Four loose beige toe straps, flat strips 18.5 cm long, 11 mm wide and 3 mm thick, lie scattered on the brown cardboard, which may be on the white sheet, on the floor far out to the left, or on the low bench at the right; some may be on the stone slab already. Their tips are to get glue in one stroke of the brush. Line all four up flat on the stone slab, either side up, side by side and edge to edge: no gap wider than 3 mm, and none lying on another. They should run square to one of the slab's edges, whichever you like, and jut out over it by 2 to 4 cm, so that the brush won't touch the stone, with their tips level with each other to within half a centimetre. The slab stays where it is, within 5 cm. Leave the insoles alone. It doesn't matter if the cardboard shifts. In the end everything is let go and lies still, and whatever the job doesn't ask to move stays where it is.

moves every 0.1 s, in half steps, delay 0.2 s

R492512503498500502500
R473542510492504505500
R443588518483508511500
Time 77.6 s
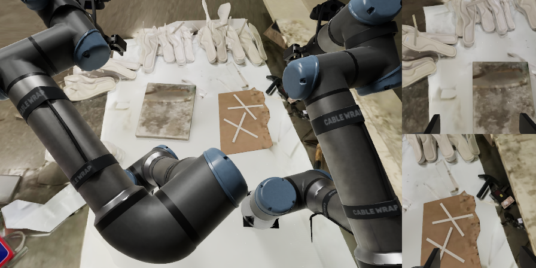C560 R579628388501588548600502494088 L424627397503588548600499496087

R407640521471514516500
R377690515461520519500
R356730501451526518500
R385688495461522513500
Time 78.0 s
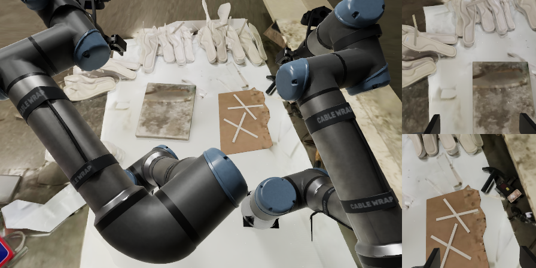C560 R573637390499591542599505491088 L424627397503588548600499496087

R382702475457526509500
R386706454454528505500
R387716436452532502500
R398710422454532500500
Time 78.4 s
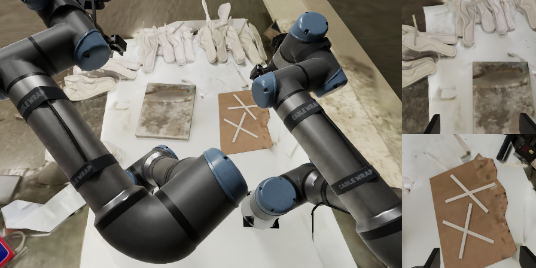C560 R558661390497597525597509480088 L424627397503588548600499496087

R418684420460530495500
R441640432469522494500
R464592453480514496500
R480554471488508497500
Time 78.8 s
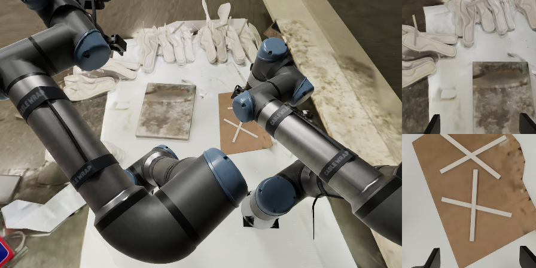C560 R545686382498600507594504466088 L424627397503588548600499496087

R491528485494504498500
R495514492
R498506496
R498504498
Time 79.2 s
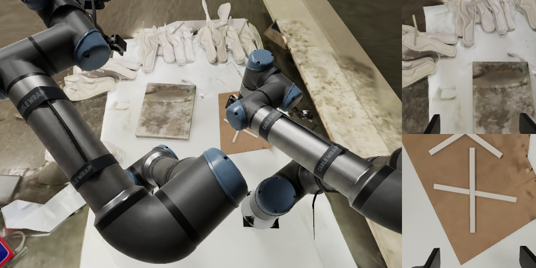C560 R542694378500600500592500462088 L424627397503588548600499496087

hold
hold
hold
hold
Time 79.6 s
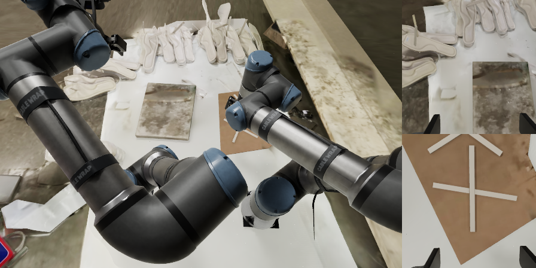C560 R542695377500600500592500461088 L424627397503588548600499496087

hold
R501510512
R503542540
R510588573
R524638602
R539674615
R552684608
R551658584
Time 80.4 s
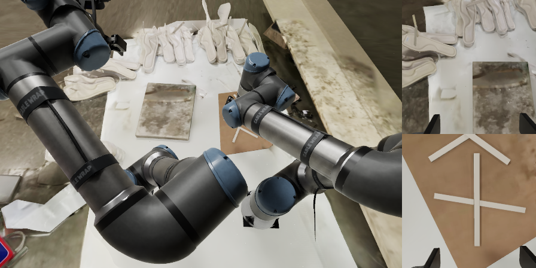C560 R542704385500600500592500461088 L424627397503588548600499496087

R540614555
R526570530
R515538515
R508518505
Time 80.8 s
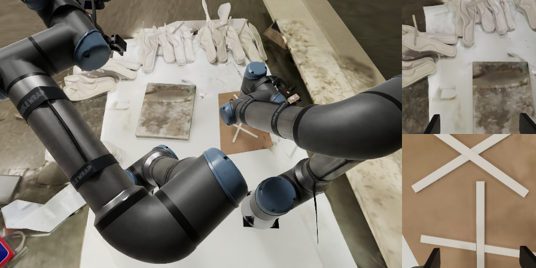C560 R548723396500600500592500461088 L424627397503588548600499496087

R504508502
R504504502
R502502500
hold
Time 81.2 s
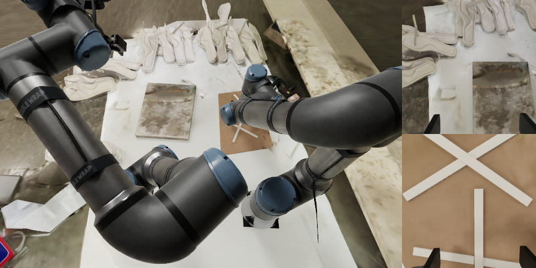C560 R549726397500600500592500461088 L424627397503588548600499496087

hold
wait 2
R500500500500502500460
R500502500500502500460
R500506500500502500460
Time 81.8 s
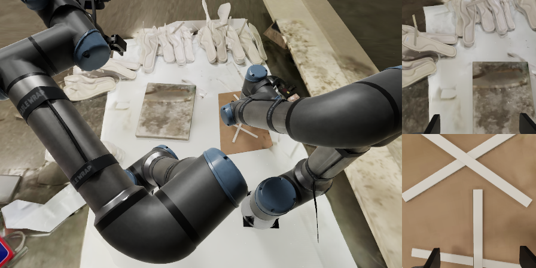C560 R549727397500600500592500461088 L424627397503588548600499496087

R500508500
R500508502500500500460
R500508502500500500460
R500508502500500500470
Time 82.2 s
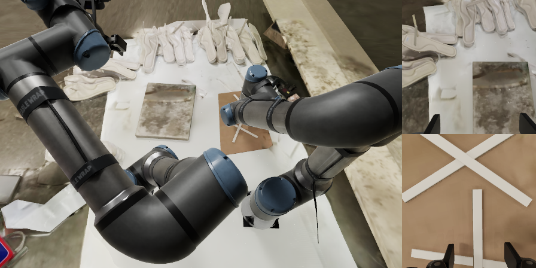C560 R549727397500600500592500461053 L424627397503588548600499496087

R500506500500500500470
R500508500500500500479
R500508500500500500493
R500508500
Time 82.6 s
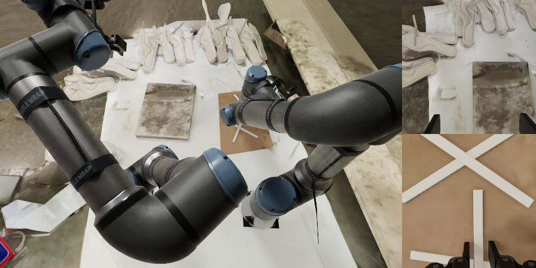C560 R549728397500600500592500461021 L424627397503588548600499496087

R500508500
R500510500
R500510500
R500510500
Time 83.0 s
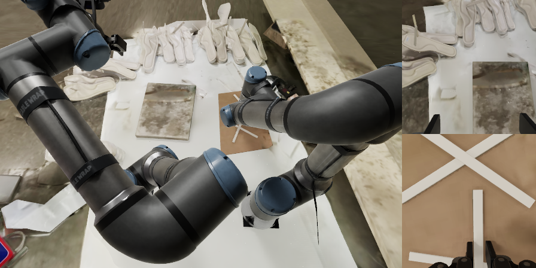C560 R549729397500600500592500461018 L424627397503588548600499496087

R500508500
R500506500
R500504500
hold
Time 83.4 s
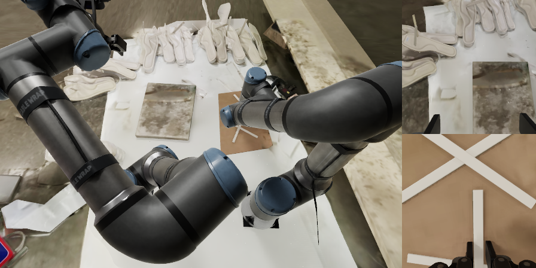C560 R549730397500600500592500461018 L424627397503588548600499496087

hold
hold
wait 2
R500500500500500500482
R500498500500500500482
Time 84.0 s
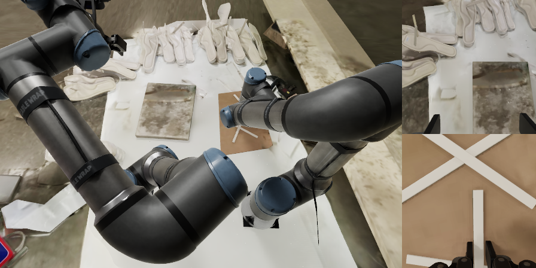C560 R549730397500600500592500461018 L424627397503588548600499496087

R500498500500500500482
R500498500
R500496500500500500490
R498494502500500500490
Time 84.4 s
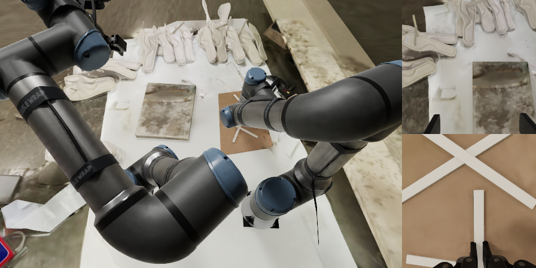C560 R549730397500600500592500461010 L424627397503588548600499496087

R498482502500500500490
R498470502
R486434505500514500490
R475400508500528500490
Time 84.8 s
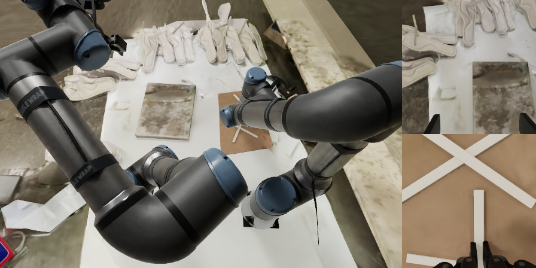C560 R549729397500600500592500461010 L424627397503588548600499496087

R475410508500526500490
R481430507500522500490
R488458505500514500490
R494478502500506500490
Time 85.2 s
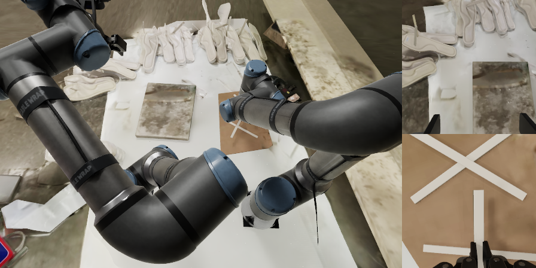C560 R547721398500600500589500454010 L424627397503588548600499496087

R496490502
R498496500
R498498500
hold
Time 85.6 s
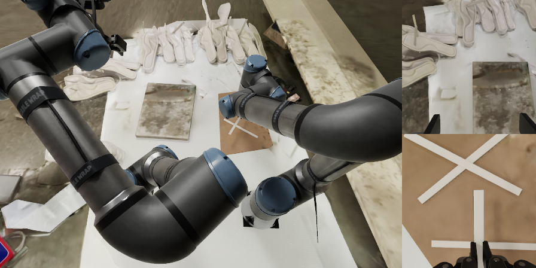C560 R546717398500600499587499450010 L424627397503588548600499496087

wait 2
R498500502500502500490
R490498507500506500490
R477494516500514500490
R462490525500522500490
R444486534500530500490
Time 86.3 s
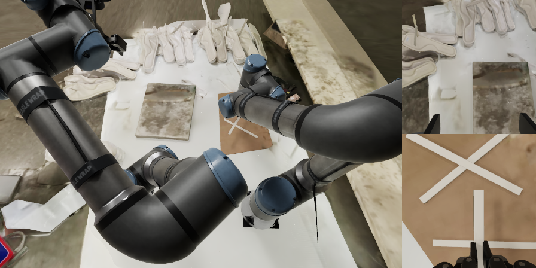C560 R546716398500600500586500449010 L424627397503588548600499496087

R427480542500538500490
R411476547500546500490
R398474552500554500490
R386472553500560500490
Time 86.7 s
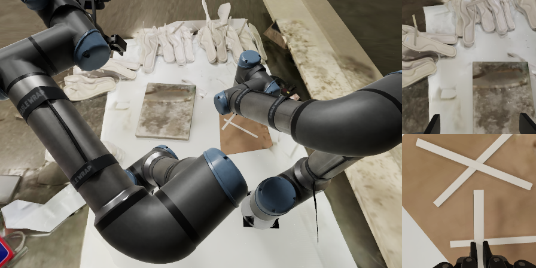C560 R540714402500600500580500440010 L424627397503588548600499496087

R374470554500564500490
R364470552500566500490
R357468549500568500490
R353470545500570500490
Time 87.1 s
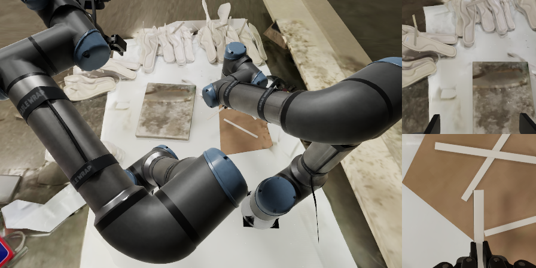C560 R526711409500600500563500422010 L424627397503588548600499496087

R351470539500570500490
R352472533500568500490
R356474527500566500490
R363478522498562500490
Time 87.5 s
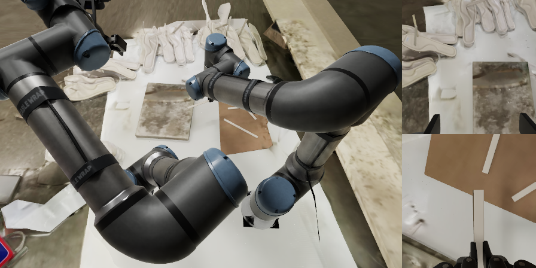C560 R509707414500600500538500408010 L424627397503588548600499496087

R373480516498558500490
R386484511498552498490
R402486507500544498490
R420490504500536498490
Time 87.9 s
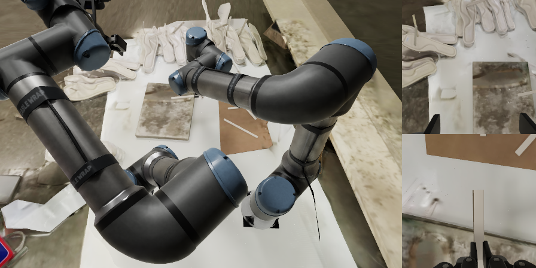C560 R492704417500600500513500401010 L424627397503588548600499496087

R442494502500526500490
R464496501500516500490
R480500502500510500490
R490500501
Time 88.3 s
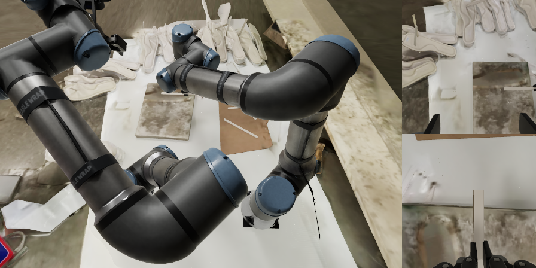C560 R482702418500600500497500400010 L424627397503588548600499496087

R496502500
hold
hold
hold
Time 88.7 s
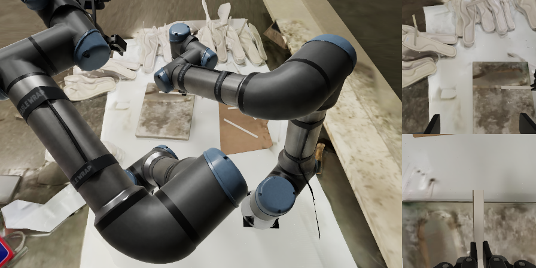C560 R480702418500600500494500400010 L424627397503588548600499496087

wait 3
R498540502
R498614504
R500650502500502500490
R502634502
R504596500
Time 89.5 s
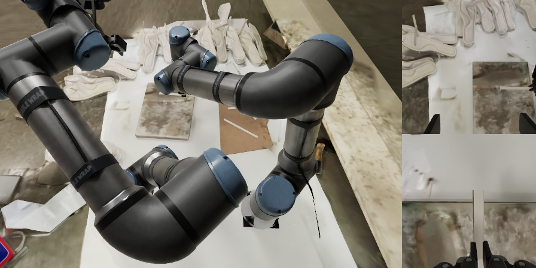C560 R480707418500600500494500400010 L424627397503588548600499496087

R504556500
R502528500
R502514500
R502506500
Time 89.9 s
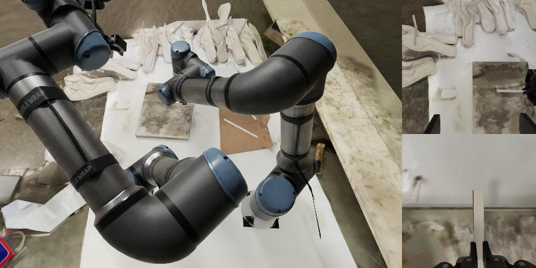C560 R480720418500600500493500400010 L424627397503588548600499496087

hold
hold
R500494500
R500494500
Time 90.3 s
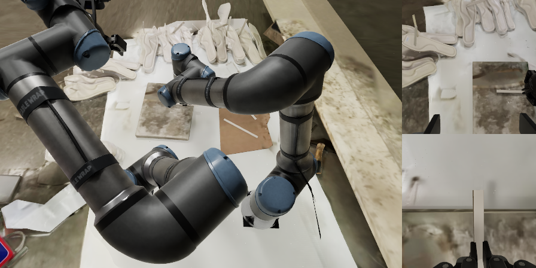C560 R480722418500600500493500400010 L424627397503588548600499496087

R500494500
R498494500
R498494500
R498496500
hold
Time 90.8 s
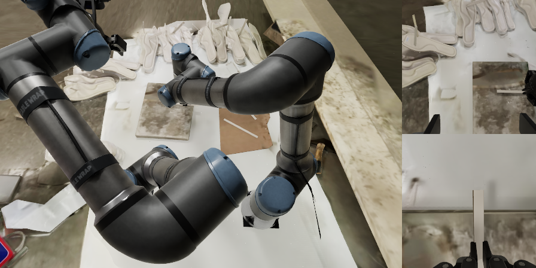C560 R480722418500600500493500400010 L424627397503588548600499496087

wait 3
R502508500
R504514500
R504518500
R504524500
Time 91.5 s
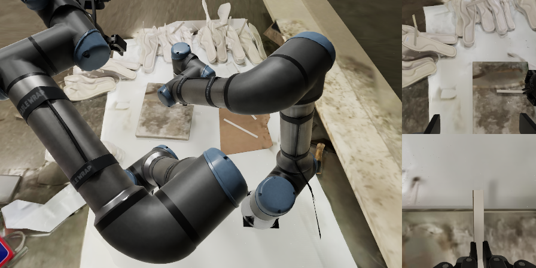C560 R480721418500600500493500400010 L424627397503588548600499496087

R504522500
R504518500
R504512500500502500514
R504508500500502500508
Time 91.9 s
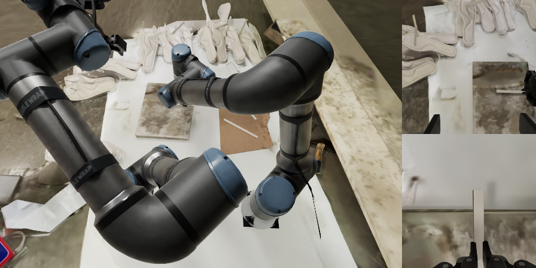C560 R480723418500600500493500400010 L424627397503588548600499496087

R504504500500502500508
R504500500500500500508
R502488500
R502474500
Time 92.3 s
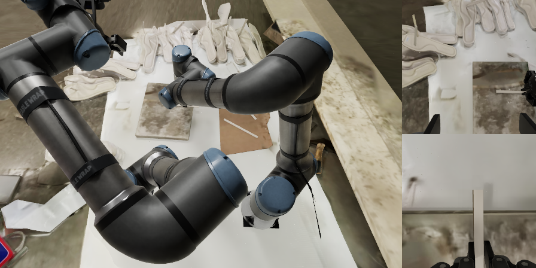C560 R480724418500600500492500400017 L424627397503588548600499496087

R514434501498514498500
R525396506500528500500
R523406506500528500500
R518428505500522500500
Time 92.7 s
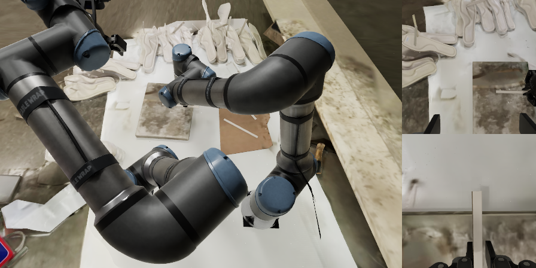C560 R481721418500600500491500400018 L424627397503588548600499496087

R512456503500512500500
R506476502500506500500
R502486502
R500490502
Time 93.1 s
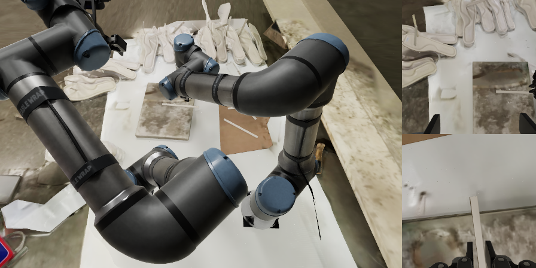C560 R483712419500600500481500402018 L424627397503588548600499496087

R500494502
hold
hold
hold
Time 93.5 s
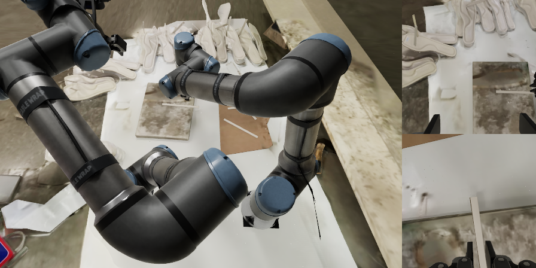C560 R484711419500600500480500402018 L424627397503588548600499496087

R527494514500510500500
R598478545500536500500
R697454579500572500500
R684456574500568500500
R761438582500594500500
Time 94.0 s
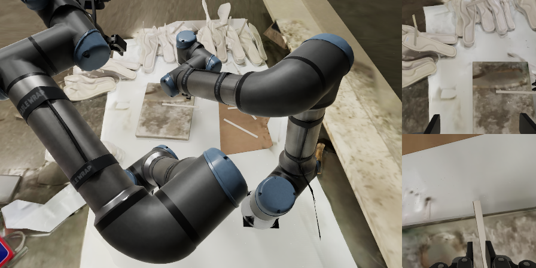C560 R488709421500600500475500403018 L424627397503588548600499496087

R703452559500572500500
R757442555500590500500
R697456535500568500500
R723452525500576500500
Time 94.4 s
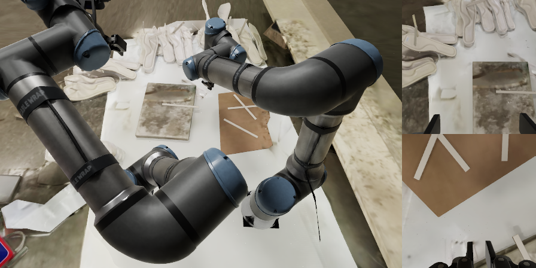C560 R514703431500600500444500417018 L424627397503588548600499496087

R694458513500568500500
R645468507500550500500
R594480503500534500500
R552488500500518500500
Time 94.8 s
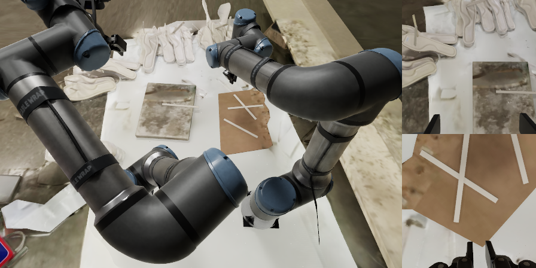C560 R540697435500600500422500437018 L424627397503588548600499496087

R526496500500510500500
R512498499
R506500500
hold
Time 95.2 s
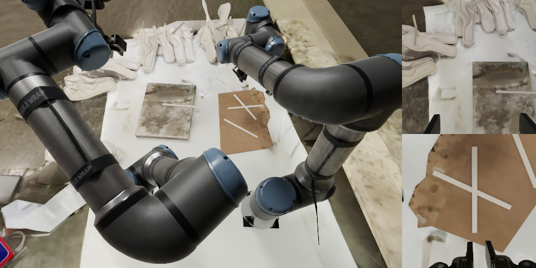C560 R548695435500600500416500446018 L424627397503588548600499496087

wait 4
R503522492
R520574470
R541636437
R563686399
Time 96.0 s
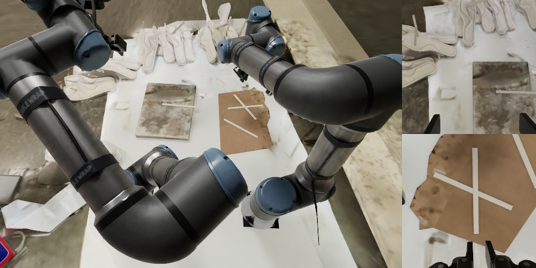C560 R549696435500600500415500447018 L424627397503588548600499496087

R575704374
R560660393
R549624408
R531576439
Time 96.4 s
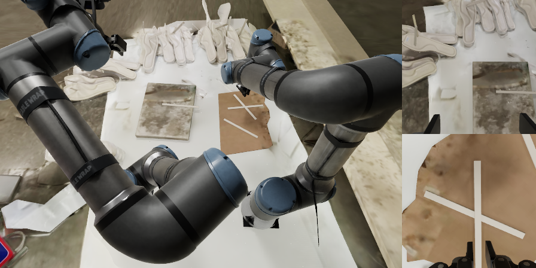C560 R555715425500600500415500447018 L424627397503588548600499496087

R519544462
R510524479
R505512490
R504506496
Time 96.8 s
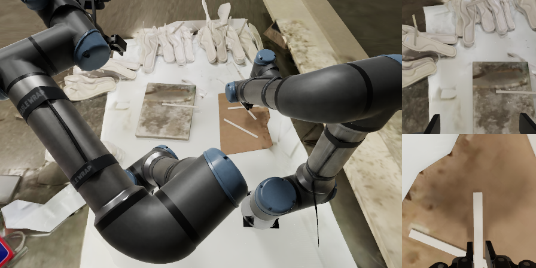C560 R560726416500600500415500447018 L424627397503588548600499496087

R502504498
hold
hold
hold
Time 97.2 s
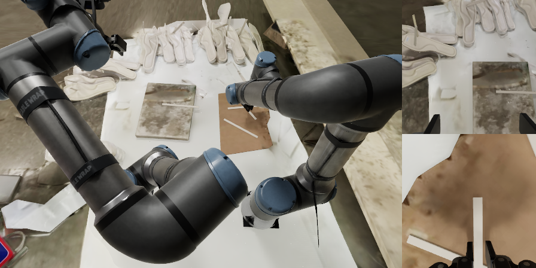C560 R560727415500600500415500447018 L424627397503588548600499496087

R500502500
R500504500
R500506500
R500506500
R500508500
R500508500
R500508500
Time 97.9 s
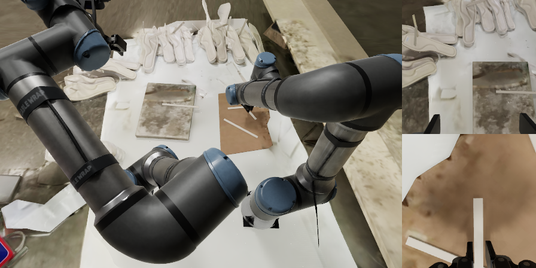C560 R560728415500600500415500447018 L424627397503588548600499496087

R500506500
R500506500
R500506500
R500506500
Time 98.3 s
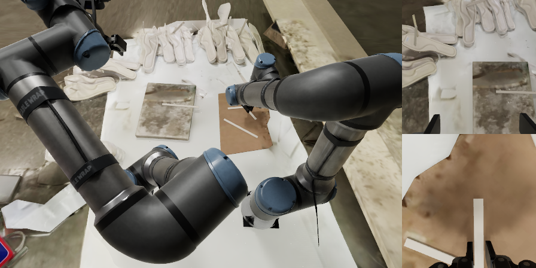C560 R561729415500600500415500447018 L424627397503588548600499496087

R500506500
R500506500
R500504500
hold
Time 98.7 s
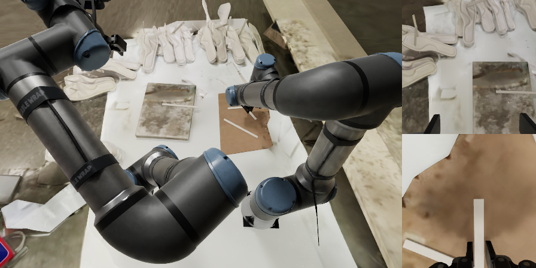C560 R561730415500600500415500447018 L424627397503588548600499496087

hold
hold
hold
R500500500500500500482
R500500500500500500482
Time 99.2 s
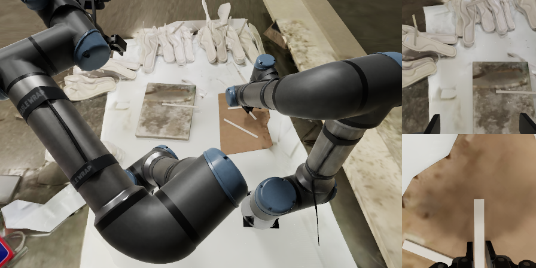C560 R561730415500600500415500447018 L424627397503588548600499496087

R500498500500500500482
hold
R500496500500500500490
R500496500500500500490
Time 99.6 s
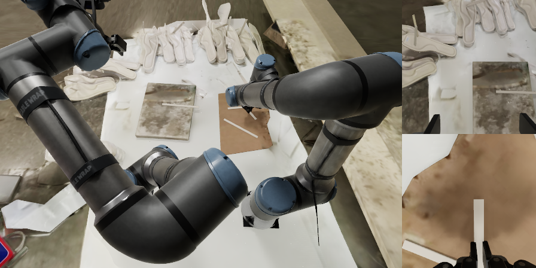C560 R561730415500600500415500447010 L424627397503588548600499496087

R500482500500500500490
R500470500
R486432501500486500490
R474398502500472500490
R446368502500458500490
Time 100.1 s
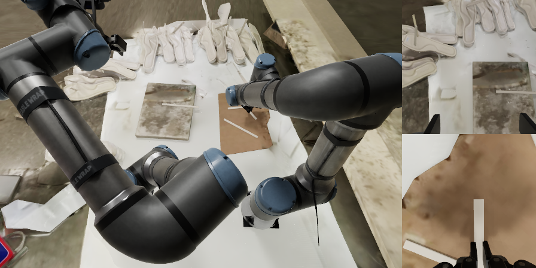C560 R561729415500600500415500447010 L424627397503588548600499496087

R424350502500450500490
R434378501500460500490
R452414500500472500490
R472448498500484500490
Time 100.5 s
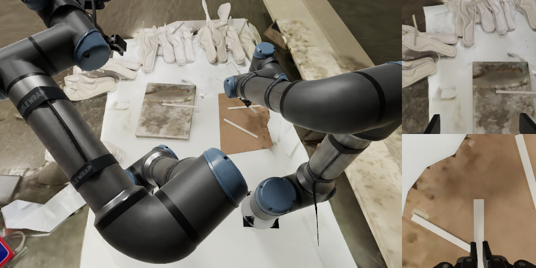C560 R556715415500600499424500435010 L424627397503588548600499496087

R484474499502492500490
R492486501
R496494500
hold
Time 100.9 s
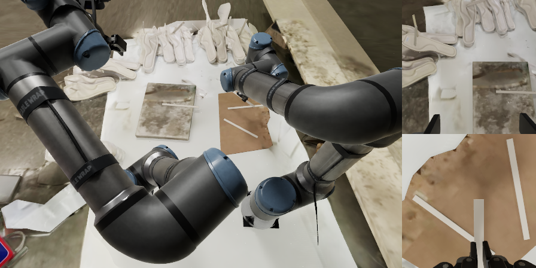C560 R551707415500600499430500428010 L424627397503588548600499496087

hold
R502504502
R502504502
R502504500
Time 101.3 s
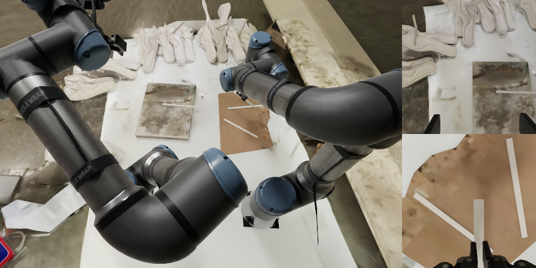C560 R550706415500600500431500428010 L424627397503588548600499496087

R502504500
R502504498
hold
hold
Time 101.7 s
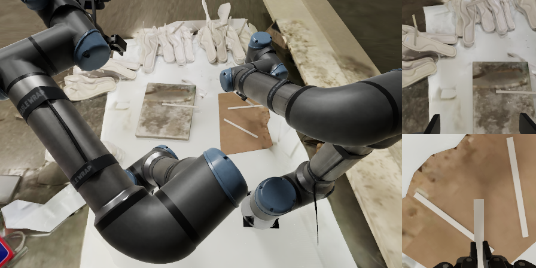C560 R550706415500600501430501428010 L424627397503588548600499496087

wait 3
R473504508500490500490
R398516524500468500490
R294534536500438500490
R190552536500408500490
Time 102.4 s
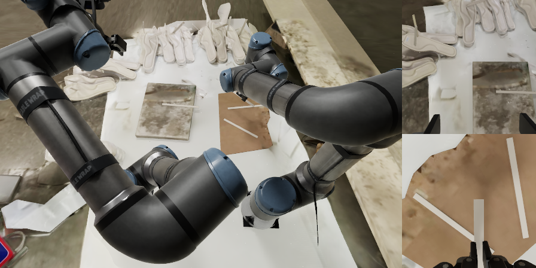C560 R550707415500600500431500428010 L424627397503588548600499496087

R227546525500420500490
R294536512500440500490
R267544490500432500490
R247552471500428502490
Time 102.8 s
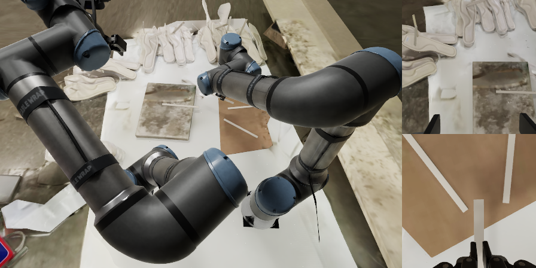C560 R522712419501600500455500411010 L424627397503588548600499496087

R287544472500440502490
R311540468500446502490
R376526475500466500490
R423516484500478500490
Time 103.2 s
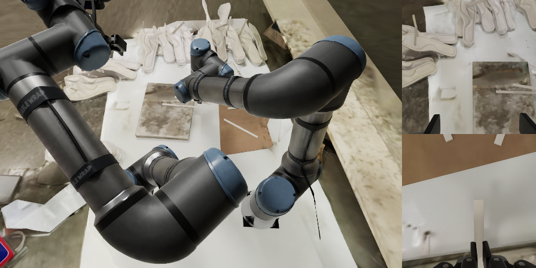C560 R495717418500600500480500402010 L424627397503588548600499496087

R457508491500488500490
R478502496500494500490
R488500499
R494500500
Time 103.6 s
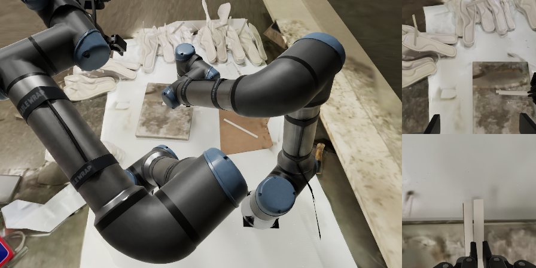C560 R484720415500600500492500400010 L424627397503588548600499496087

R496500500
hold
hold
hold
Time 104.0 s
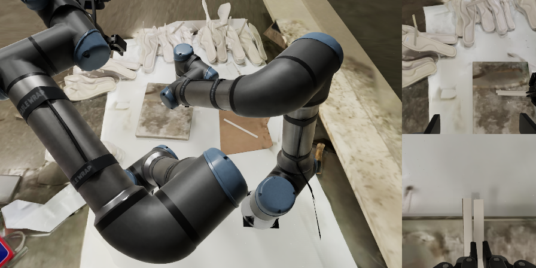C560 R483720415500600500493500400010 L424627397503588548600499496087

hold
R500510502
R500522502
R500526502
R500526502
R502522500
R502516500
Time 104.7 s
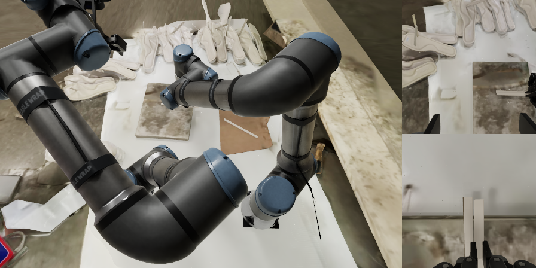C560 R482721415500600500493500400010 L424627397503588548600499496087

R502510500500500500514
R502506500500500500508
R502502500500500500508
R502498500500500500508
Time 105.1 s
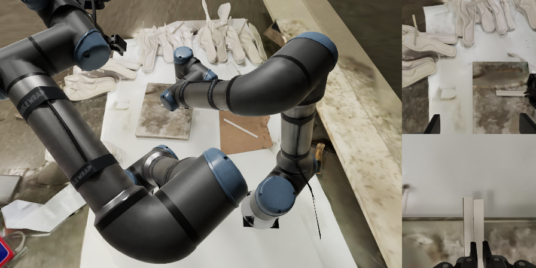C560 R482723415500600500493500400010 L424627397503588548600499496087

R502484500
R500472500
R514432501500486500500
R524394504500472500500
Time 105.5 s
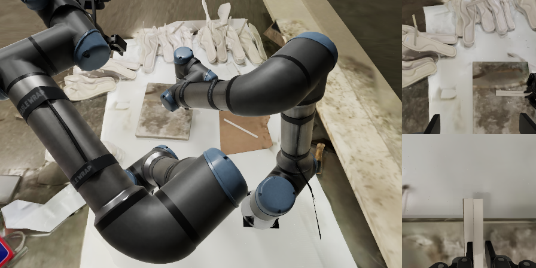C560 R482723415500600500493500400018 L424627397503588548600499496087

R524406504500474500500
R518426503500480500500
R512454501500488500500
R506474500500494502500
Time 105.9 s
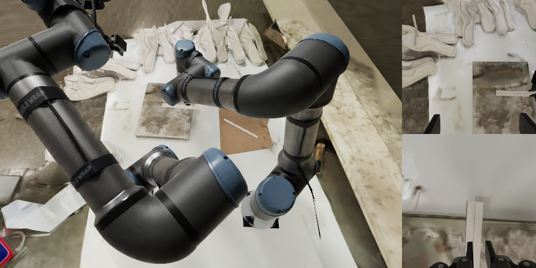C560 R485715415501600500500500400018 L424627397503588548600499496087

R502484500
R500490500
R498494500
hold
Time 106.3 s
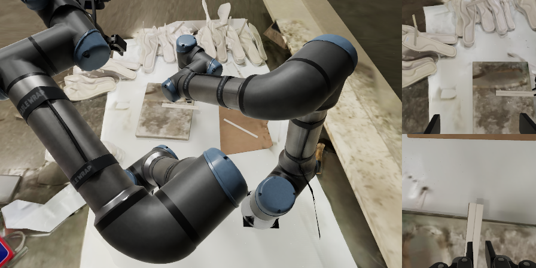C560 R486711416500600500504499400018 L424627397503588548600499496087

hold
R525494508
R590482525500496500500
R680462540500492498500
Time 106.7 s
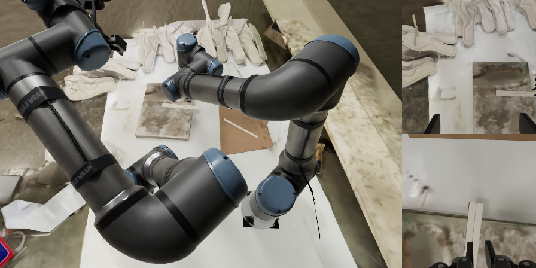C560 R486710416500600500504500400018 L424627397503588548600499496087

R766448542500488498500
R733456532500490498500
R764452518500490498500
R757456501500490500500
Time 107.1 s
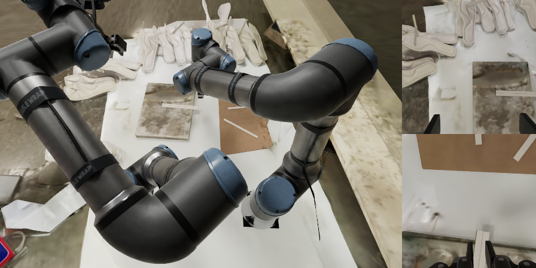C560 R503706420500600500507500400018 L424627397503588548600499496087

R700466495500492500500
R664474488500494500500
R603486488
R562494491
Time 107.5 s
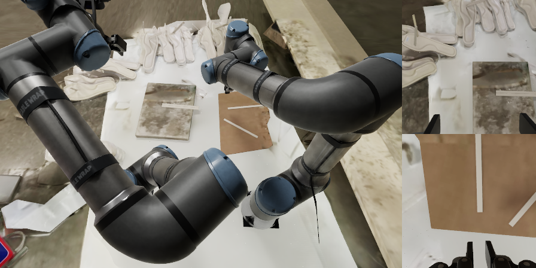C560 R532700422500600500511500401018 L424627397503588548600499496087

R534498493
R516502497
R508502497
hold
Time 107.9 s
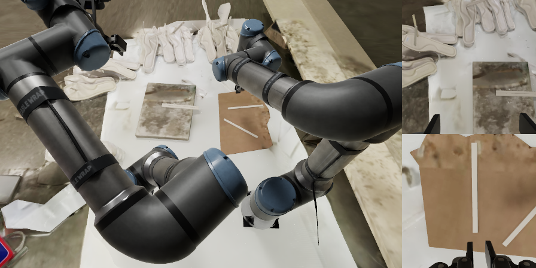C560 R542698421500600500512500401018 L424627397503588548600499496087

R496502500
R494502500
R494500500
R494500500
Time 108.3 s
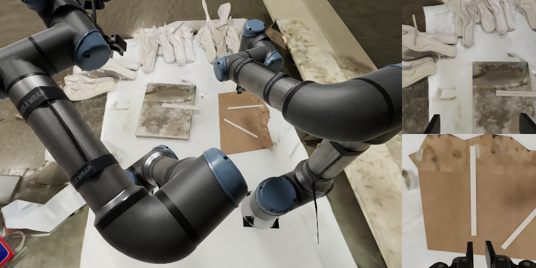C560 R543699420500600500512500401018 L424627397503588548600499496087

R496500500
hold
hold
hold
hold
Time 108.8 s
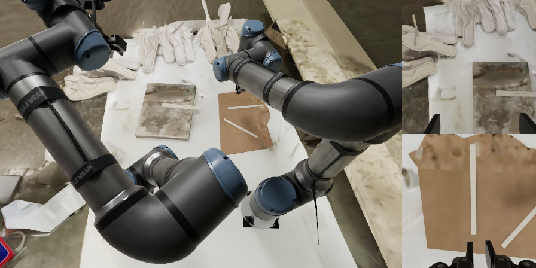C560 R542699420500600500512500401018 L424627397503588548600499496087

hold
R508518505
R529560514
R558616520
R584664518
R597682511
R588662501
R566616497
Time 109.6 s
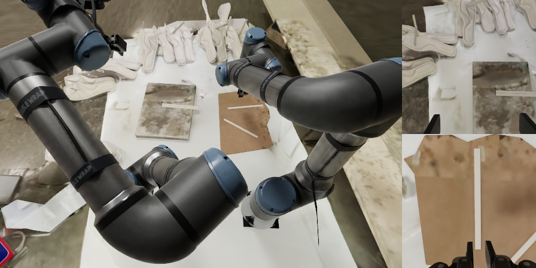C560 R548710423500600500512500401018 L424627397503588548600499496087

R542572495
R522538496
R512518497
R506510498
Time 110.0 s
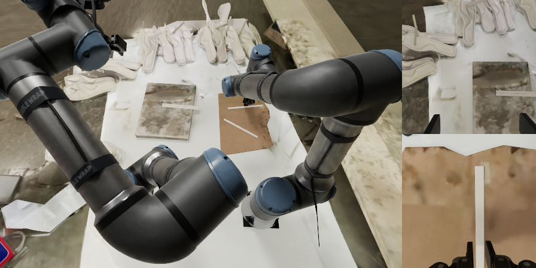C560 R556725423500600500512500401018 L424627397503588548600499496087

R502504498
hold
hold
hold
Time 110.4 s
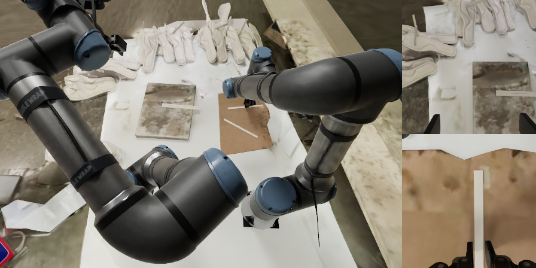C560 R558727423500600500512500401018 L424627397503588548600499496087

hold
hold
hold
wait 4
R500502500
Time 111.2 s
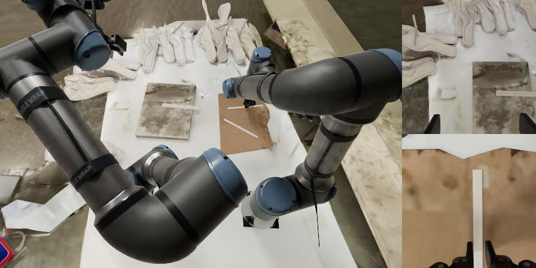C560 R557727422500600500512500401018 L424627397503588548600499496087

R502506500
R502508500
R502510500
R502512498
R502512498
R502512498
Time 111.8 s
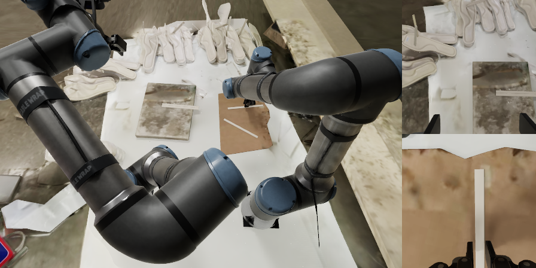C560 R557727423500600500512500401018 L424627397503588548600499496087

R502512498
R502512496
R502512496
R502512496
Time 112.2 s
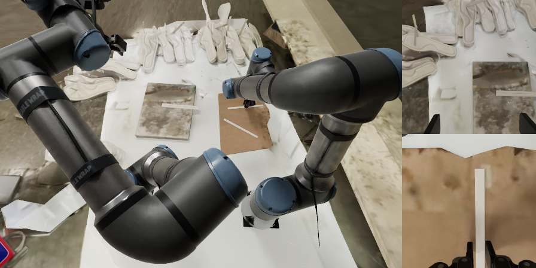C560 R557728423500600500512500401018 L424627397503588548600499496087

R502512498
R502512498
R502510498
R502508498
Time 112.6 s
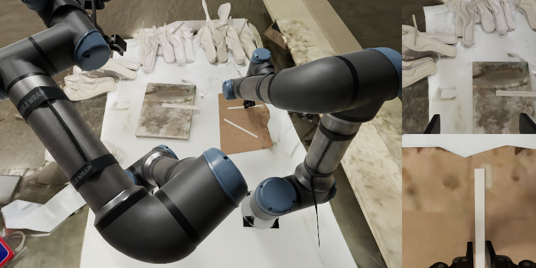C560 R557729423500600500512500401018 L424627397503588548600499496087

R502506496
R502504496
R502504496
hold
hold
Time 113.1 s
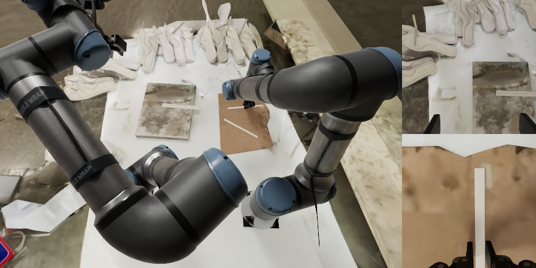C560 R557730423500600500512500401018 L424627397503588548600499496087

hold
hold
hold
R500500502
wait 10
R500498500500500500482
R500498500500500500482
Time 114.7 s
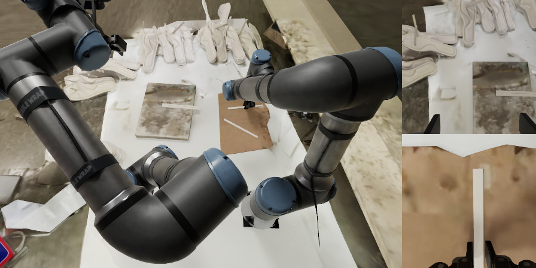C560 R557730422500600500512500401018 L424627397503588548600499496087

R500498500500500500482
R500496500
R500490498500500500490
R500490500500500500490
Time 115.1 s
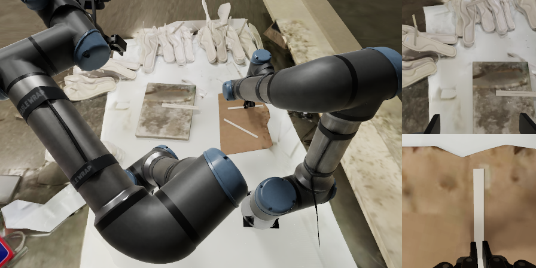C560 R558730422500600500512500401010 L424627397503588548600499496087

R500478500502500500490
R500468500
R486430501502514500490
R474396500500528500490
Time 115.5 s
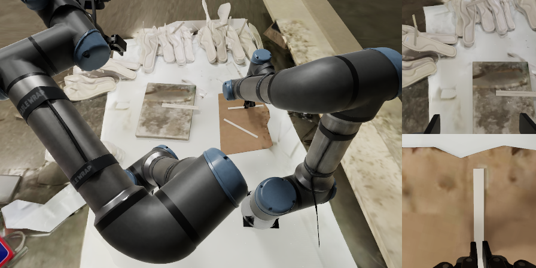C560 R558729422500600499512499401010 L424627397503588548600499496087

R448366496500536500490
R425348494500538500490
R435378493500530500490
R452412496502520500490
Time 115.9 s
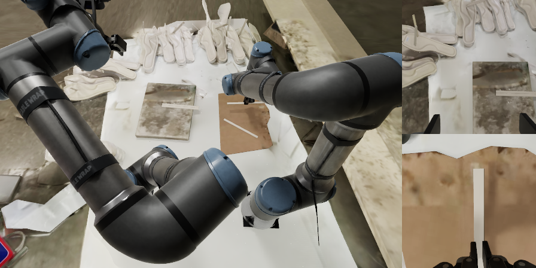C560 R555719422500600499504499400010 L424627397503588548600499496087

R470448496502512500490
R484472499
R492484501
R496490502
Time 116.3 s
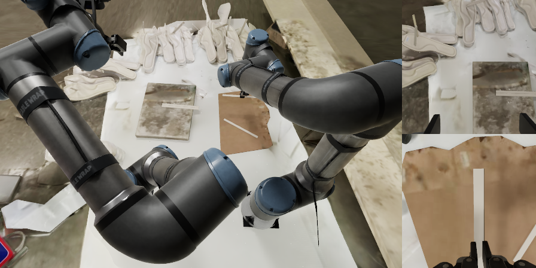C560 R548708421500600499493499400010 L424627397503588548600499496087

R498494502
hold
hold
hold
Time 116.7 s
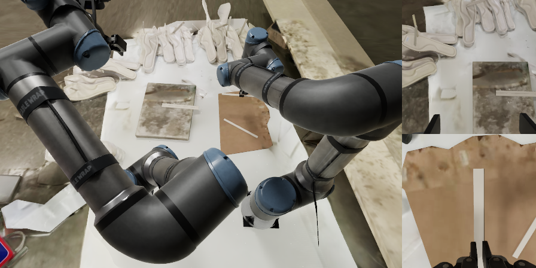C560 R548706421500600500492500400010 L424627397503588548600499496087

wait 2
R470506506
R387520515
R274540515
R288536514
R203554495
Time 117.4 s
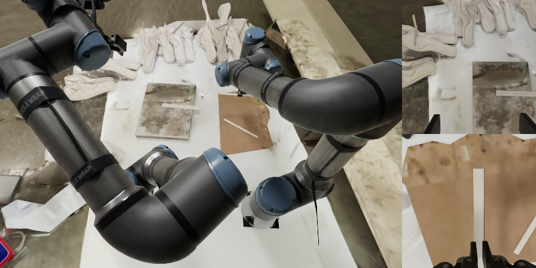C560 R543706422500600500493500400010 L424627397503588548600499496087

R268542488
R210556458
R278544461
R253552439
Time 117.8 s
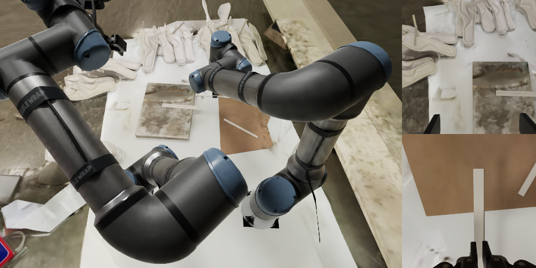C560 R513712423500600500493500400010 L424627397503588548600499496087

R287546436
R339536446
R395524462
R442514476
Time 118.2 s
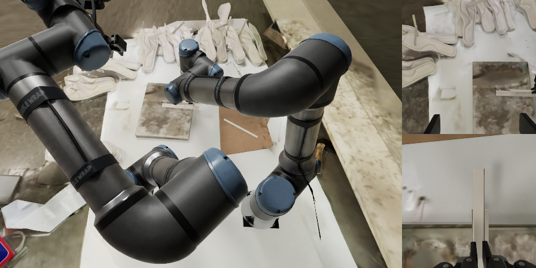C560 R484717417500600500493500400010 L424627397503588548600499496087

R471508488
R488504495
R494502498
hold
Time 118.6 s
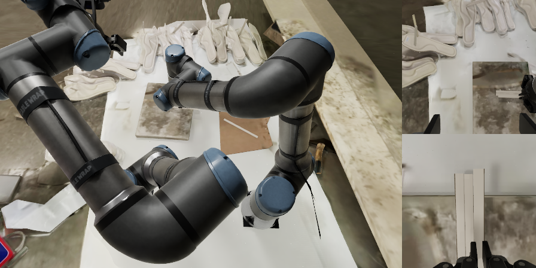C560 R475719413500600500493500400010 L424627397503588548600499496087

hold
hold
hold
hold
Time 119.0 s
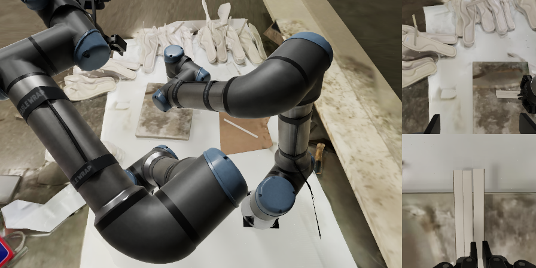C560 R474720413500600500492500400010 L424627397503588548600499496087

R502512500
R502522500
R502526500
R502528500
R502522500
R500516500
R500510500500498500514
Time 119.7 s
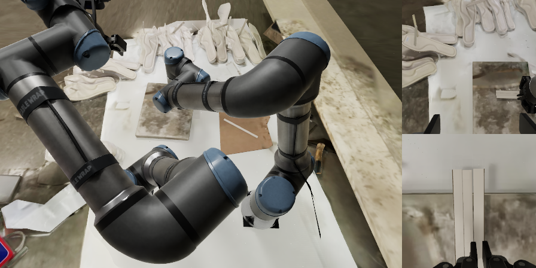C560 R474722413500600500492500400010 L424627397503588548600499496087

R500506500500498500508
R502500500500498500508
R502498500500498500508
R502484500
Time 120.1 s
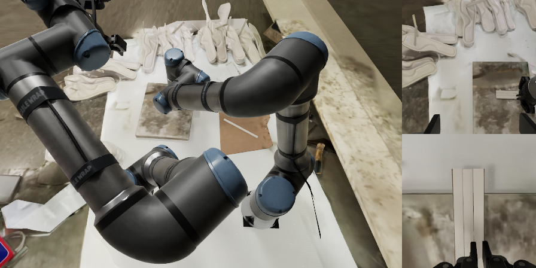C560 R474723413500600500493500400012 L424627397503588548600499496087

R502472500
R514434497500514500500
R524396494500528500500
R524406494500528500500
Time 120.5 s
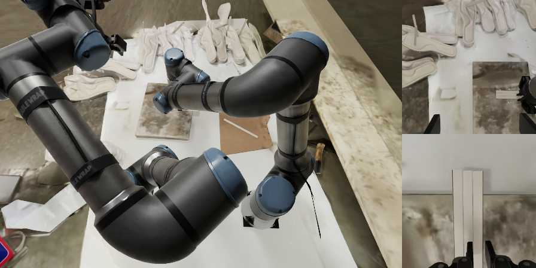C560 R474722413500600500493500400018 L424627397503588548600499496087

R520428496500522500500
R512456497500514500500
R506476500500508500500
R502486500
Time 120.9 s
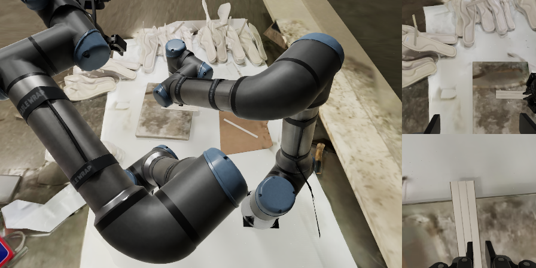C560 R477712412500600500484500401018 L424627397503588548600499496087

R500492500
R500494500
hold
hold
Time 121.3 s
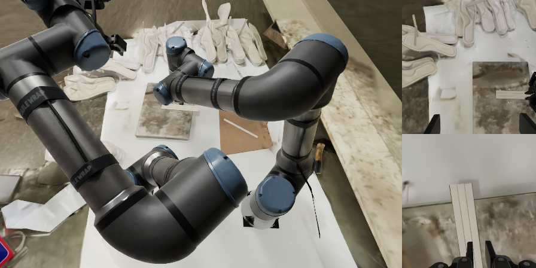C560 R477710412501600500481500402018 L424627397503588548600499496087

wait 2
R528494500500504500500
R600474496500516500500
R695450483500534500500
R784436458500550500500
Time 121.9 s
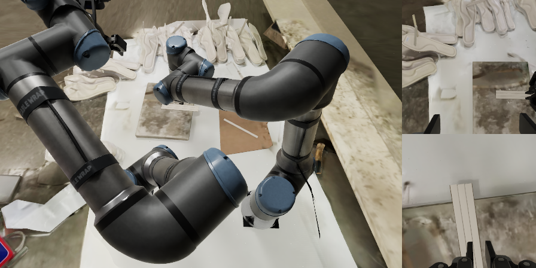C560 R478709412500600500480500402018 L424627397503588548600499496087

R746446459500544500500
R770452433500550500500
R694470443500536500500
R697476429500538500500
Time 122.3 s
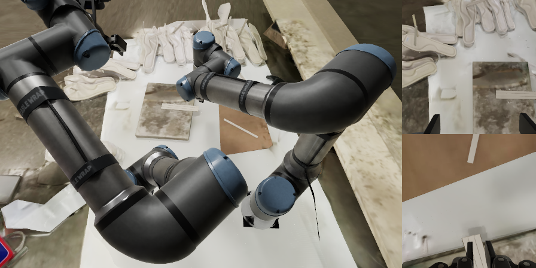C560 R505703410500600500465500406018 L424627397503588548600499496087

R663484433500532500500
R620492447498524500500
R579496464498516500500
R543500479498510500500
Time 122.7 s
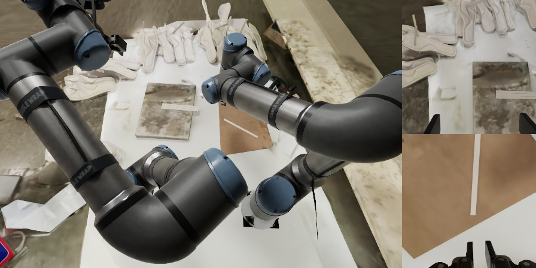C560 R528699402500600500450500413018 L424627397503588548600499496087

R521502488
R510502493
R504502496
R502502496
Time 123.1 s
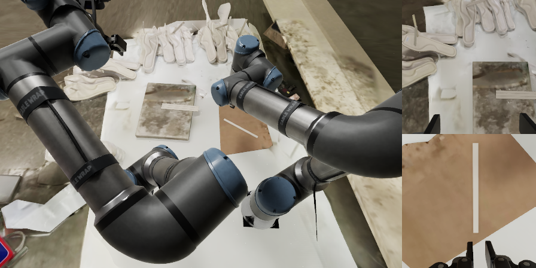C560 R535698399500600500446500416018 L424627397503588548600499496087

hold
hold
hold
hold
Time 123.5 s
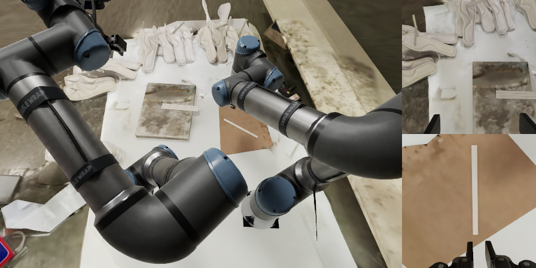C560 R536699399500600500445500416018 L424627397503588548600499496087

hold
R504518500
R521564492
R545622479
R569666461
R580682446
R574656444
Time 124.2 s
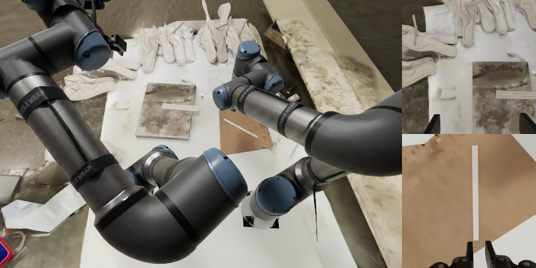C560 R538705398500600500445500416018 L424627397503588548600499496087

R555610456
R536566469
R521534482
R511516491
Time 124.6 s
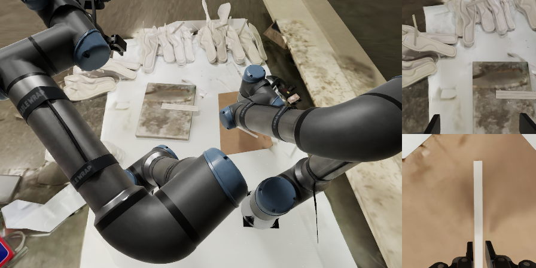C560 R546724392500600500445500416018 L424627397503588548600499496087

R506508498
R504504500
hold
hold
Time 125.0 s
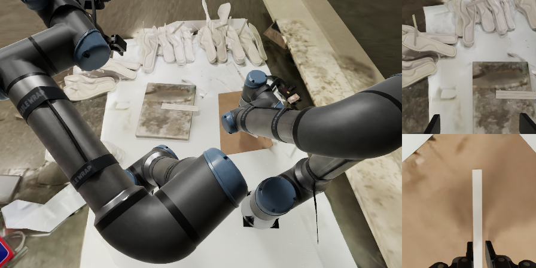C560 R548727390500600500445500416018 L424627397503588548600499496087

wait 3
R498502500
R498504500
R498506500
R498506500
R500508500
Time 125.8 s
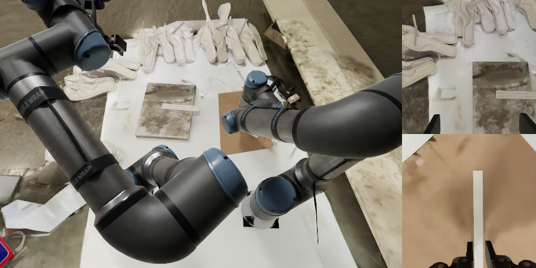C560 R548728390500600500445499416018 L424627397503588548600499496087

R500508500
R500508500
R500508500
R500508500
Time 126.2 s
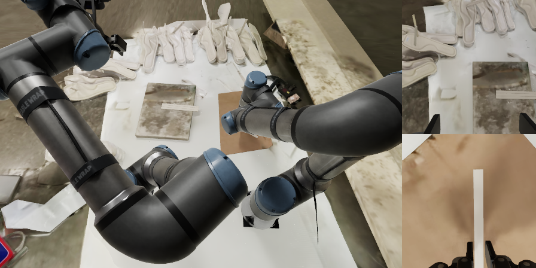C560 R548728390500600500445500416018 L424627397503588548600499496087

R500508498
R500508498
R500508498
R500508500
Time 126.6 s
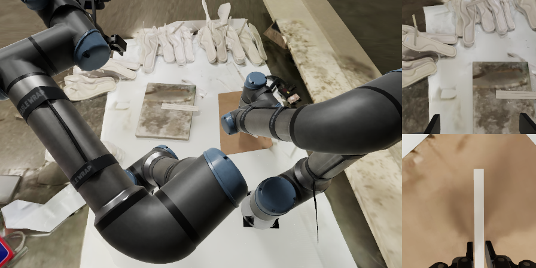C560 R548729390500600500445500416018 L424627397503588548600499496087

R500506500
hold
hold
hold
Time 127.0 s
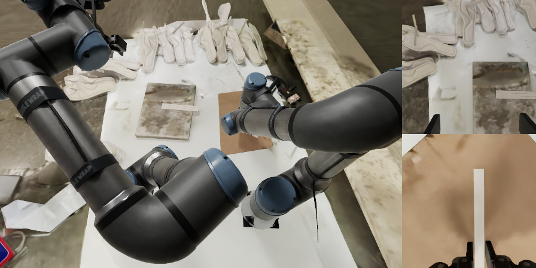C560 R548730390500600500445500416018 L424627397503588548600499496087

hold
hold
R500500500500500500482
R500498500500500500482
R500498500500500500482
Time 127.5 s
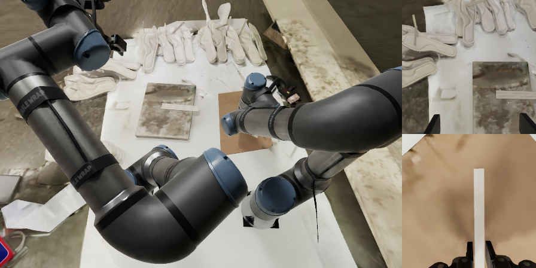C560 R548730390500600500445500416018 L424627397503588548600499496087

hold
R500494498500500500490
R500494498500500500490
R500480498500500500490
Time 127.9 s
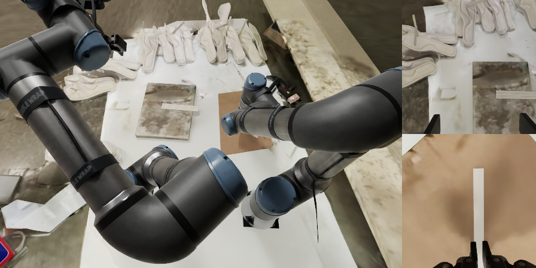C560 R548730390500600500445500416010 L424627397503588548600499496087

R500470500
R486432503500486500490
R473396508502472500490
R475408508502472500490
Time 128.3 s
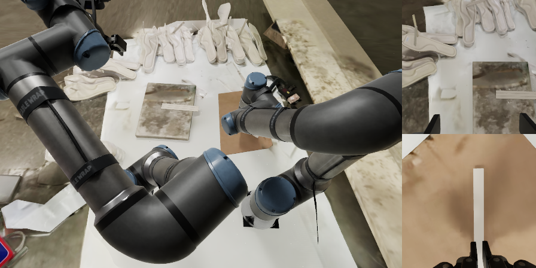C560 R549729390500600499446499416010 L424627397503588548600499496087

R480428506502478500490
R488456505500486500490
R494476502500494500490
R496486502
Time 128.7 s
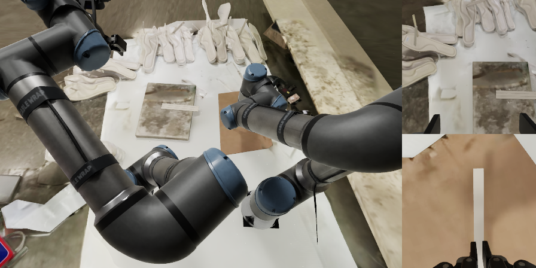C560 R546719391500600500454500411010 L424627397503588548600499496087

R498492502
R498496502
hold
hold
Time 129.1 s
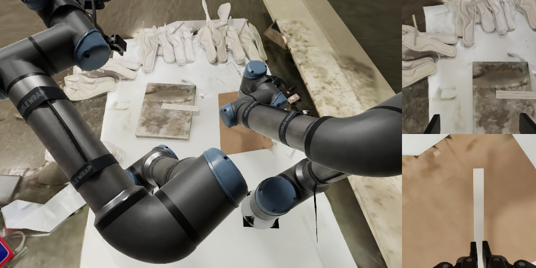C560 R545717391500600500456500410010 L424627397503588548600499496087

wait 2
R473498516500494500490
R400494554500482500490
R295492596500466500490
R308492589500468500490
R221502601500456500490
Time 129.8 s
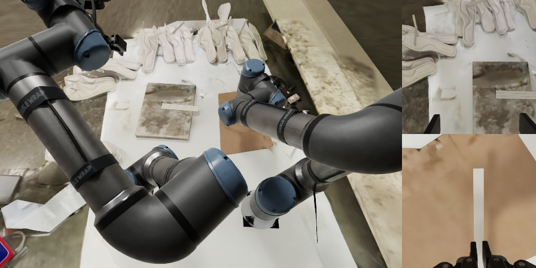C560 R541716393500600500458500409010 L424627397503588548600499496087

R281504571500466500490
R216518566500458500490
R281518543500468500490
R248528531500464500490
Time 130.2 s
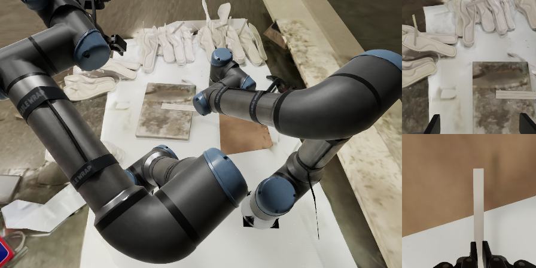C560 R513715405500600500473500404010 L424627397503588548600499496087

R278530515500468498490
R332524507500476498490
R390518500500484498490
R440510499500490500490
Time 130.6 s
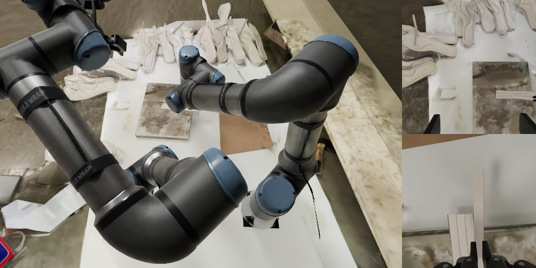C560 R484718410500600500487500401010 L424627397503588548600499496087

R472506500
R488504499
R496502500
hold
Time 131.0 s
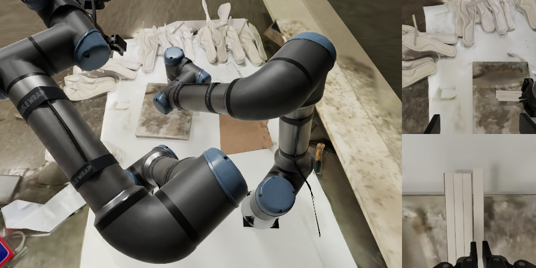C560 R474719410500600500493500400010 L424627397503588548600499496087

hold
R504500500
R504500500
R504500500
R504500500
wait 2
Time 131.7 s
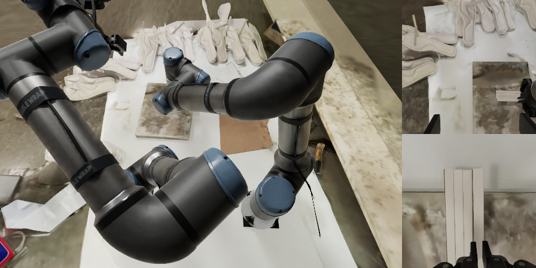C560 R473720410500600500493500400010 L424627397503588548600499496087

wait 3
R500510500
R500522502500502498490
R500526502
R500528502
R500524502
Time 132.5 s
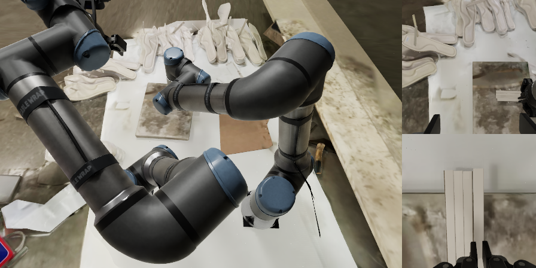C560 R474720410500600500493500400010 L424627397503588548600499496087

R500518500
R500512500500500500514
R500508500500500500508
R500504500500500500508
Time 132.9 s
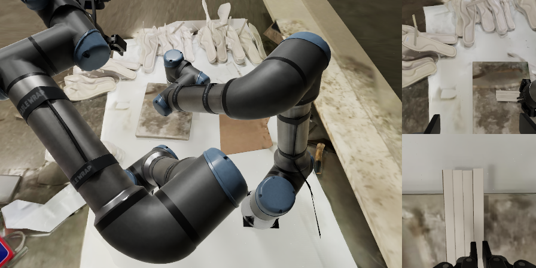C560 R474723410500600500492500400010 L424627397503588548600499496087

R500500500500500500508
R500488498
R500476498
R490440499500500500540
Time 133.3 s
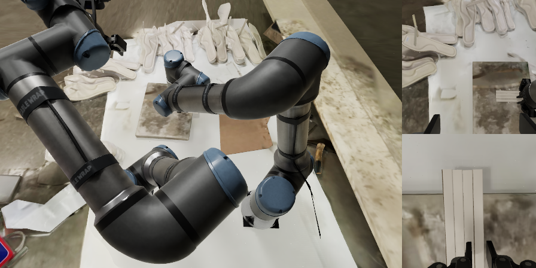C560 R474723410500600500492500400019 L424627397503588548600499496087

R478406502500500500540
R464380505500500500540
R454364505500500500540
R454376503500500500540
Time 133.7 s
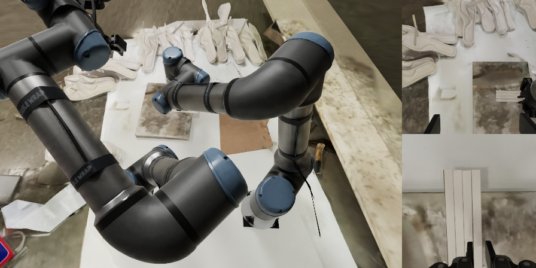C560 R473718410500600500492500400024 L424627397503588548600499496087

R458392503500500500540
R470426502500500500530
R480452502500500500530
R488472501500500502521
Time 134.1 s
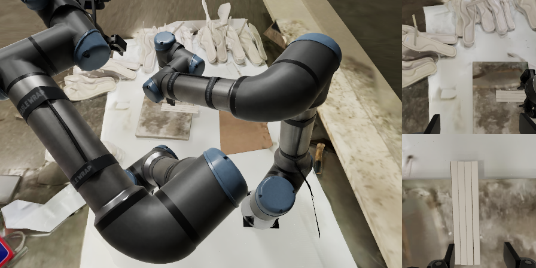C560 R468704411501600500492500400062 L424627397503588548600499496087

R494484500500500502507
R496490500
R498492500
R498494500
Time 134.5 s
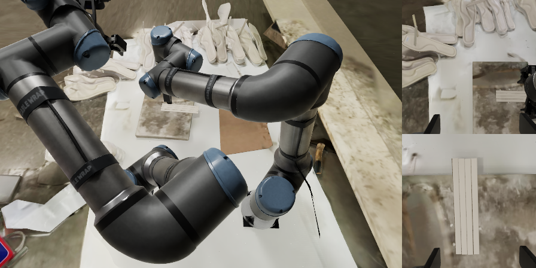C560 R466700411500600500492500400087 L424627397503588548600499496087

hold
hold
hold
hold
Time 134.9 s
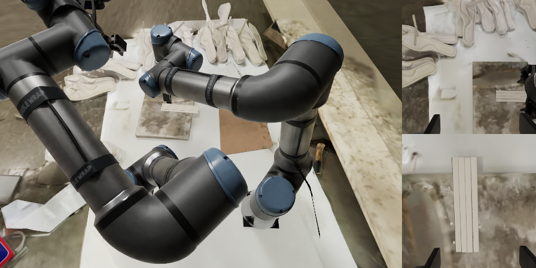C560 R466699411500600500492500400087 L424627397503588548600499496087

hold
hold
hold
hold
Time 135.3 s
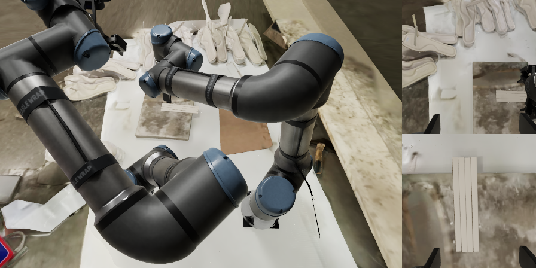C560 R466699411500600500492500400087 L424627397503588548600499496087

hold
hold
hold
hold
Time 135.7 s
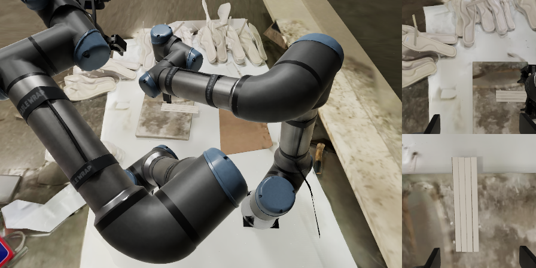C560 R466699411500600500492500400087 L424627397503588548600499496087

hold
hold
hold
hold
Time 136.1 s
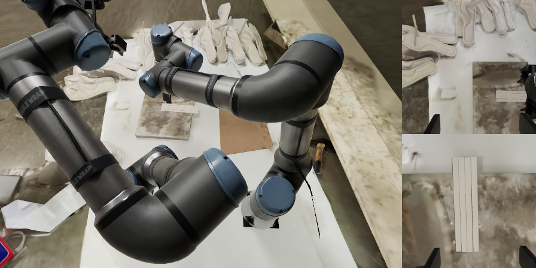C560 R465699411500600500492500400087 L424627397503588548600499496087

done
